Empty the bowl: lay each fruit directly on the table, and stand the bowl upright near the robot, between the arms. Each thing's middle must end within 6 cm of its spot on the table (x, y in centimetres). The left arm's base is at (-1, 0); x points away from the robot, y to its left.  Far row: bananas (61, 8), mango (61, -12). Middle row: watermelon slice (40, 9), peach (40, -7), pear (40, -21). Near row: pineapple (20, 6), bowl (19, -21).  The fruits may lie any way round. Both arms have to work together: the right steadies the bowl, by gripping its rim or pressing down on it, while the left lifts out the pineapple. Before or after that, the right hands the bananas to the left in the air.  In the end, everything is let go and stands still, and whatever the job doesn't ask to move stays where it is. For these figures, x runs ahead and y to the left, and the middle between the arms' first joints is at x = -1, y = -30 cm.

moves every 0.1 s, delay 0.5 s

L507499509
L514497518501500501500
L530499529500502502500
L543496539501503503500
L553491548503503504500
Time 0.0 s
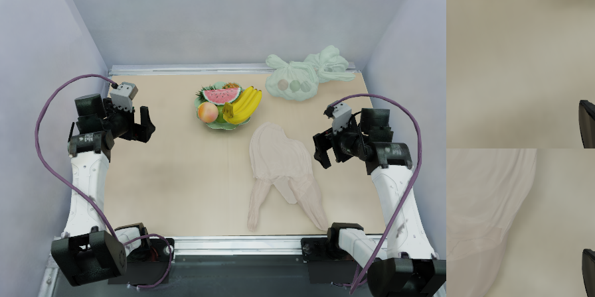C561 R578688359467571562585495552083 L439680378534553578593491465082

L557488554505502504500
L558489556505502504500
L558491556505501504500
L554500555504501504500
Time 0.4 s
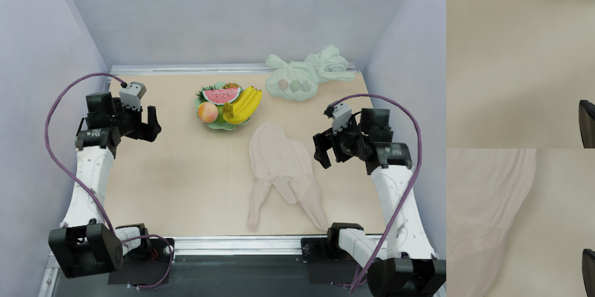C561 R578688359467571562586495552083 L447685382536559572592491461082

L552509553504502503500
L539522544503501502500
L528530536503501501500
L517523527505499499500
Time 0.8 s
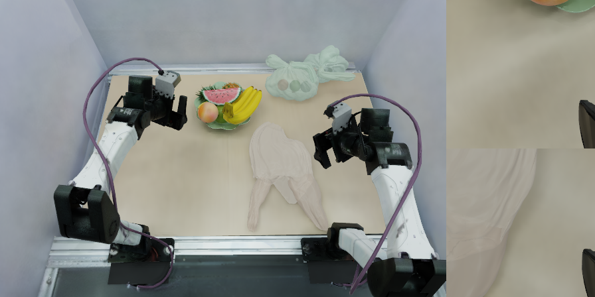C561 R578688359467571562586495552083 L465687393539563567589494454082

L512512524508499498500
L509500518508499497500
L508496513507499497500
L507494510505500498500
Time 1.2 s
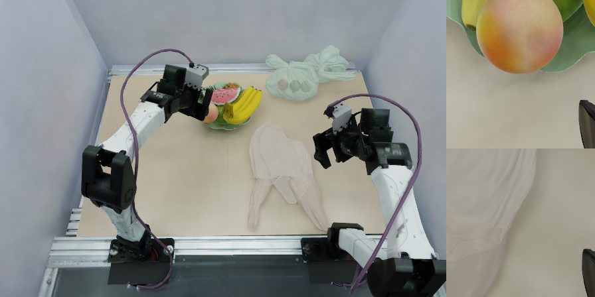C561 R578688359467571562586495552083 L480699406538569562586498450082

L506495507504500498500
L505496506503500499500
L505496506503500499500
L505496506503500499500
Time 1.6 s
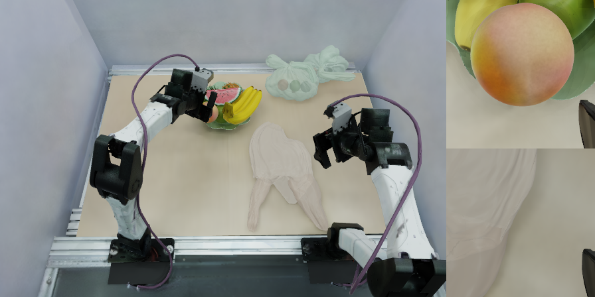C561 R578688359467571562586495552083 L482704410538567564587499450082

L505496506503500499500
L505496506503500499500
L505496505503500499500
L504496504
L503496503
L501496502
L501497501
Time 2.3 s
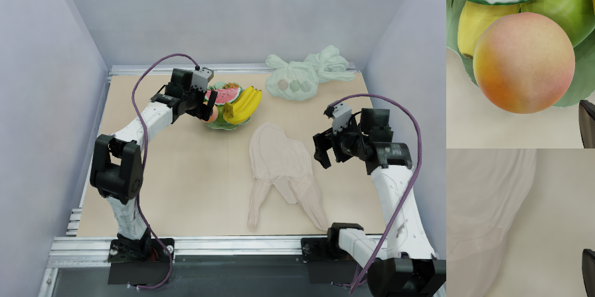C561 R578688359467571562586495552083 L482703411538566565587500450082

L501497501
L500498501
L501498501
L501497501
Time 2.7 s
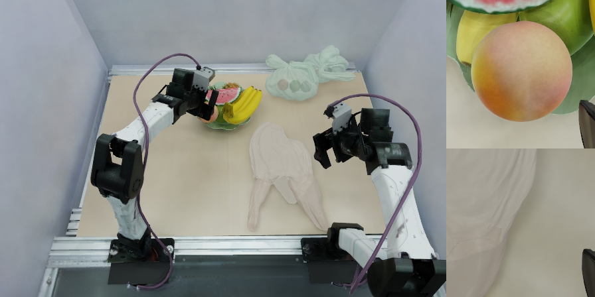C561 R578688359467571562586495552083 L483703412538564566586500450082

L501498501
L501498501
L501498501
L501498501
L501498501
L500498501
L500498501
L506498506501499498500
L512498512502498497500
L514511512501498498500
L512521511500499499500
L508521510
L504519510
L503516508
L502515506
L501511503
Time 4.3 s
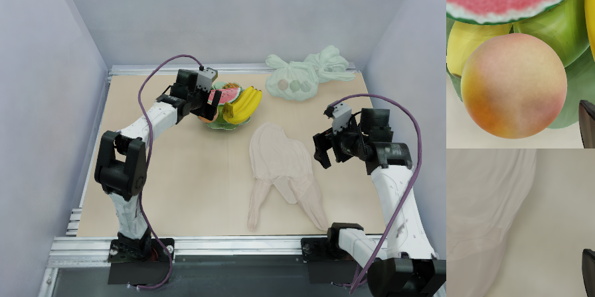C561 R578688359467571562586495552083 L486706414539565566587499450082

L500508501
L500504499500499499494
L499503498500499499494
L499504497499499500488
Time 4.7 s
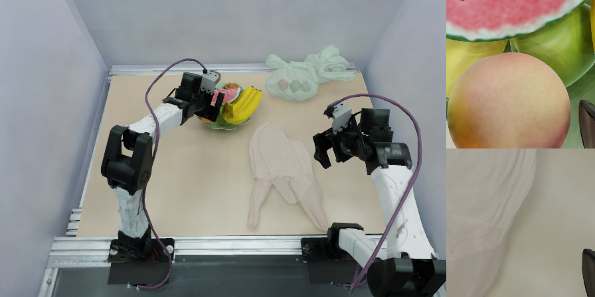C561 R578688359467571562586495552083 L488713417539564567587499450082

L499503497499500500488
L499502498499500500488
L499502498499500500488
L499502498499500500488
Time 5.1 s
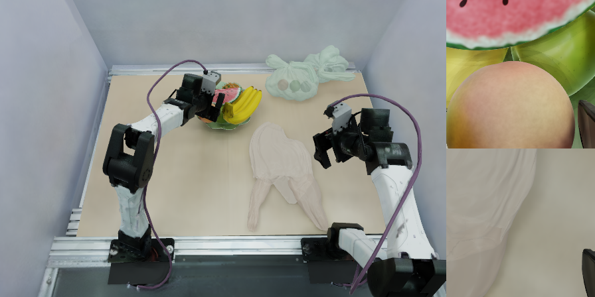C561 R578688359467571562586495552083 L488714418539563567587499451079

L499502498499500500494
L499502498499500500494
R492496509501499501500 L498482497501500499494
R484492518501498502500 L496462497503500498504
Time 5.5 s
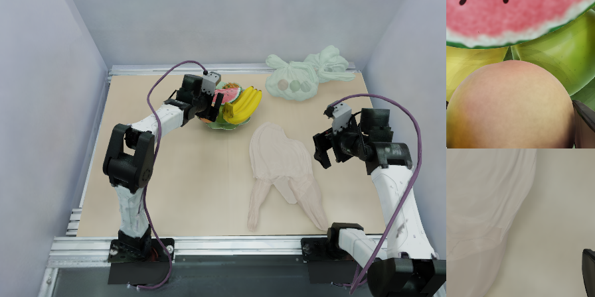C561 R578688359467571562586495552083 L488714418538563567587499451072

R465488529502495504500 L488449496503501498500
R451480539504493507500 L480437496503502499500
R437473547506491510495 L464436491500500500500
R431471551506491512495 L447444485496497503500
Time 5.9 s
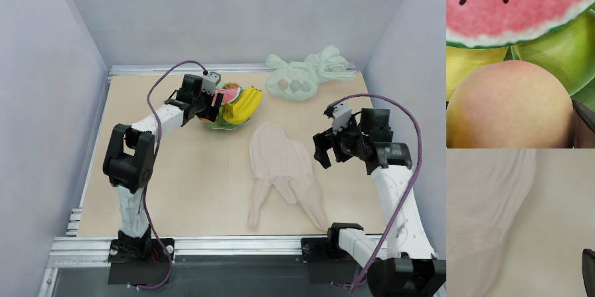C561 R578688359467571562586495552083 L488714418538563567587499451072

R426468553507490514488 L434476467488495506500
R423468552506489515488 L431505451482495509500
R424469551506489516488 L436525445480495510500
R423469548505488516488 L441538444479495510500
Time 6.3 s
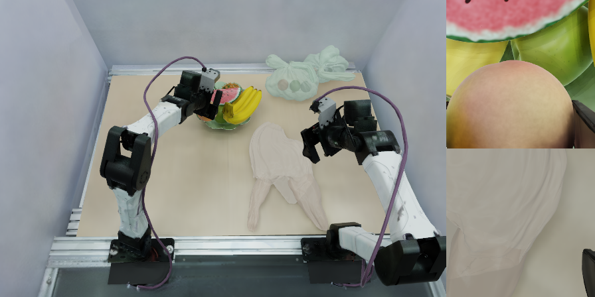C561 R565690366459573554580501560082 L486705417539563567587498451072

R424474547505488515488 L456545459484497508500
R424479545504487515488 L468548473489498507500
R433493539504491512492 L482539485495500505500
R442505534504494509495 L491529496500501503500
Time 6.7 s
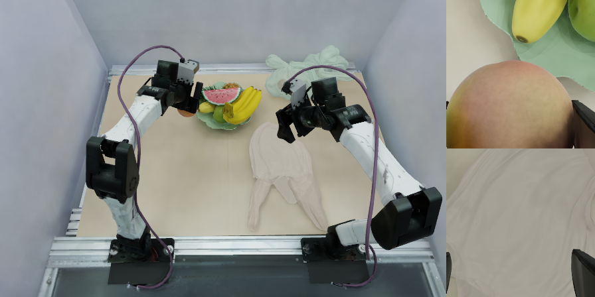C561 R546687379448570549573506568068 L469700411531570564591498459072

R458510523504497507500 L494514505503501502500
R467507518505498506500 L495507506503501502500
R479495514506499506500 L494502505
R486488511506500505500 L494500503
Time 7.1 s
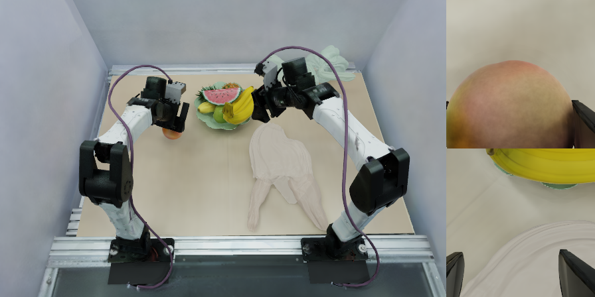C561 R525685393436564544564513575053 L456716398522583550593497464072

R490487508505500504500 L494501501
R492489506504500503500 L494501500
R492490505503500503500 L494501500
R492490505503500503500 L494502499
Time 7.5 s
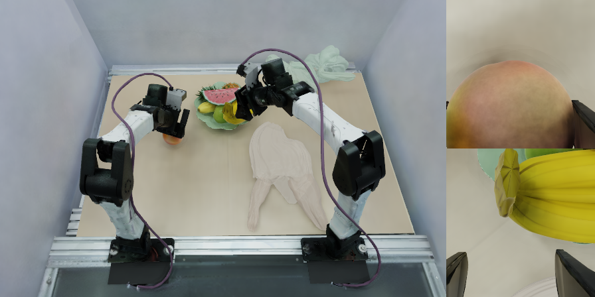C561 R513693399432562540561516578050 L456721398522583551593498464072

R492490505503500503500 L494501499
R492490505503499503500 L494502499
R492490505503499503500 L494502499
R492490505503499503500 L494502499
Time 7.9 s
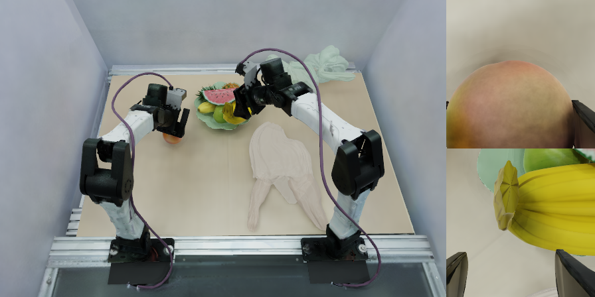C561 R513693400432561541561516578050 L456721398522583552593498464072

R492490505504499503500 L494502499
R492489505504499503500 L494502499
R493489505503499503500 L494502499
R493490504503499503500 L495502499
R494490503503499502500 L495502499
R494490503503499502500 L497501499
R494490503503499502500 L498501499
R494490503503499502500 L498501499
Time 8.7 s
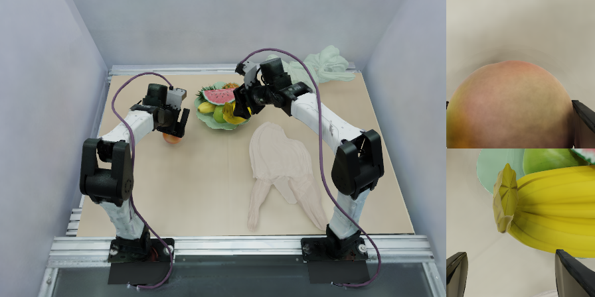C561 R512693400432560541561516578050 L456721398522583552593499463072

R494490503503499502500 L498501499
R494490503503499502500 L498501499
R494491503502499502500 L498501499
R496493502 L498501499
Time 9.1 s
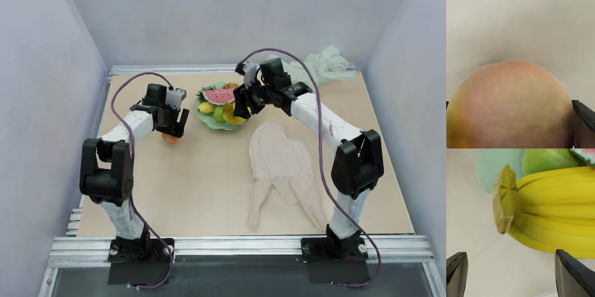C561 R512693401432560541561516578050 L455721398521583552593500462072

R498497501
R499500500
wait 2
R493505503500500502500 L501505498499500499490
R487510505 L501509497
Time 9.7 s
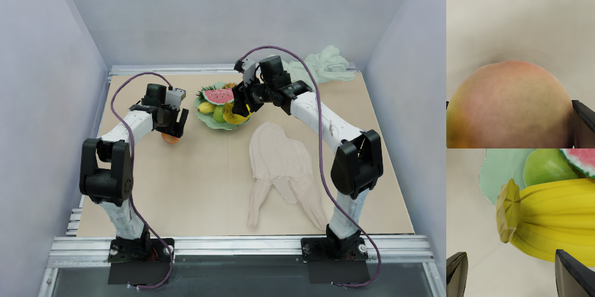C561 R511690401431558542560514579050 L455721398521583552593500463072

R482517508 L502513498
R480522509 L502514501
R482520509 L502511504
R486515510 L503508505
R489509510 L503505506503500498490
R490505510503502501500 L503505506503500498490
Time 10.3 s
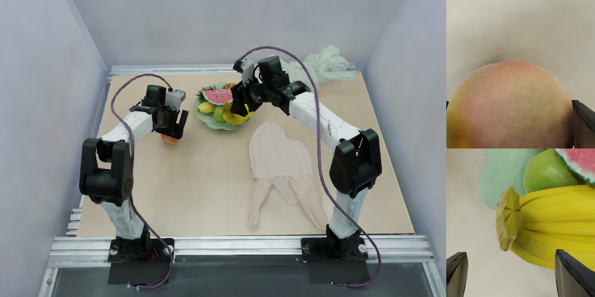C561 R508692402430557542560515579050 L454723397521584550593499463072

R494502508502502501500 L503503505
R497500506 L502503504
R500498505501502500460 L502503503501500499514
R501497504501502500460 L502503502501500499511
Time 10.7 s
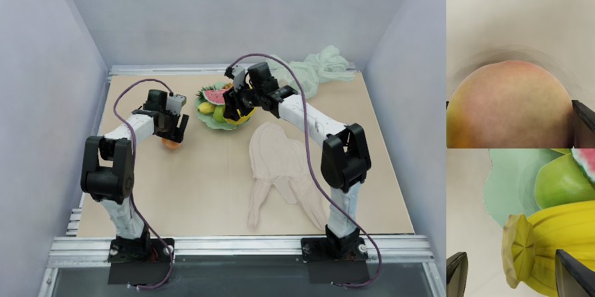C561 R503700404429559540559517579050 L454727396520585549593499463072

R501498504501502500461 L502503502500500499509
R501499503501502500486 L502501502
R501499503501501500489 L502499503
R501498503501501500490 L502498503
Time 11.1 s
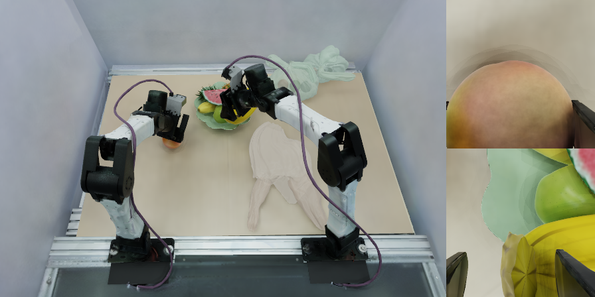C561 R501701405429558540559516579044 L454727397521584551593500463072

R501498503502501500490 L502497503
R501498503 L502497503
R510495494500501499490 L502479506504500498500
R519493485499500499490 L502461509507500498500
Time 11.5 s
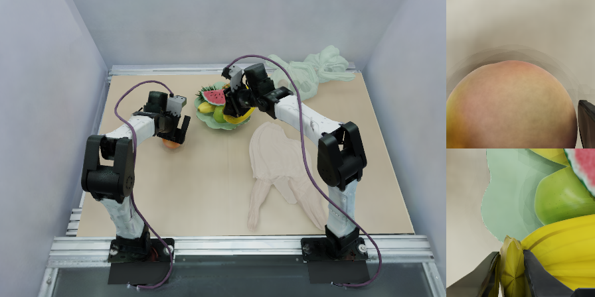C561 R501701405429558541559517579011 L454729397521584550593499463081

R523489482 L502451506507500498500
R526483481499499499490 L502442503507500498500
R526473482 L504447497498497490500
R529472481 L507459491488495483500
R532456477499498503490 L508464488478492474500
R533440472498497506490 L510468483471490469500
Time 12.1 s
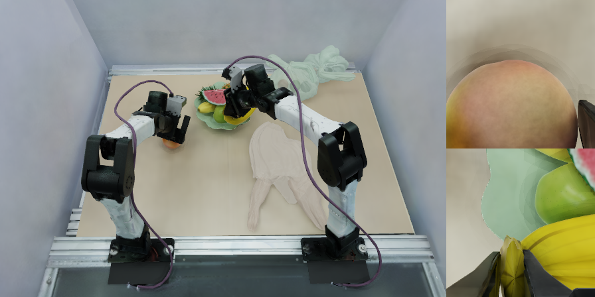C561 R502702403430559540559517579010 L454726397521584551593499463081

R519439466489494511490 L514471478466489465500
R502443462482493515490 L518469474464488462500
R475452459476490518490 L524466473464488461500
R459465454472489518490 L527462474464488460500
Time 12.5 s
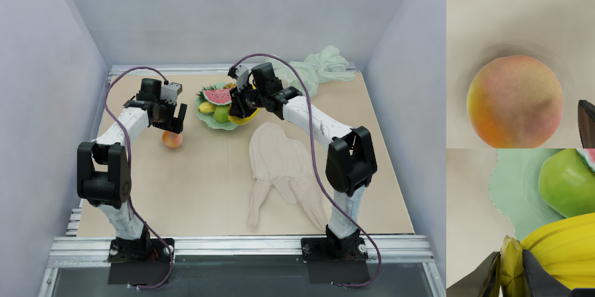C561 R507696400429558540559518579010 L454713400525582552593493465081

R449472455470488518490 L530460476464488460500
R444477458470488518490 L532459478463488459500
R455481465473491515490 L532460480463488459500
R466481473477494513490 L533461483464488460500
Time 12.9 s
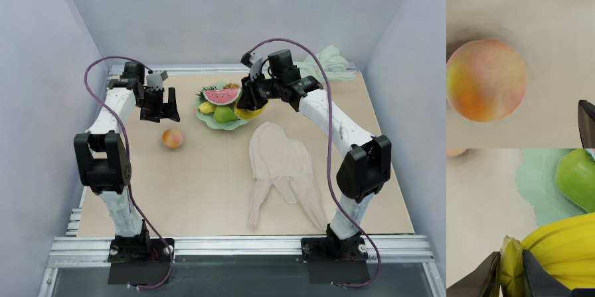C561 R510677394421551533553531579010 L453704400546582534589456485081

R481482484486497509490 L535465484464488460500
R491484492492498507490 L537467486465487460500
R497488496497498504490 L539470487473490469500
R499491497498498503490 L541476487481493477500
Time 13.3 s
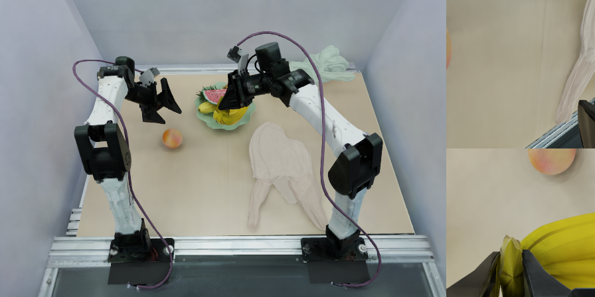C561 R495670385411544515539554574010 L458697398566573520573432508081

R500493498499498502490 L536478492491496486500
R500495497 L534477494498499491500
R501497497 L523474496501500493500
R501497497 L514477497501500494500
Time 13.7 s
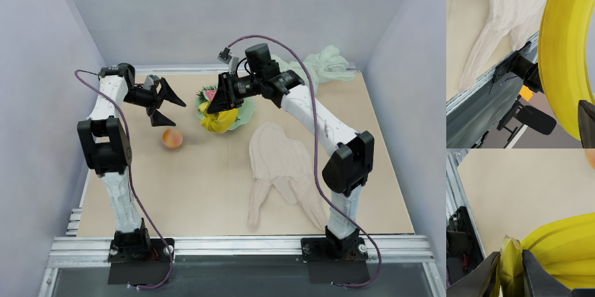C561 R489667380408538506533568566010 L466693394586551509543420543081

R501497497 L509480495500500494500
R501497497 L508480493500500495500
R501497497 L508480492500501495500
R501497497 L508479492500501495500
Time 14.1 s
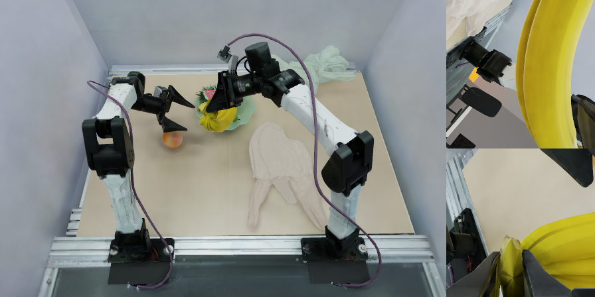C561 R488666380408538506532568566010 L473694393588546508536422551081

R501497497 L508478492500501495500
R502498498 L508478492500501495500
R502500499 L508478492500501495500
L508478492500501495500
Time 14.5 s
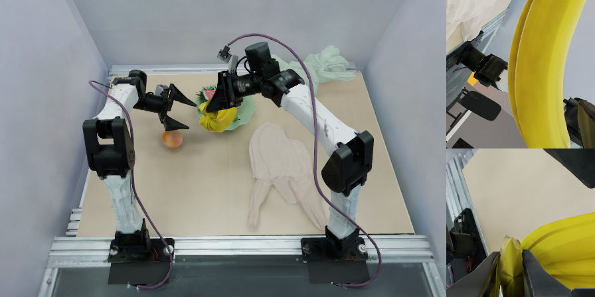C561 R488666380408538506532568566010 L474694394588546509535421551081

L508478492500501495500
R502500500 L507480492500501495500
R502500500 L507484492500502496500
R502501501 L507487493499502496500
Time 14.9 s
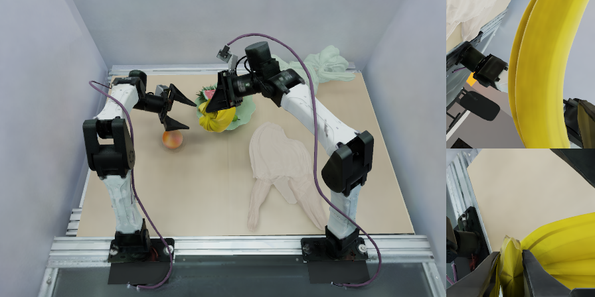C561 R488666380407537505530569566010 L474694394588546510535421551081

R502501501 L507487493499502496500
R502501500 L507487493499502496500
R502501500 L507487493499502496500
L507488493499501496500
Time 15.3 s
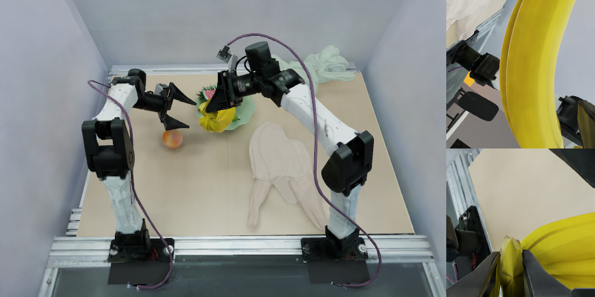C561 R488665380407536504530569566010 L474692394589545510534421550081

R502501501 L507488493499501497500
R502501500 L506488493499502497500
L506487493500502497500
L506487494500502497500
L506487494500502497500
R502501501 L506487494500502497500
L506487494500502497500
L518482490502502494500
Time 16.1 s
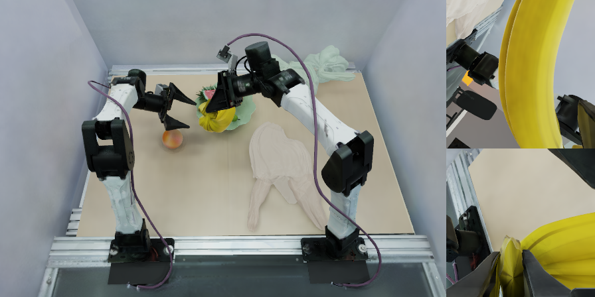C561 R488665380407536504530569566010 L475692394589544510534421551081

L530478485505502492500
L538483487508501493500
L540489493511499494500
L533494503510497496500
L527500507506496497500
L522500510504497498500
L520501508504497500500
L514499506503497501500
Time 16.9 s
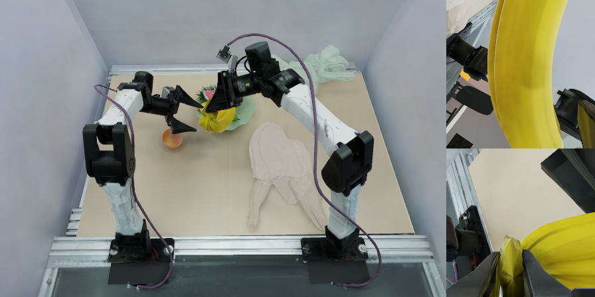C561 R488666379407537504530569566010 L482690389591541509532418548081

L508500505502497501500
L503498504502497501460
L501498503502498501460
L500499502502498501460
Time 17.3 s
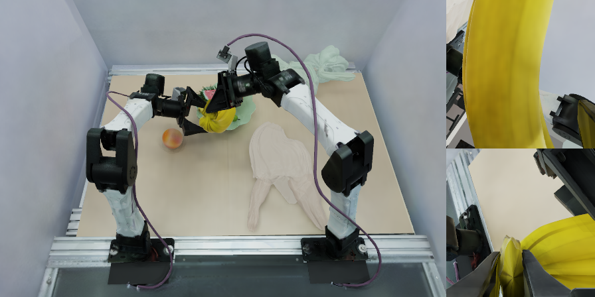C561 R488666379407537504530569566010 L491691389592537512528415544081

R500502499 L501493501503499500460
R501502499 L501493501503499500460
L501493501503499500460
R501502499 L501493501503499500460
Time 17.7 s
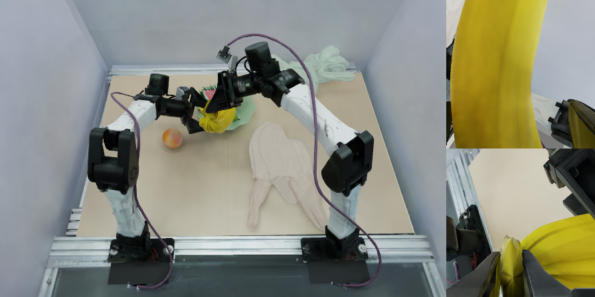C561 R488665380407537504530569566010 L493692390592537513528415544058

R501502500 L501493501
R501502500500501500536 L501493501
R500502499500501500536 L501494501
R500502499500501500531 L501494501
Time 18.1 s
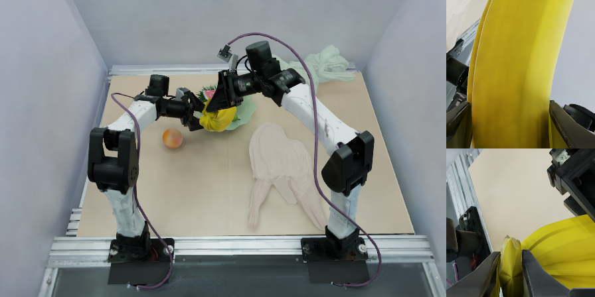C561 R488665380407536504530569566009 L493692390592538513529415545044

L501498501
L501503500
L501505500
R500497500 L501505500
R516493497501501500500 L501505500
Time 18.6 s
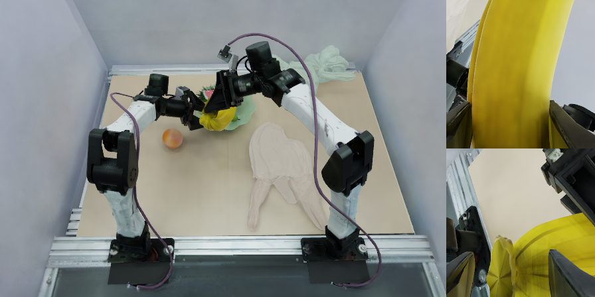C561 R488666380407537504530569565043 L493690390592537515528414543044

R532490494501502499500 L501505500
R553487496 L491502503499501499490
R568484499 L481498507499502498490
R571502517499508498500 L467496510498502498490
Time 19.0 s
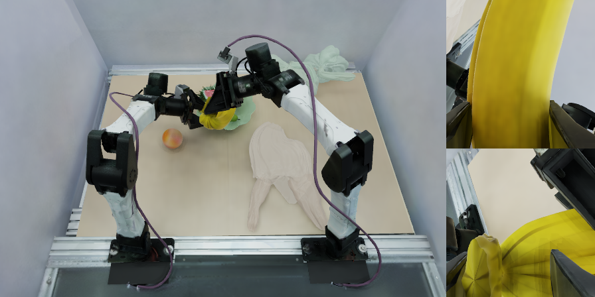C561 R489667380407537504531570564044 L493689390592537516528414542044

R567524530494516496500 L456494513498502498490
R556548539488524494500 L442500518499490504490
R547559546486529494500 L434505518500479510490
R542567554486533493493 L432511526502469514490
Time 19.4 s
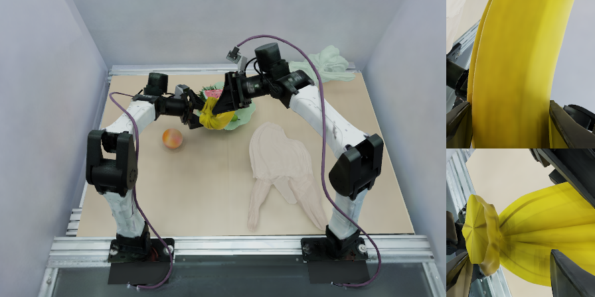C561 R497665380408537507533570564044 L493689390592537516528414542044

R542571562486536493493 L432510536505463518490
R542566566488537493491 L434509549509460520490
R543566568488538493495 L434512558509457520490
R539565566488538493500 L431523562507455521490
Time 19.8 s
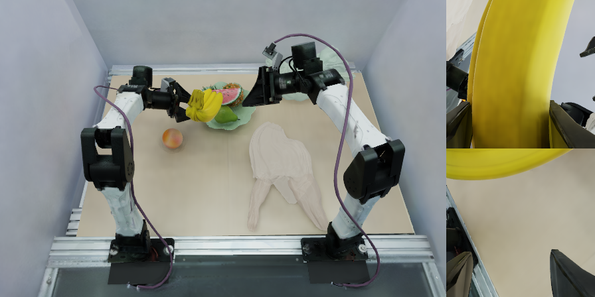C561 R519671388412542521546572552044 L480687396590539522527414542044

R536561565489538493500 L427529564506454521490
R515560555493527495500 L426528564507454522490
R498560546497517497500 L426527565508454522490
R485543534501509499500 L424522567510453522490
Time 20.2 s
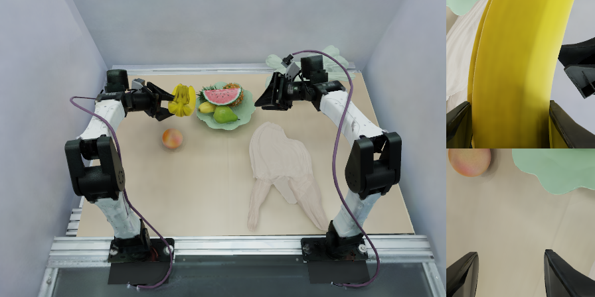C561 R531690403425552541564574523036 L461690404571550550526416547044

R477527526504504501500 L424516568512452522490
R479508519506502501500 L424517565513453523490
R486499516506501501500 L427514564514455523490
R495499514504502500500 L438524553513467518490
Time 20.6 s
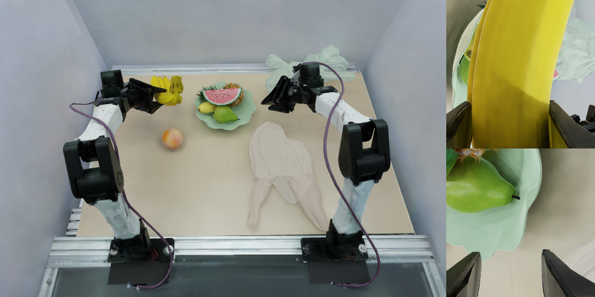C561 R539709417443563554571570493034 L445695419535557574523418552044

R500501512503502499500 L446537540510478512490
R500502511 L462538525508487507490
R500502510 L474532517507492505490
R500503510 L479514511507494505490
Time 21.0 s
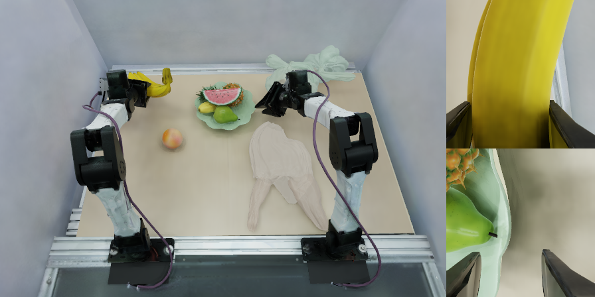C561 R534719422445563555570570490034 L427705435492556583519419556044

R500503510 L482504507506495504490
R500503510 L484502505504495503490
R500503509 L484505503502495503490
R500503509 L484507502501495503490
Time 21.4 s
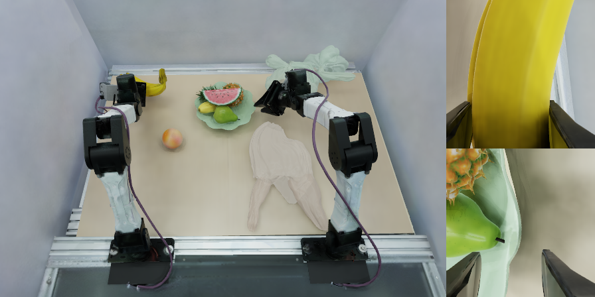C561 R534718423445562557570571490034 L417719445472550582517419556044

R500503509 L484508501500495503490
R500503509 L485509501500495503490
R500503509 L485509501500495503490
R499503508 L485509501500495502490
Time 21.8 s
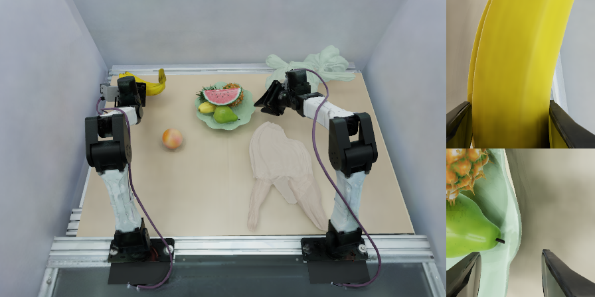C561 R534718423445561557570571491034 L416719447470546584518416552044

R499502506 L485509501500496502490
R499501503 L486509501500496502490
R499500502 L486509501500496503490
R499499502 L485509501500496502490
L485509501500496502490
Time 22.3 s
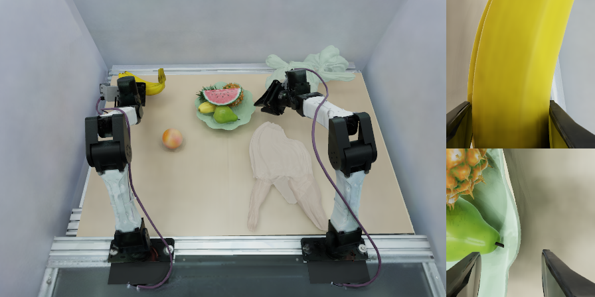C561 R534719424446561558570571491034 L416719447470545584518416552044

L486509501500496502490
L486509501500496502490
L486509501500496502490
L485509501500496502490
L486509501500496502490
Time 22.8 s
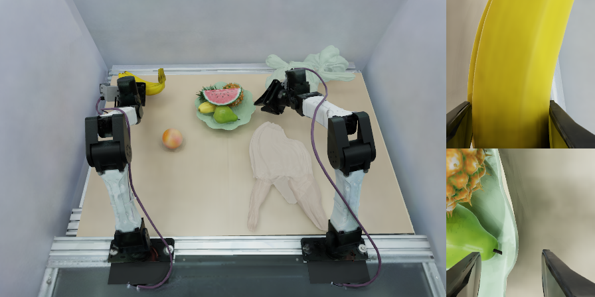C561 R534719425447561559570570491034 L416719447470545584518416551044

L487509501500496502490
L488508501500496502490
L489508501500496502490
L490509501499497502490
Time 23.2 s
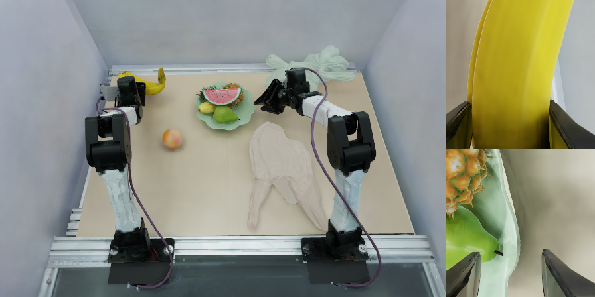C561 R534719425447561559570570491034 L416719447470545584518416551044

L490509500499497502490
L491509500499497502490
L491509500499497502490
R494507499 L486518501499495503490
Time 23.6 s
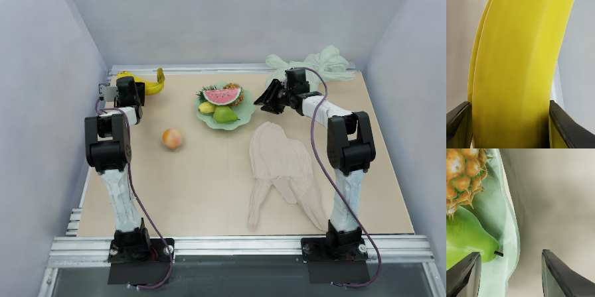C561 R534719425447561559570570491034 L415719447469544584517416551044

R489514499499501500500 L481526501498494504490
R483521500 L482530501498494503490
R479525500 L484530499498495503490
R482521502 L486522499500496503490
R486515505501502501500 L488515500501497503490
R489506508503503502500 L489513501501497503490
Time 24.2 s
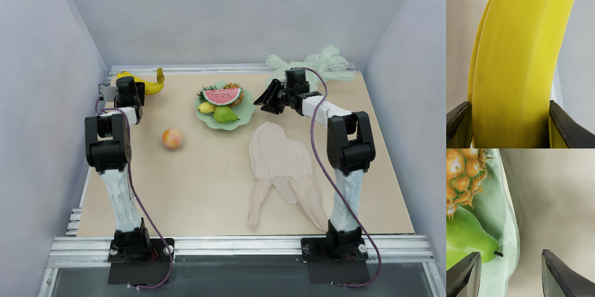C561 R533719425447561559571570491034 L415720447468544584517416551044

R490500511504503502500 L489514500500497503490
R493497509504502502500 L489514499499497503490
R495496507503501501500 L489513499499497502490
R498496504502501501466 L489511499499497502519
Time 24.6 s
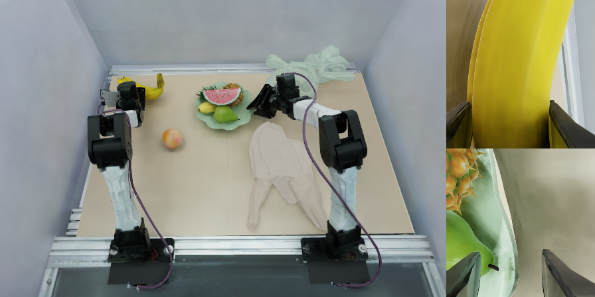C561 R527727425447562557571570490034 L413727447466546582517417553044

R500497504501501501466 L489510499499497502519
R500498503501501501478 L489510499499497502518
R499496502 L490511498499497502500
R499494502 L490511498498497502500
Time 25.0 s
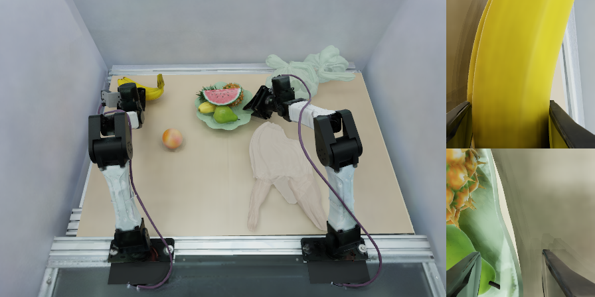C561 R524729427447561559571570491034 L413728448466544583517416552044

R500494502 L490512498498497502500
R499494502 L490512497498497502500
R499478503502501502498 L494498492500497503500
R499461504504500502498 L497485486502496503500
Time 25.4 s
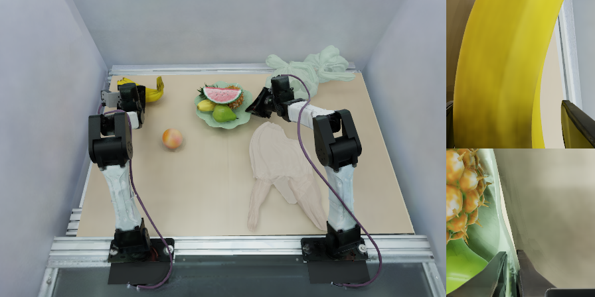C561 R524729427448561559571570490003 L413728448466544583517416551061

R499455499503500502498 L502478476502495503500
R499449495503500503498 L506468471503495503500
R496452476503493503498 L510457463502496502500
R494454460503486504498 L516450458501497501500
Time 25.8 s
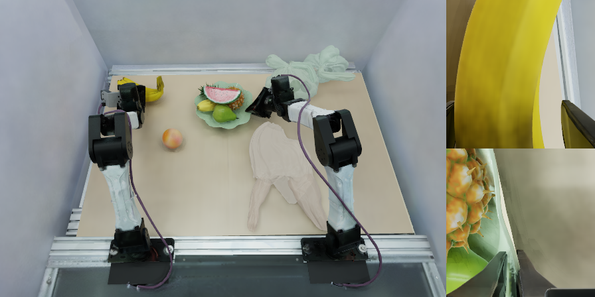C561 R524729427448561559571570490003 L413728448466544583517416551061

R491459450505480504498 L515445460500505503500
R489466443504476505498 L511444464498513506500
R487473443504475505498 L511452468497525510500
R486476443503474506498 L514464467494535514500
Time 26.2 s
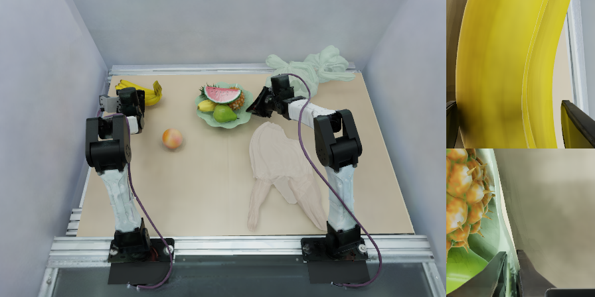C561 R525728426450564558572568487003 L413725440463544582517417553061

R486476444504474506498 L519477461492542516500
R485475444504474507498 L527484456492546517500
R483474443504474507498 L539494451493550518500
R481475442503474507498 L545500447494551518500
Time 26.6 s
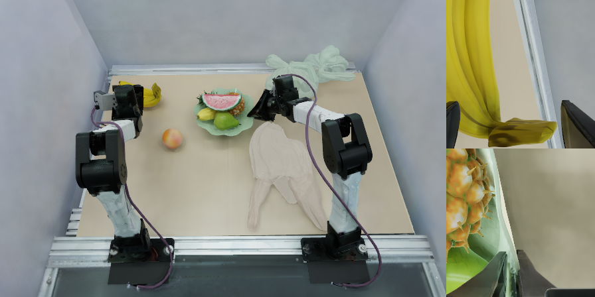C561 R524723414443565551574567496003 L418704429467538586521414546061

R479476442503474507498 L546500447496552519493
R479478441502474508498 L544496449499551519493
R479480441501475508498 L543497447499551519493
R480480441500475507498 L543497445500551518500
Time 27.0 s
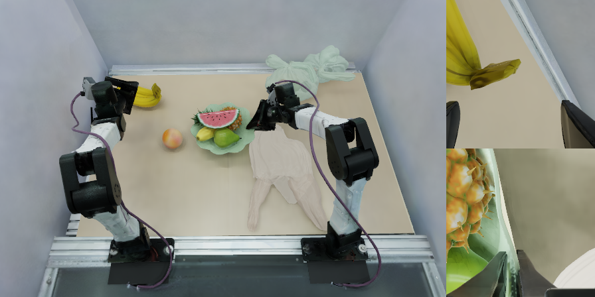C561 R522723399434565537573567512003 L422690418497536593549419533061

R479480442499475507498 L544501444499552517500
R478480441499475507498 L545508442497553515500
R478483442498476507498 L545510439497553514494
R480487442497476506498 L545511437496553513494
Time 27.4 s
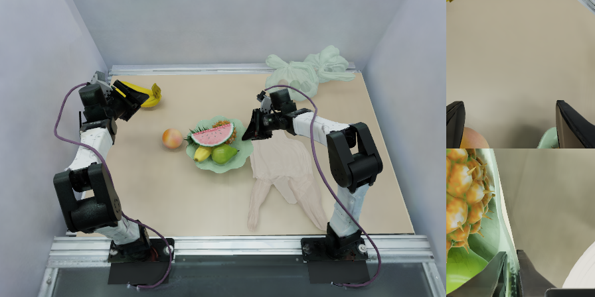C561 R517721388427564525569568526003 L433688406528540587568428511055

R482495448497483506498 L543513434494552514500
R484503454497490505498 L539513432493551515500
R490511465496495505498 L538509430494551514500
R492512477497497505498 L538506429494551513500
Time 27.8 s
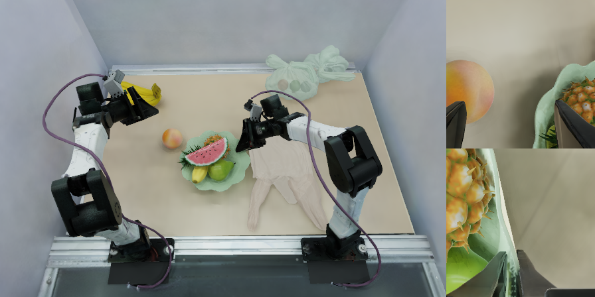C561 R510721375424564511562567540003 L443687393556547568577441477053

R494506492499499506498 L538507427494543510500
R496507498500500506498 L538508427494534507500
R498506495498500505498 L536518433494521503500
R500505493497500504498 L534524440495512501500
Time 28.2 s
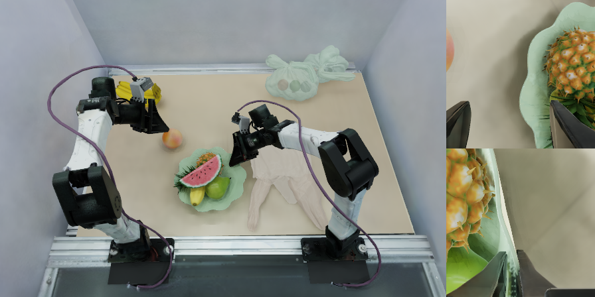C561 R505725362424565498556567548003 L455689379572559537567453443048

R502503491496500503498 L527526459496505499500
R502502491495499502498 L521524480497502499500
R503502490495499502498 L513517496497499499500
R503502490495499502498 L507510500497499499500
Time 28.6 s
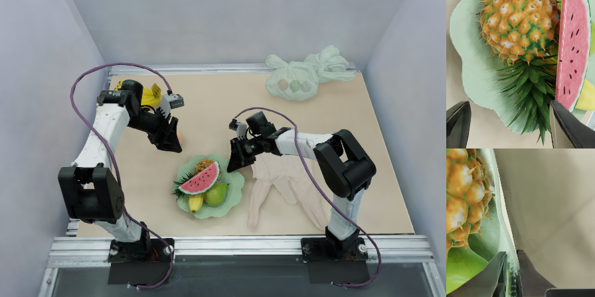C561 R503729360422563499554568550003 L470691358575567503541457420048

R503502490495499502498 L503505499497499500500
R503502490495499502498 L502504496496500500500
R503502490495499501498 L501504494495500500500
R503502490495499501498 L501504492494500500500
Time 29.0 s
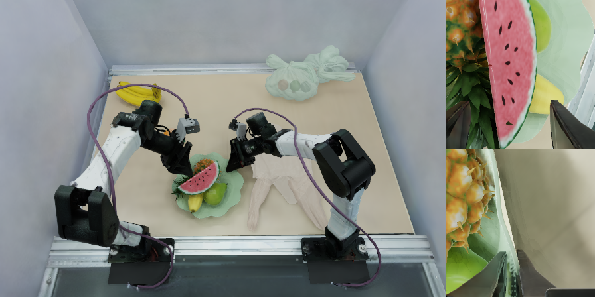C561 R503729361421562500553568550003 L476697347575566498536457417048

R503502490495499501498 L501504492494500500500
R503502490495499501498 L501504491494500500500
R503502490495499501498 L500504491494501500500
R503502490495499501498 L500504491494501500500
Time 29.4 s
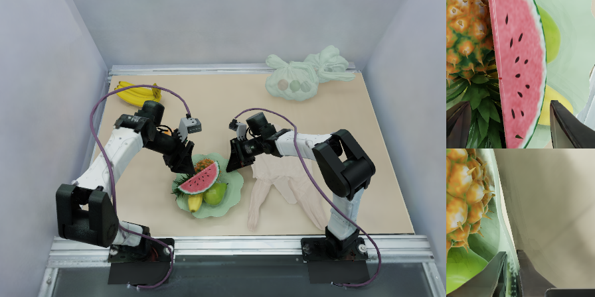C561 R503729361421562500553568551003 L478698349575566500537458417048

R503502490495499501498 L500503491494501500500
R503502491495499501498 L501503491494501500500
R503501492496499501498 L501503491494501500500
R503501494497500500498 L500503491494501500500
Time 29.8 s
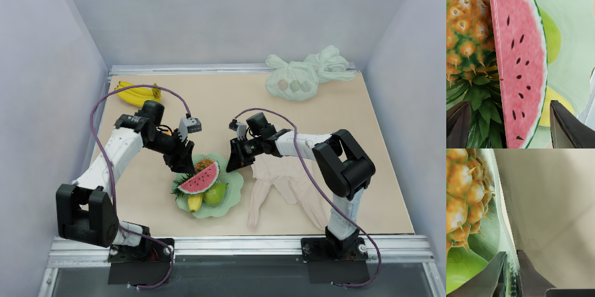C561 R503729361421562500553568551003 L478699349575566500537458417048

R503501496 L500503491494501500500
R503501497 L500503491494501500500
R503500497 L500503491494501500500
R503500497 L501503491494501500500
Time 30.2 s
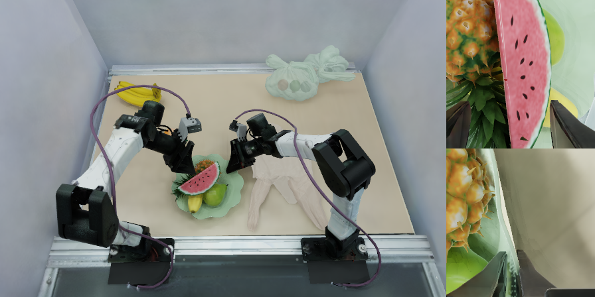C561 R503729360420561498552570549003 L478699349575566500537458417048

R503500497 L501503492494501500500
R503500498 L501503493495501500500
R503500498 L501503494496501500500
R503500498 L501503494496501500500
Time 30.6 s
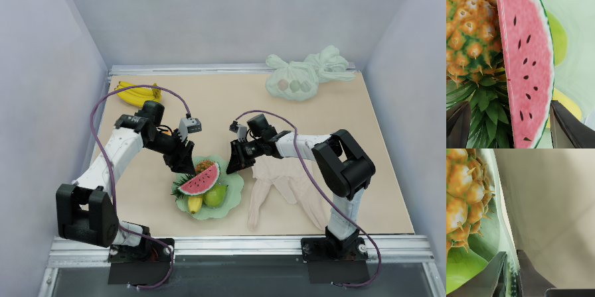C561 R503729359420560497552571548003 L478699349575566500537458417048

R502500498 L501503494496501500500
R502500498 L501503494496501500500
R503500498 L501503494496501500500
R501500499499500500504 L503511487494499502500
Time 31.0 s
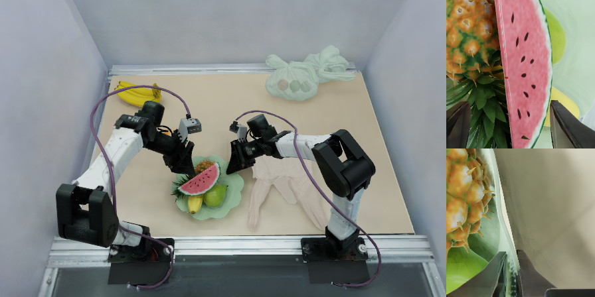C561 R503729359420560497552571548003 L477699349575566499537457418048

R500500500 L506519481492498505500
L509526480494496507500
L510525487500494509500
L509520497504494506500
L509517505506494504500
L508515510505495502500
L508515509504496501500
L506509509504497500500
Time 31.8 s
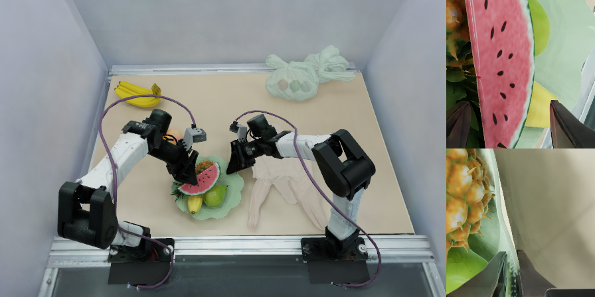C561 R503729359420560497552571548003 L479705341572569492539451422048

L504505509504497500500
L503501509503498500494
L502500508503498500494
L502500506502499500488
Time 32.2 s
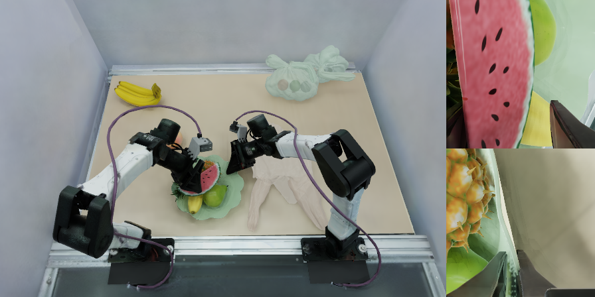C561 R503729359420560497552571548003 L482712339569573494543453423048

L501500506502499500488
L501500505502499500488
L501500505502499500488
L501500505502499501488
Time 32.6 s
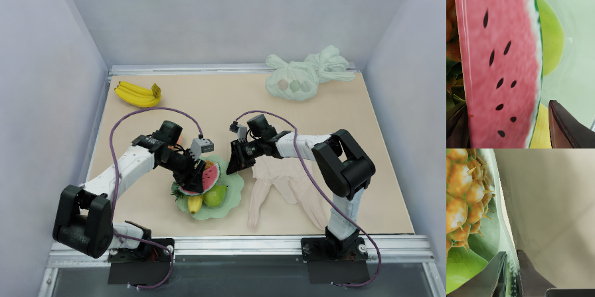C561 R503729359420560497552571548003 L483713339569572496544454423045

L501500505502499501488
R499499502 L501500505502499500488
R499499502 L501500505502499500494
R499499502 L501500505502499500494
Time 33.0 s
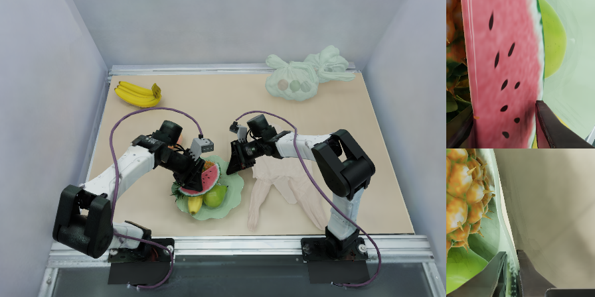C561 R503729358420560496551572547003 L483713339569572496544454423029

R500499502 L498486509504500499494
R500499502 L496472513505500497504
L486465518503500497500
L477461523501501498500
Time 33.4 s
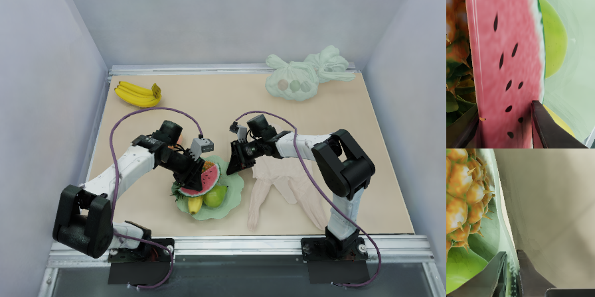C561 R503729358420560496551572547003 L483713339569572496544454423026

L457470530500493503500
L443480534500487509500
L435489540501478512500
L432495548504473516500
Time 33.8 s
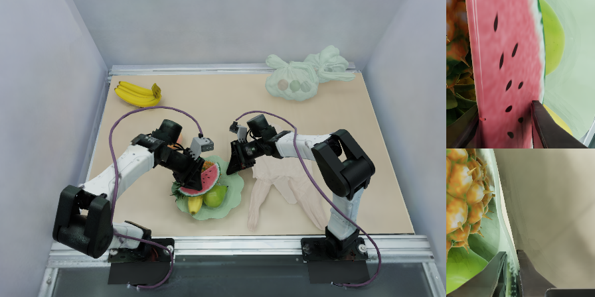C561 R503729358420560496552572547003 L482711341569572497544455423026

L432501551504470518500
L431504553503468519500
L429504557504466519500
L427503561506464519500
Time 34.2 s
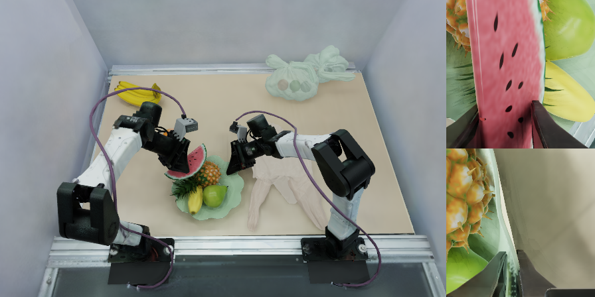C561 R503729358420560496552572547003 L470702352566574506555457428026

L426502561507464520500
L426501561508463520500
L427505561509464520500
L426509561510464519500
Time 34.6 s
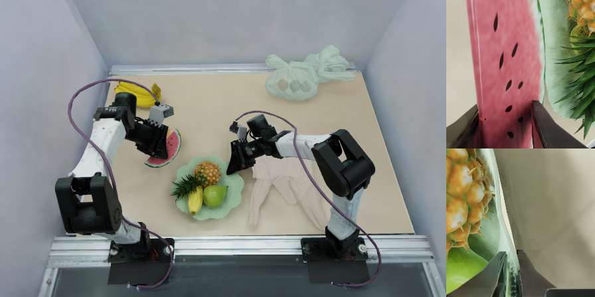C561 R503729358420560496552572547003 L449704367547585525581470450026

L439523549509473514500
L452533540508483510500
L468529528509490507500
L480525520508494505500
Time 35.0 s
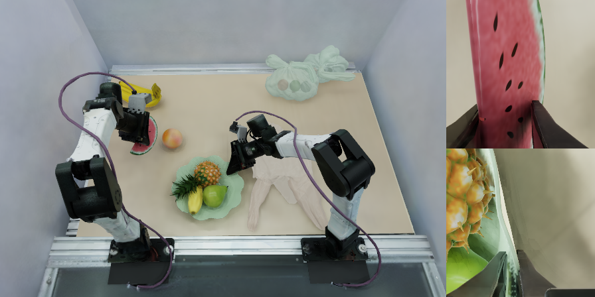C561 R503729358420560496552572547003 L432708380525590536595484474026

L486512515508495504500
L487501515508496504500
L488496513506496504500
L489496509505496503500
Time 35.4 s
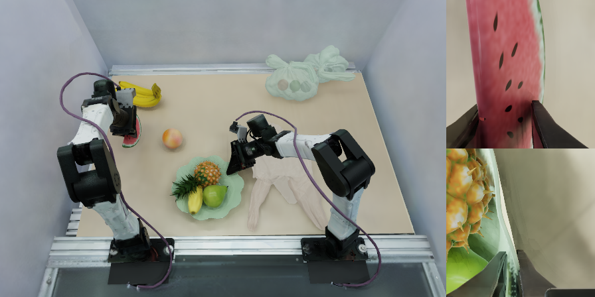C561 R503729358420560496552572547003 L418718391506591542600495496026

L489497507503497503500
L490497506503497502500
L490497506503497502500
L490497506503497502500
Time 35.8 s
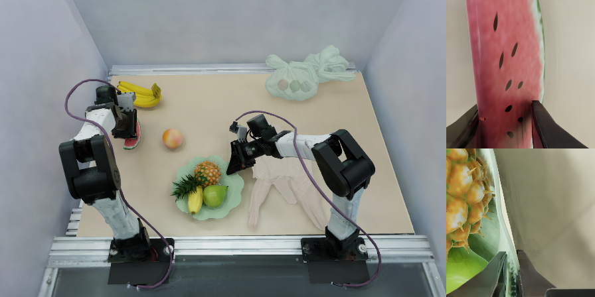C561 R503729358420560496552572547003 L417723393504589545600497497026

L490497506503497502500
L490497506503497502500
L490497506503497502500
L491498505503497502500
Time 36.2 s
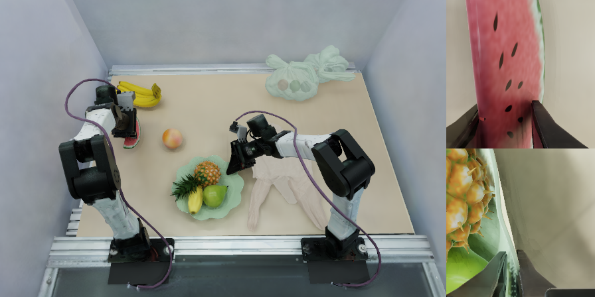C561 R503729358420560496552572547003 L416723394503589546600497498026

L493498504502498502500
L496499502
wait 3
R500502500 L499507500
R500505500 L498513500500499501500
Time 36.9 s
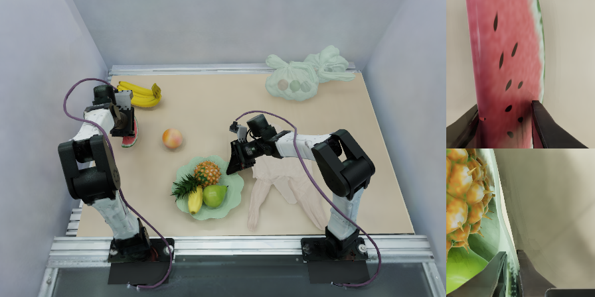C561 R503729358420560496552571547003 L414722395501588548600499500026

R500505500 L498519500
R500505500 L499522500
R500505499 L499520501
R501504499 L499516502
R501504499 L499509502
R501504499 L499505502
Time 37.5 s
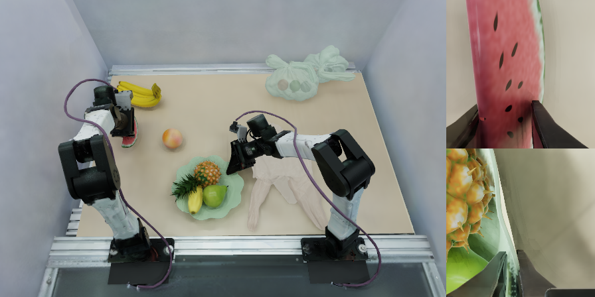C561 R503729359420560496552571547003 L414724395500587549600500500026

R501504498 L500504501500499500533
R501504498 L500504500499499500533
R501504498 L500504499499499500526
R501504498 L501503499
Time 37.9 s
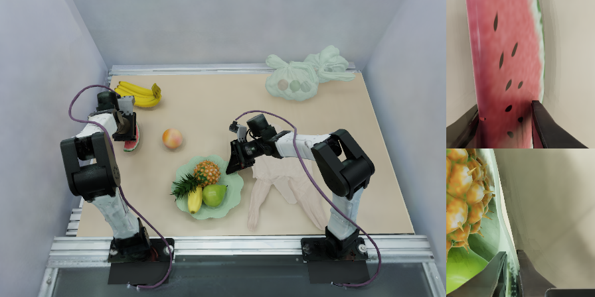C561 R502729359420560497551571548003 L414730395500588548600500500026

R502505499 L501502499
R502504499 L501502499
R502504498 L501502499
R502504497 L500481502502500501500
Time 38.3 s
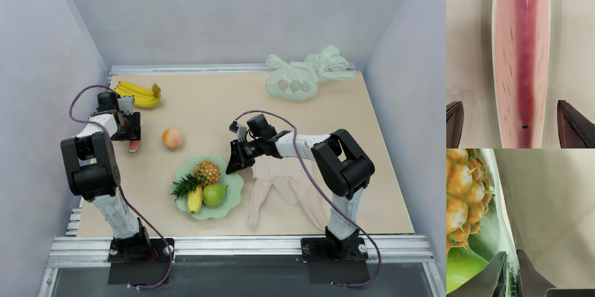C561 R502729359420560497551571548003 L413730396499587549600500501058

R502504498 L499459505504500501500
R502504498 L499446503504500501500
R502504498 L499434502505501501500
R502504497 L504421494505502501500
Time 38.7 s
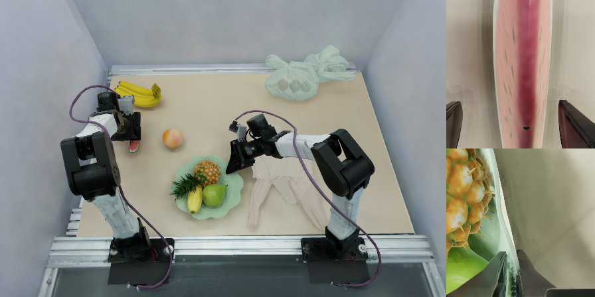C561 R502729359420559497551571548003 L413730396499587549600500501058

R502504498 L509417483502504500500
R502504498 L529424466498514497500
R502504498 L549434452496523495500
R502504498 L568464434492531492495
R502504498 L580488423489536490495
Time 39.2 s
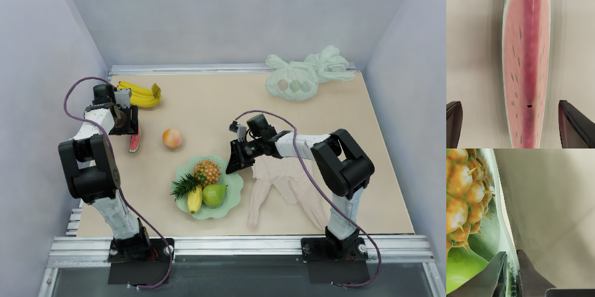C561 R502729359420559497551571548003 L413720398498586551600501501058

R502504498 L583500422489537489491
R502504497 L581504423489537489495
R502504497 L577499430492536489493
R502504497 L575496434495536489500
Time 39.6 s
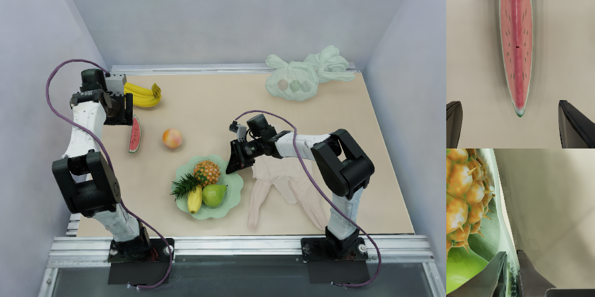C561 R502729359420559497551571548003 L418699391503585553600500494058

R502504497 L574497435495534489500
R502504497 L574499435494533488500
R502504497 L565513448495523491500
R502504498 L556525459497513494500
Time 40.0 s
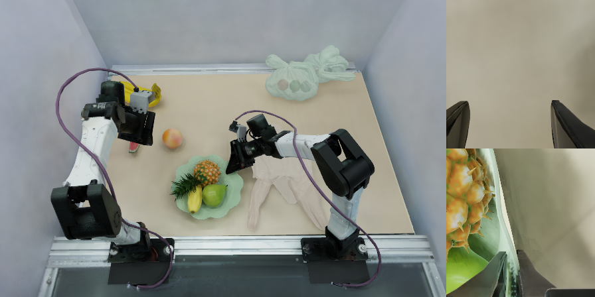C561 R502729359420559497551571548003 L440697371525588541593491463049

R502504498 L538532477498505496500
R502504498 L525529494500501496500
R502504498 L512515507502498496500
R502504498 L507506508503498497500
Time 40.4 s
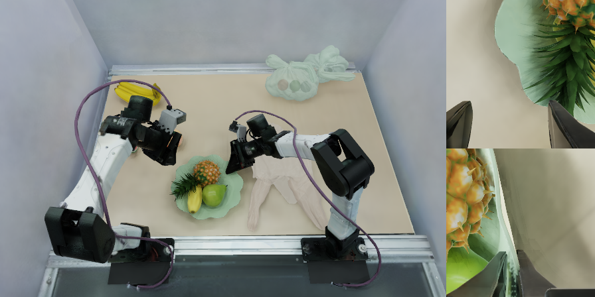C561 R502729359419559497551571548003 L462697354543586527575482436046

R503504498 L505500505
R502504498 L504499502
R502504498 L502500499
R502503498 L502500498
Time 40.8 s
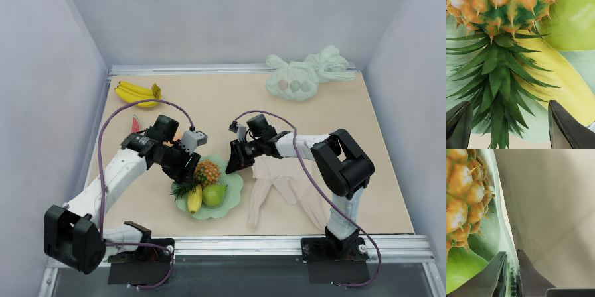C561 R502729359419559497550571548003 L473707345548586518567477430046

R502503498 L502500497
R503504498 L502501497
R502503498 L501501497
R503504498 L501501497
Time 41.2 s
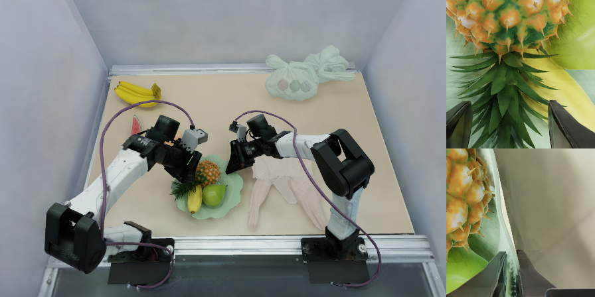C561 R502729359419559497550572549003 L474708347549584521568478431046

R502503498 L501501496
R502503498 L501501496
R502504498 L501501496
R502504498 L502500496
R503503498 L502500496
R502503498 L501500497
R502504498 L501500497
R502503498 L501500497
R502503498 L502500496
R503504498 L502500496
R502503498 L502500497
R502503498 L501500497
R502503498 L501500497
R503503498 L501500497
R503504498 L502500496
R501502499499500499490 L506511496497510499500
R500500500500500500497 L510521496495517498500
L512529497495523498500
L513531498497526497500
L512524497500520496500
L512519497502514495500
L511515497502509496500
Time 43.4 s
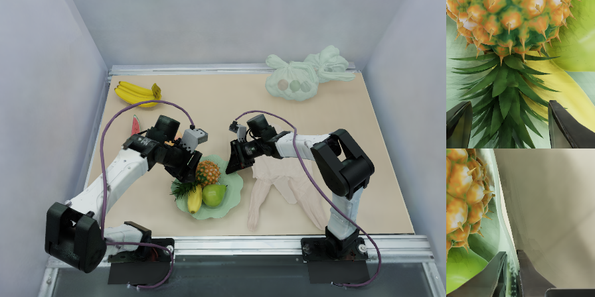C561 R502729359419559497550572549003 L475709347549585520568477430046

L511513497501506496500
L510508498500505497500
L509504496500505497500
L507500495500505497460
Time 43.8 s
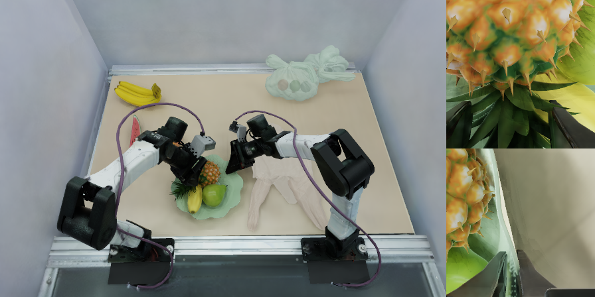C561 R502729359419559497550572549003 L477720347550586506555474421046

L506500493499505497460
L505500493499504498466
L505500492499505498475
L505500492499505498475
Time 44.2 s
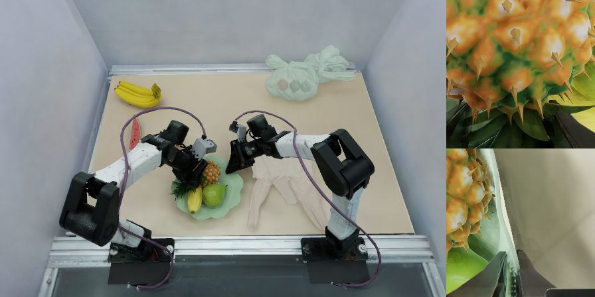C561 R502729359419559497550572549003 L478724348551586507554474420046

L505500492499504498476
L507482495501504497490
L508465498504504496490
L507450498504504496490
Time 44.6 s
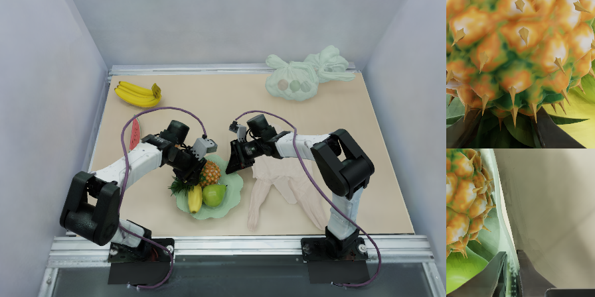C561 R502729359419559497550572548003 L478724349551586508554475420025

L507438498504504496490
L495429496505498497490
L482427491505492499490
L458443481506487501490
L439460476506483502490
L429481475506481500490
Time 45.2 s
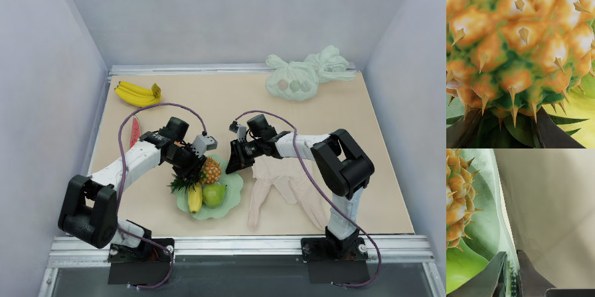C561 R502729359419559497550572548003 L479717350552585510554476419025

L429496475506482498490
L431505478508484497490
L436505482511486496490
L438507489515488497490
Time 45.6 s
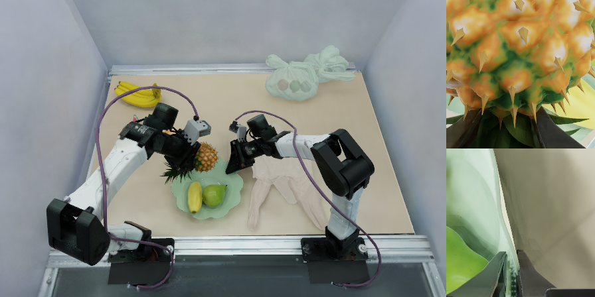C561 R502729359419559497550572548003 L473697351553582523560483422025

L441510495518490498490
L454529498518492498490
L466543501518493499490
L485550506516499500490
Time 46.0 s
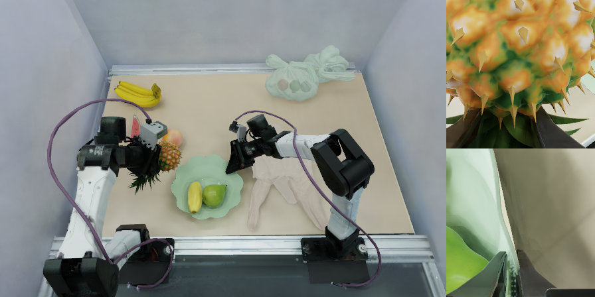C561 R502729359419559497550572548003 L447695347541579546582490443025

L495547511514504501490
L497531516513506503490
L498522516511506503490
L498506515511505503490
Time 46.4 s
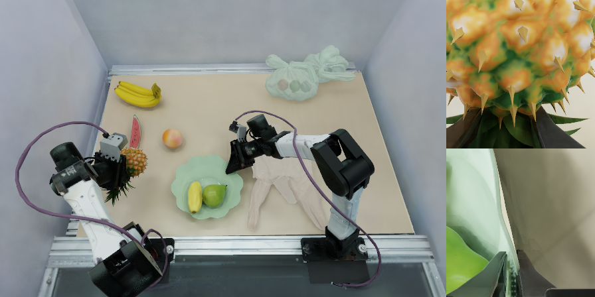C561 R502729359419559497550572548003 L423706342526573563595493469025

L500498512509505502490
L502493510508505501490
L505492508507505500490
L506493506506505499490
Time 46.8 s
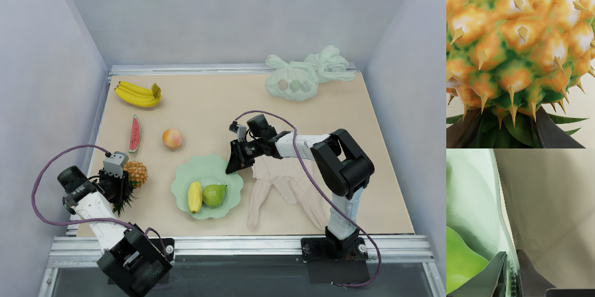C561 R502729359419559497550572548003 L422721342526570567595494470025

L507494505506505499490
L508494505505505498490
L508494505505505498490
L508494504505505498490
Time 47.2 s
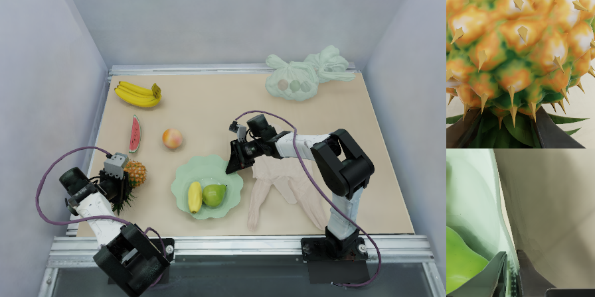C561 R502729359419559497550572548003 L420723344524569568595498469025

L508494504505505498490
L508494504505505498490
L508494504505505498490
L508494504505505498490
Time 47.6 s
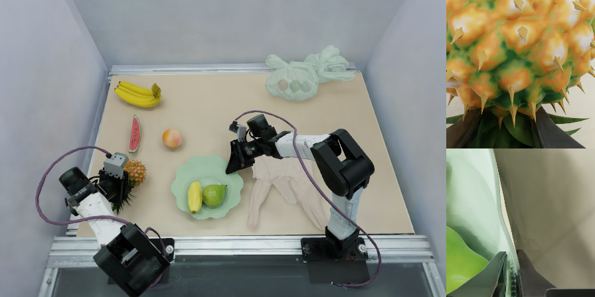C561 R502729359419559497550572548003 L420723344523569569595498469025

L508495504505504498490
L506496503503503499490
L504497501
L503499500
L503500500
L503500500
L503500500
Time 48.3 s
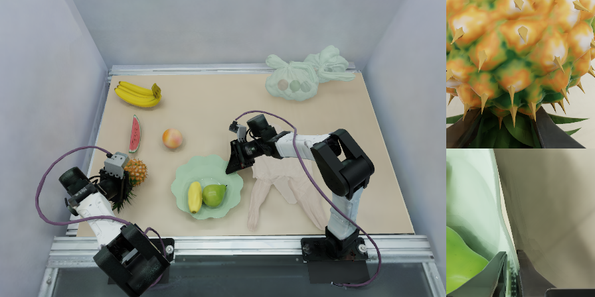C561 R502729359419559497550572548003 L421722345526566570594499467025

L503500500
L503500500
L503500500
L503500500
L503500500
L503507500501501498490
L504515500
L503519500
L501518501
L497509504
L496504504
L497500504502500501536
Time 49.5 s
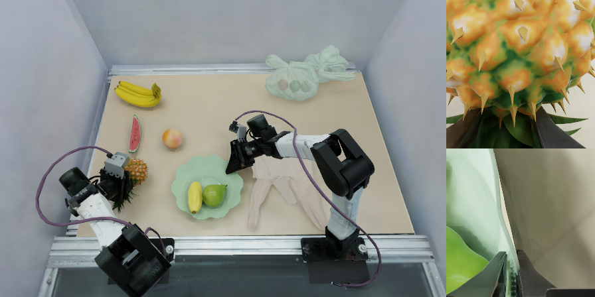C561 R502729359419559497550572548003 L421723345527565571594498466025

L498499503501500501536
L499500502500501500533
hold
hold
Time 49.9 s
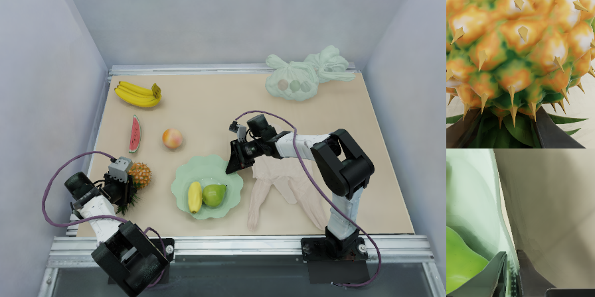C561 R502729359419559497550572548003 L423728344528565571594497466025

hold
hold
L495482501502500503500
L492465503504499505500
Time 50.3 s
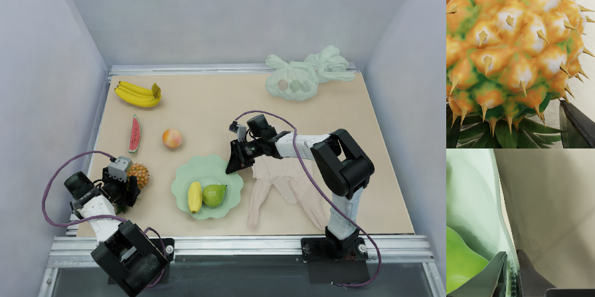C561 R502729359419559497550572548003 L422728345528564571594498465060

L493452500504500505500
L496449496502499503500
L504447485495497499500
L512444478489495497500
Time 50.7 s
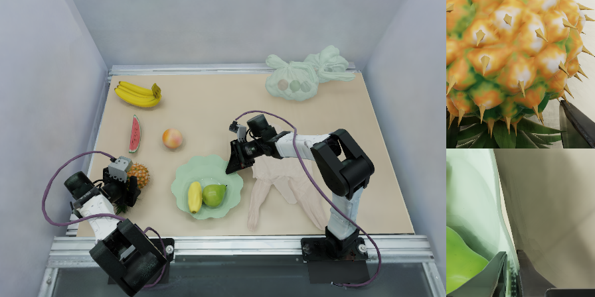C561 R502729359419559497550572548003 L422728345529564571593497465060

L533445471485492498500
L551453466481489499500
L571476463478486496500
L571492464477480494500
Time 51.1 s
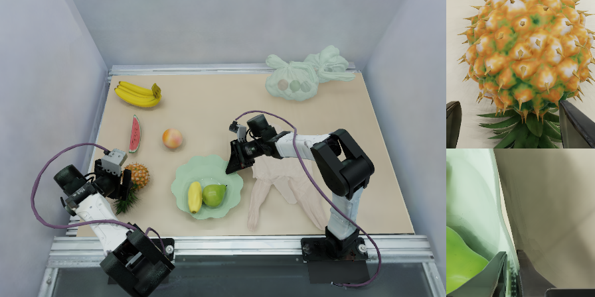C561 R502729359419559497550572548003 L419714347524561575593506465060

L561507470473471498500
L556514478471464503500
L560510485475462508500
L570508489479462511500
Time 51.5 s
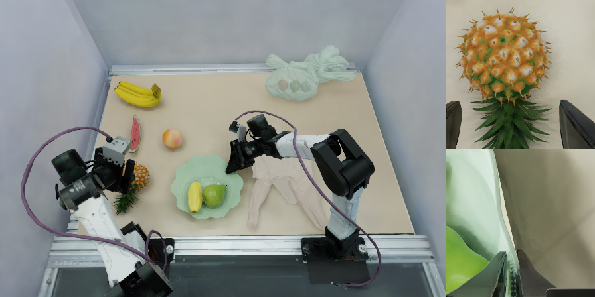C561 R502729359419559497550572548003 L436692341528566570590508457060

L564520494487465511500
L554531500496469508500
L527534508503473504500
L506527517508478499500
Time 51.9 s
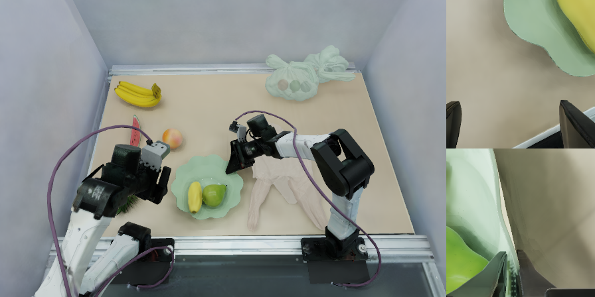C561 R502729359419559497550572548003 L455695332530581551589495455060

L497514519509484498500
L497506517509489499500
L496500516509491500500
L494499514508493501500
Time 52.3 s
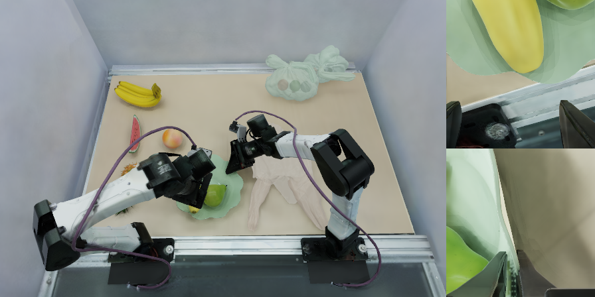C561 R502729359419559497550572548003 L477705325511594532595500468060

L492499512507493502500
L491500511507494502500
L491500511507494503500
L491500511507494503500
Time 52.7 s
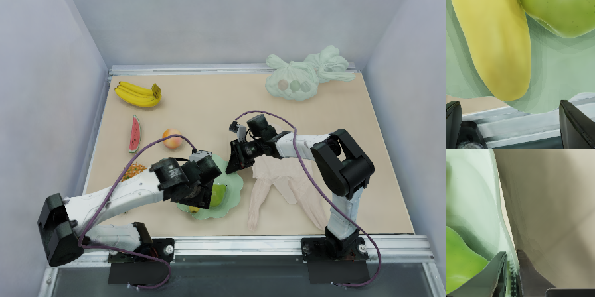C561 R502729359419559497550572548003 L479710327509594534598499478060

L491499511507493503500
L491499511506494503500
L491499511506494503500
L491499510506494503500
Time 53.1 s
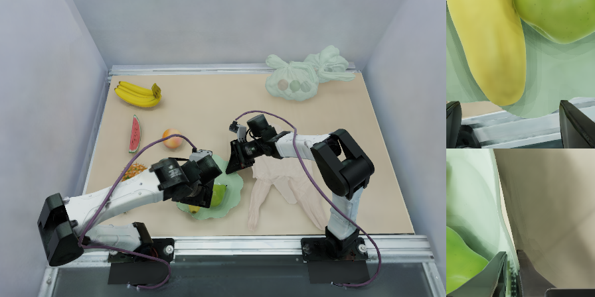C561 R502729359419559497550572548003 L480710327510593535598498479060

L491499510506494503500
L491499511506494503500
L491499510506494503500
L491499510506494503500
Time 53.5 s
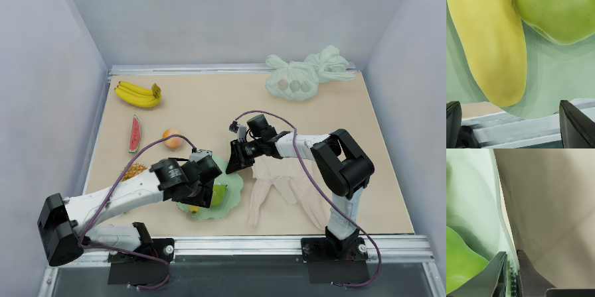C561 R502729359419559497550572548003 L480710327510593535598498479060

L491499510506494503500
L491499511506494503500
L491499510506494503500
L491499510506494503500
L492499509506495502500
L492499509505495502500
L492499508505496502500
L492499508505496502500
L492499508505496502500
R500500500500500500504 L490507512506495503500
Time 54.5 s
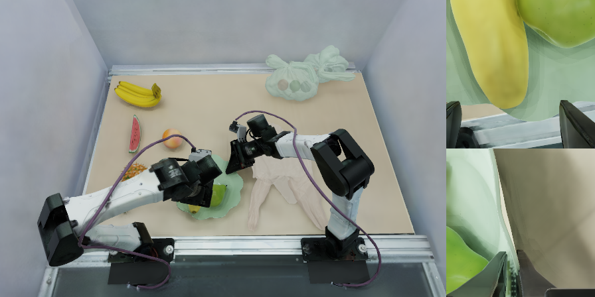C561 R502729359419559497550572548003 L479710328509593536598498480060

L487516515508494504500
L489525516507496504500
L493528515506498503500
L498524515506499501500
L499522515506499501500
L499519514506499501500
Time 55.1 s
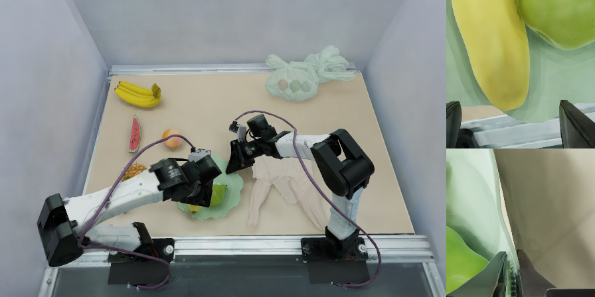C561 R502729359419559497550572548003 L479711328508593537598498481060

L499517513505499501500
L498510512505499501500
L498505511505499502500
L497502509504499502494
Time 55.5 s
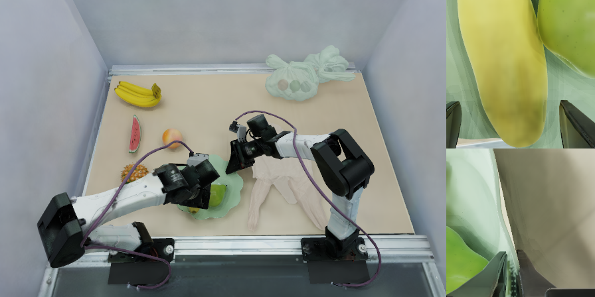C561 R502729359419559497550572548003 L477720330506592538599500483060

L495502507504499503494
L494502506503499503488
L494502506503499503488
L494502506503499503488
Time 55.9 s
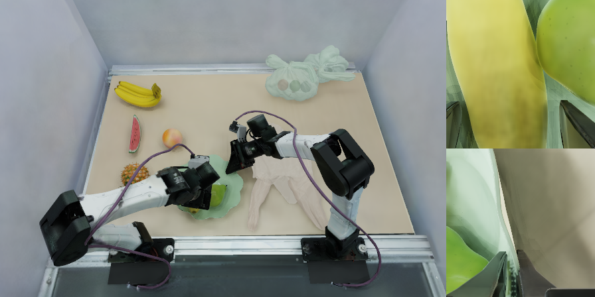C561 R502729359419559497550572548003 L478724331507592539599499483060

L494502506503499503488
L493502506503499503488
L493502506503499503488
L494501505503499503488
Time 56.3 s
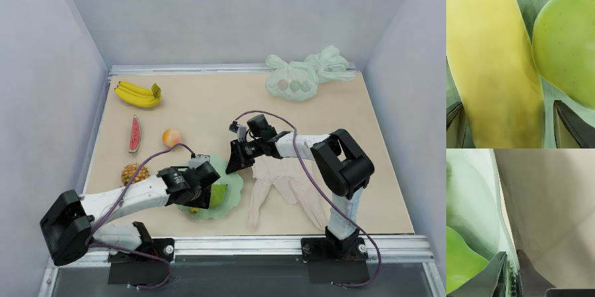C561 R502729359419559497550572548003 L478724331508592539599499483049

L494501505503499503488
L494501505503499503494
L494501505503499503494
R500500500500500500525 L497485506504499501494
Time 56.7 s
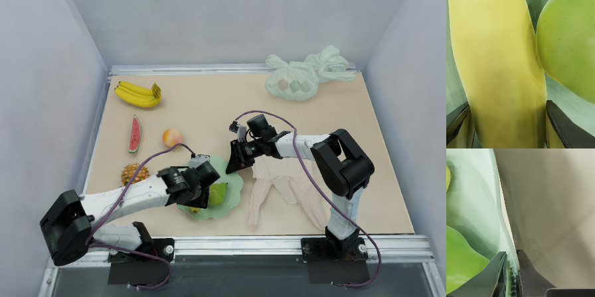C561 R502729359419559497550572548003 L478724332508591540599499483041

R500500500500500500525 L499468508506499499504
R500500500500500500521 L499452507506499499500
L499439507506499498500
R499498500 L494434512504499502500
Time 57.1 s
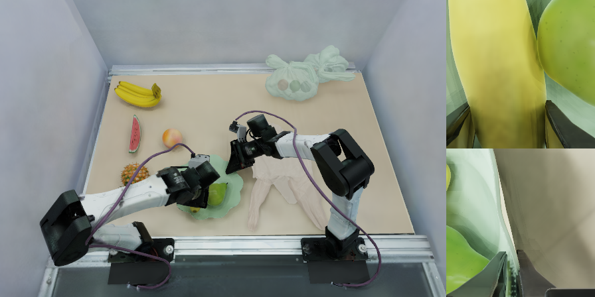C561 R502729359419559497550572548003 L478724332508591540599499483041

R499498500 L487436515500499506500
R501483509503499502500 L485445537503499506500
R504469518506499504500 L485456556507500505500
R509460522506498504500 L484475568509502504500
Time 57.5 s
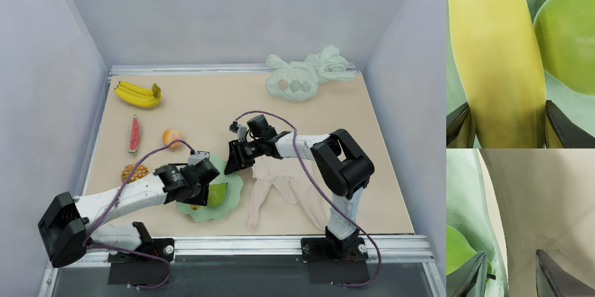C561 R502730359419559497551571548027 L479717333510590542599497483041

R511451526507498505500 L488486574510505503500
R513447522510491504500 L494490581512506500500
R514447515512484502500 L499489586514507498500
R508449504516472500507 L502486590516507496500
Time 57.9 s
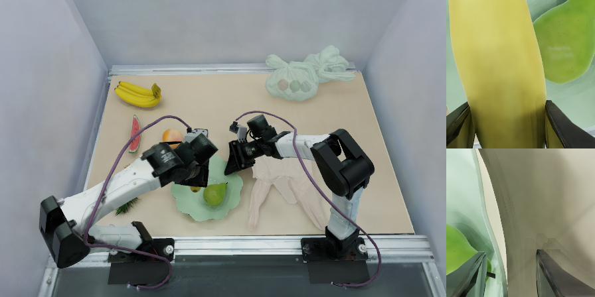C561 R503730359420560497552571547027 L479698342510588547599496486041

R504452494519464498507 L503483592518507496500
R498462480522458495518 L503482593518507496500
R496474468522456492514 L502482593518506496500
R491484456522455491523 L501481593518506496500
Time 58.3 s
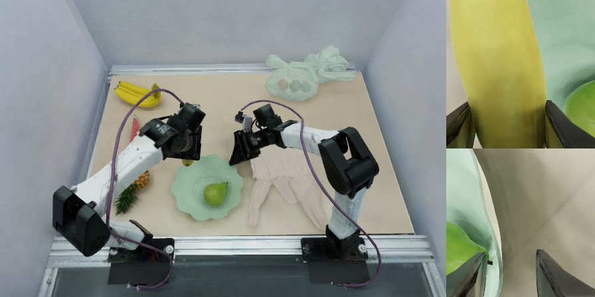C561 R508721368421561499552568552027 L472698366505586552599502489041

R489487454523456491515 L500481592518505496500
R488489458525457492524 L500481591518505497500
R487491462526458493515 L500481590518505497500
R486493465526458493518 L499486587517504497500
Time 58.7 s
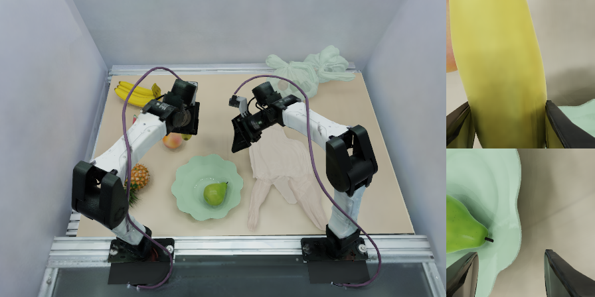C561 R508708369425565488533552579046 L470699392507580560599501486041

R485494466526459494509 L498492584515504497500
R485496468525459494506 L498511574512504497500
R485498468525460494500 L499527564509504497500
R485506471519470496500 L501544540505503498500
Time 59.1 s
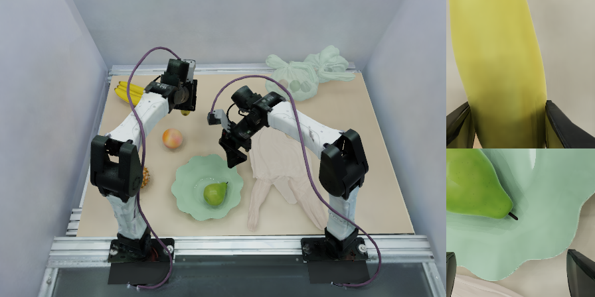C561 R503706357437574475503534594069 L468699414509574567599502485041

R484514472513481498500 L504550523503503498500
R488519483507491500500 L506535513504503498500
R492521492504496501500 L507523509505503497500
R491509501503499503500 L506507511506502497500
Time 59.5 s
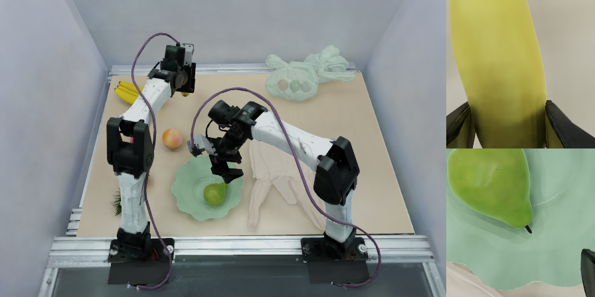C561 R497705344455585472461510592081 L465707440511568573599502484041

R490500503503499504500 L505498511506502498500
R491496502502499504500 L504494510505501498500
R493496501502499504500 L504494508504501498500
R494496500501499503500 L503495507504501498500
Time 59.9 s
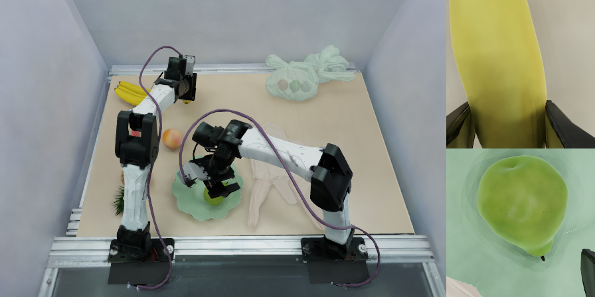C561 R495711336465589472447506585081 L465723442512570570598501483041

R494496500501499503500 L503495507504501499500
R495496499 L503495506504501499500
R495496499 L503496505503501499500
R495496499 L503497505503501499500
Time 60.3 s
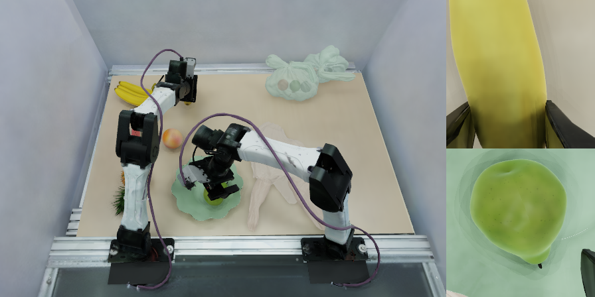C561 R494713337464589473447504585081 L465725443513569571598501482041

R495496499 L503496505503501499500
R495496499 L503496505503501499500
R496496499 L503497505
R496496499 L503497505
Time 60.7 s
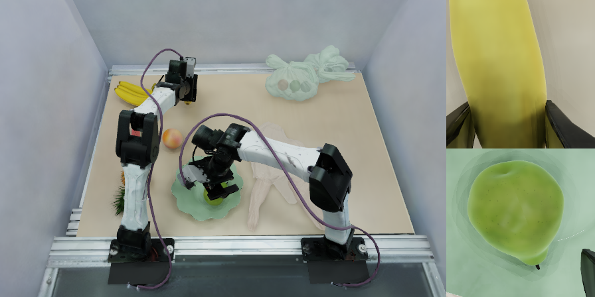C561 R493713337463589473447504585081 L466724444513568572598501482041

R497496498 L503497504
R497496498 L502498503
R497496498 L502498503
R497496498 L502499503
R497496498 L502498503
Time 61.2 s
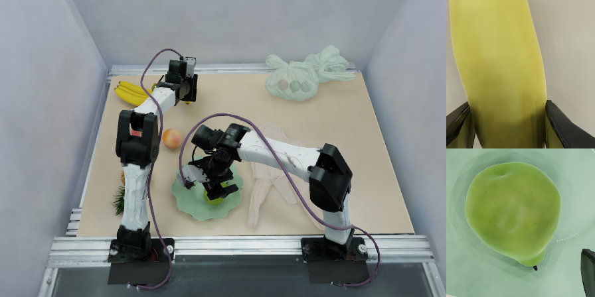C561 R493713337463589474447503585081 L466724444513568573598501482041

R497496498 L502498503
R498496499 L502498502
R498497499 L502498502
R498497500 L502498503
R499497500 L502498503
R499497500 L502498503
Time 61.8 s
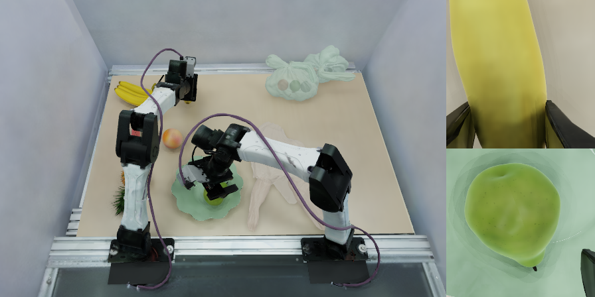C561 R493713337463589474447503585081 L466724444513567573598501482041

R499497499 L502498503
R497504498500497502500 L504501504
R494510496500493503500 L505505506502502498500
R493520494499491503500 L505510506502502498500
R492527492498491503500 L505514505502502498500
R493531492497493502500 L503514503
R493531493497496501500 L503511503
R493525495498498501500 L503507504503501499500
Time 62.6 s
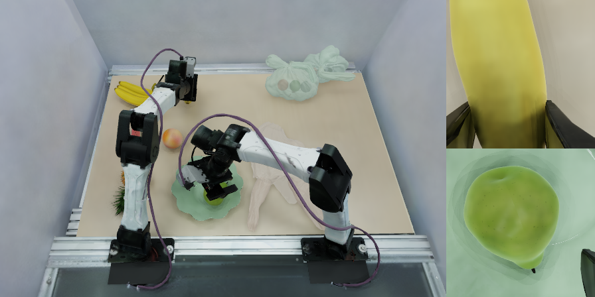C561 R492714337462589474446502584081 L466724444513567573598501482041

R493520495 L502505505503501499500
R494514496 L502503505
R496510497 L502502505
R497506497498500501494 L502500504502501499533
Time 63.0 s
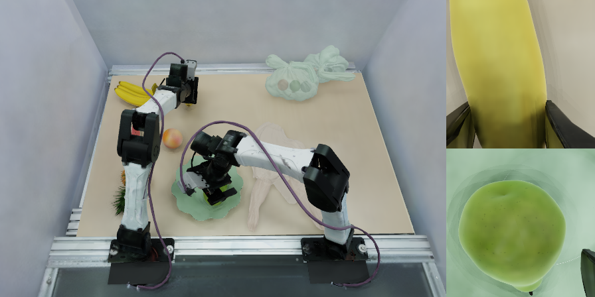C561 R491720335463589472441501581081 L466729444514567573598500481041

R499505497497500500494 L502499503502501499533
R500505496497500500488 L502499503502501499527
R501505496497500499488 L502499502
R501505496497500499488 L502499502
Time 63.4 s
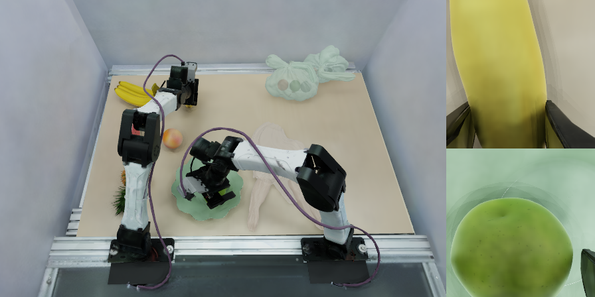C561 R490725335463588472440500580081 L466731445514567573598500481041

R501505496497500499488 L502499502
R501505496497500499488 L502499502
R501505496497500499488 L502499502
R501505496497500499494 L501499502
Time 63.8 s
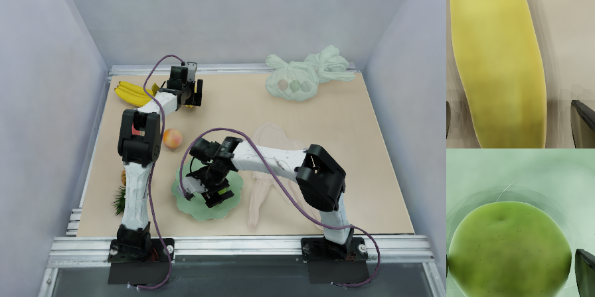C561 R489725335462588472440499580070 L466731445515566574598500481073

R501504496497500499494
R498484498498500502494 L499483497
R495463500500500504504 L498467492
R496445500500500504500 L497452486
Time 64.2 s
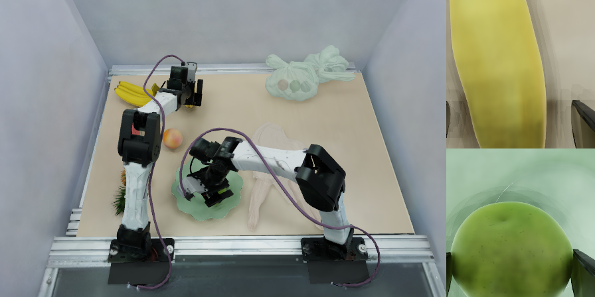C561 R489725335462588472440499580068 L467731445515566574598500481073

R497429502501501504500 L495435481
R503421513502514505500 L485417470501495500500
R511418523501528504500 L475410460500491500500
R510434544500540505500 L463423443496488500500
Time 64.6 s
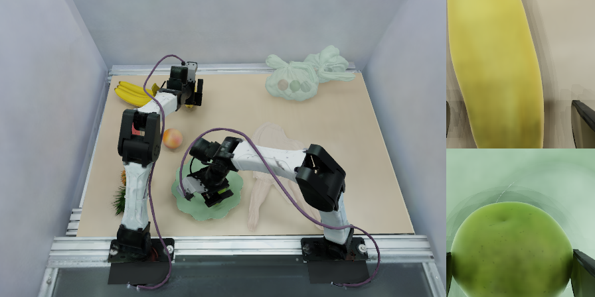C561 R489725335462588471440500580068 L467731445516566574598499480073

R504448564500548506500 L454440432493487500500
R501466580501552507500 L449462424489486501500
R498478585502553507500 L448474422487487501500
R494486587502552508500 L451477423487488501500
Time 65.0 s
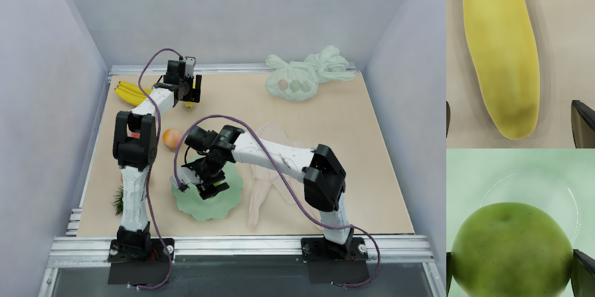C561 R486711336457586473442497582068 L466718440515566573598499480073

R492489589503552509500 L453477423488490500500
R492489590504553510500 L456476426489490500500
R493488591505553510500 L459477428489491500500
R493497587506554510500 L469484441490493500500
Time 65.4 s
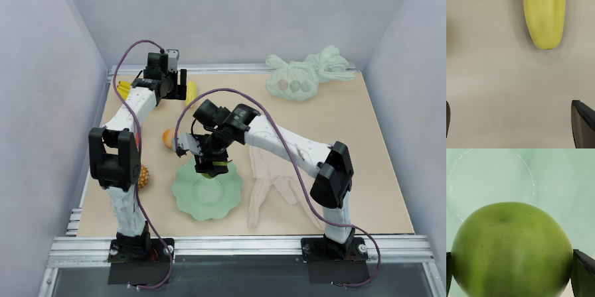C561 R487698351446584490480498598068 L454699423509568573599499488073

R494507584506554509500 L477492451490496500500
R498528565505541506500 L488499466491498500500
R500541550505528504500 L496502477492500500500
R502535534507517504500 L500501484495500500500
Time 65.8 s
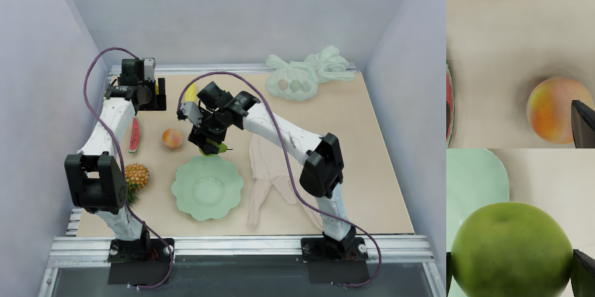C561 R486701373445582514526501597068 L438691404501574567600499500073

R501526525508511504500 L501499488497501500500
R498507523509508504500 L501497490
R496491524510507505500 L501497490
R497483523510506505500 L501497490
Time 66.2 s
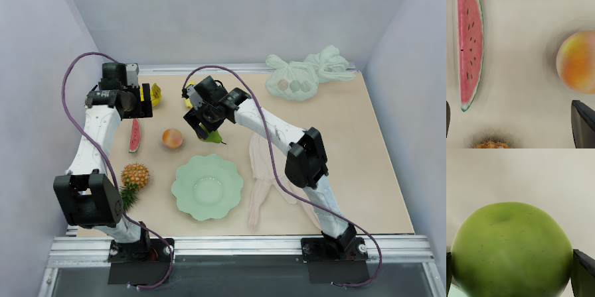C561 R483711391453582534562503578068 L431688393497578563600500506073

R500483521509506504500 L501497490
R502485518508505503500 L501497490
R503486517507505502500 L500497491
R503486516507505502500 L500497494
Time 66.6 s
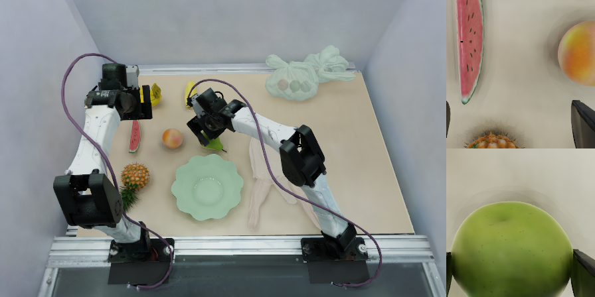C561 R484724393456583536568504574068 L431689392497579561600500505073

R503485516507505502500 L500498497
R503485516507505502500
R503485516507505501500
R503485516507505501500
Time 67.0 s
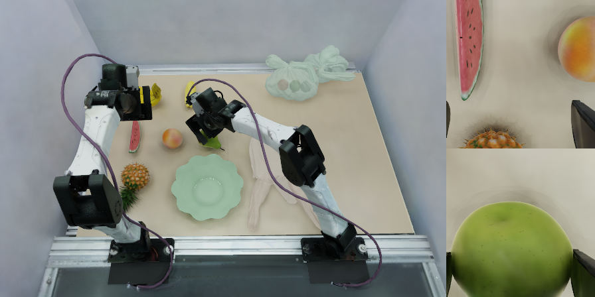C561 R483724394455581538568504573068 L431688390497580560600500505073

R503486514506505501500
R502486513505504502500
R502486513505504502500
R502486513505504502500
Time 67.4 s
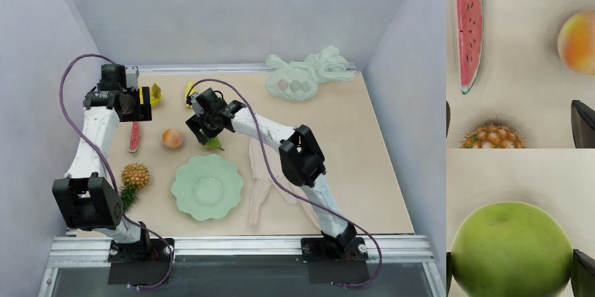C561 R483724394455581538568504573068 L431688390497580560600500505073

R502486513505504502500
R502486512505504502500
R502486512505504502500
R502486512505503502500
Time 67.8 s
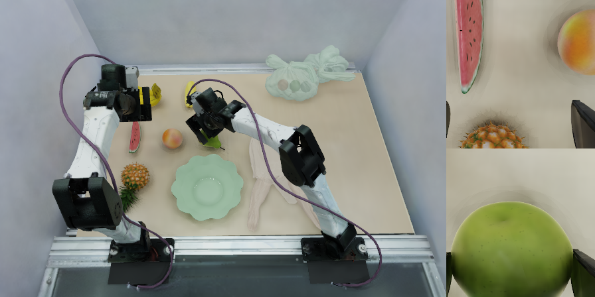C561 R483724395455580539569503572068 L431688390497580560600500505073

R502486513505503502500
R502486512505503502500
R502486512505503502500
R502486513505503502500
R502486513505503502500
R502486513505504502500
R503485519508505502500
R504484525511507503500
R504489524511507503500
R504495521509506503500
R504496516507505502500
R502494515507504503500
R503493513506504502500
R504493512505504501500
R506493511504504500515
R506493510504504500515
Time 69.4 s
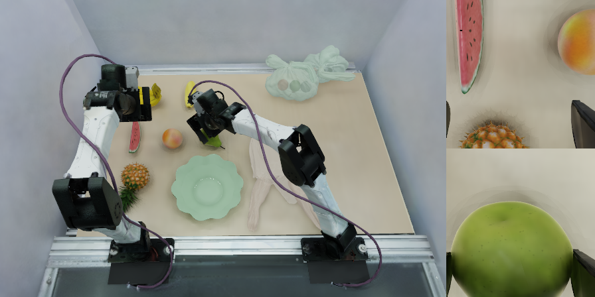C561 R484726397456578543571501571068 L431688390497580560600500505073

R506493510504504500512
R506493510504504500500
R505491511504504501500
R504490511504504501500
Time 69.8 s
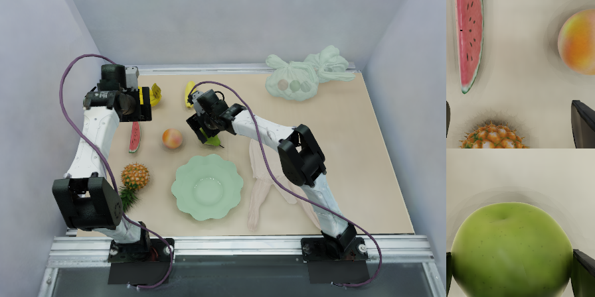C561 R483726398454577545571501571069 L431688390497580560600500505073

R504491510504503501500
R503466509505503503500
R502441509507503505500
R508425505507504504500
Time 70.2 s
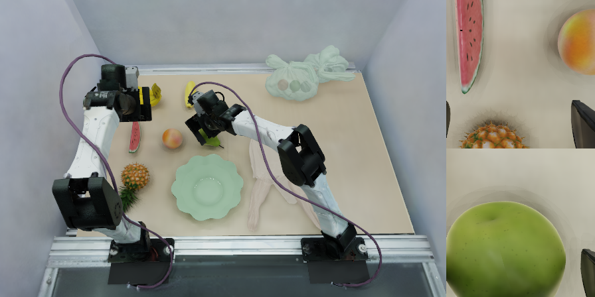C561 R483726398455577545571500570081 L431688390497580560600500505073

R513409501507504505500
R532412487504506502500
R550426474500507499500
R567447465498507498500
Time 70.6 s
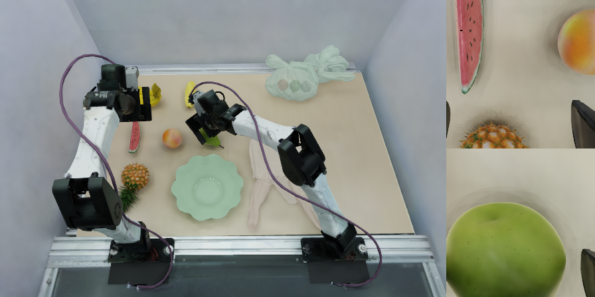C561 R484726399456577546571500570081 L431688390497580560600500505073

R577469461496507497500
R578484462496507497500
R573488465496506497500
R556490471497504498500
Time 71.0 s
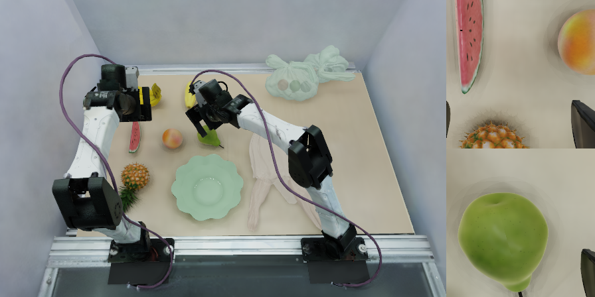C561 R486709398454574549573500569081 L431688390497580560600500505073

R542492476497502499500
R524493485
R513495490
R506495495
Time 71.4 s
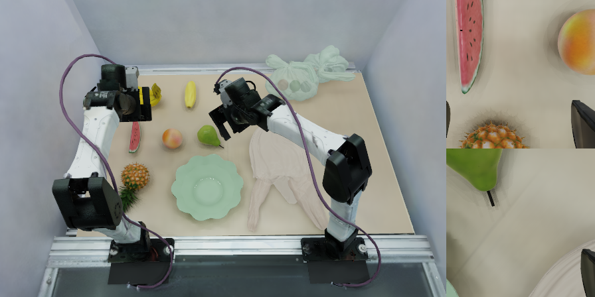C561 R509701386461578549577500563081 L431688390497580560600500505073

R504494496
R505494496
R505494496
R505494496
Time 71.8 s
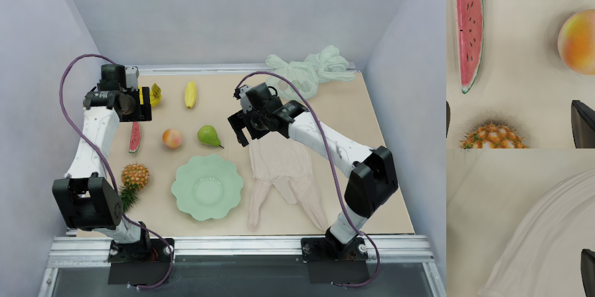C561 R521700380463580548580501560081 L431688390497580560600500505073

R505493497
R504492497
R504493497
R504493498
R504493498
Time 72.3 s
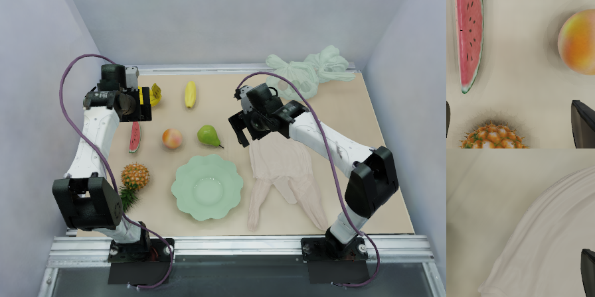C561 R521700380463580547580501560081 L431688390497580560600500505073

R504493498
R504493498
R504493498
R504493498
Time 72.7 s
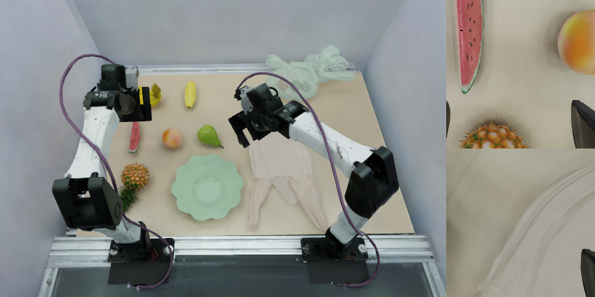C561 R521700379463580547580501560081 L431688390497580560600500505073

R503494499
R502496499
hold
hold
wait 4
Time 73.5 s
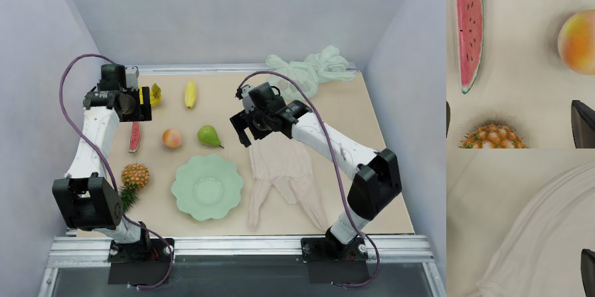C561 R522698379463580547579501561081 L431688390497580560600500505073

hold
hold
hold
hold
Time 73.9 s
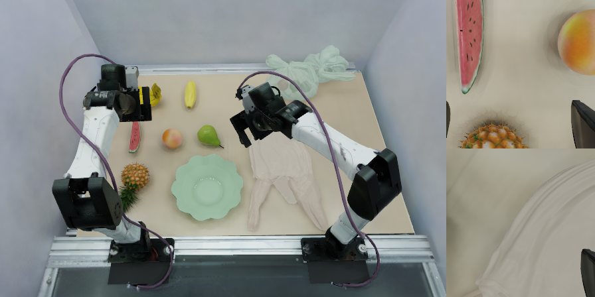C561 R522698379463580547579501561081 L431688390497580560600500505073

hold
hold
hold
hold
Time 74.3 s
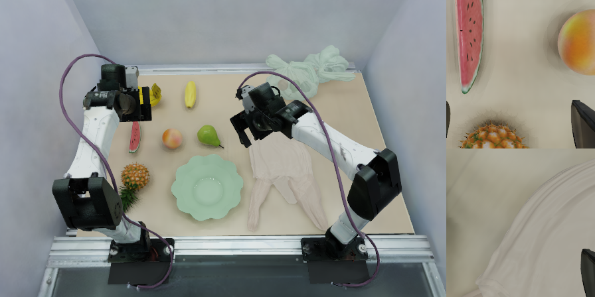C561 R522698379463580547579501561081 L431688390497580560600500505073

done
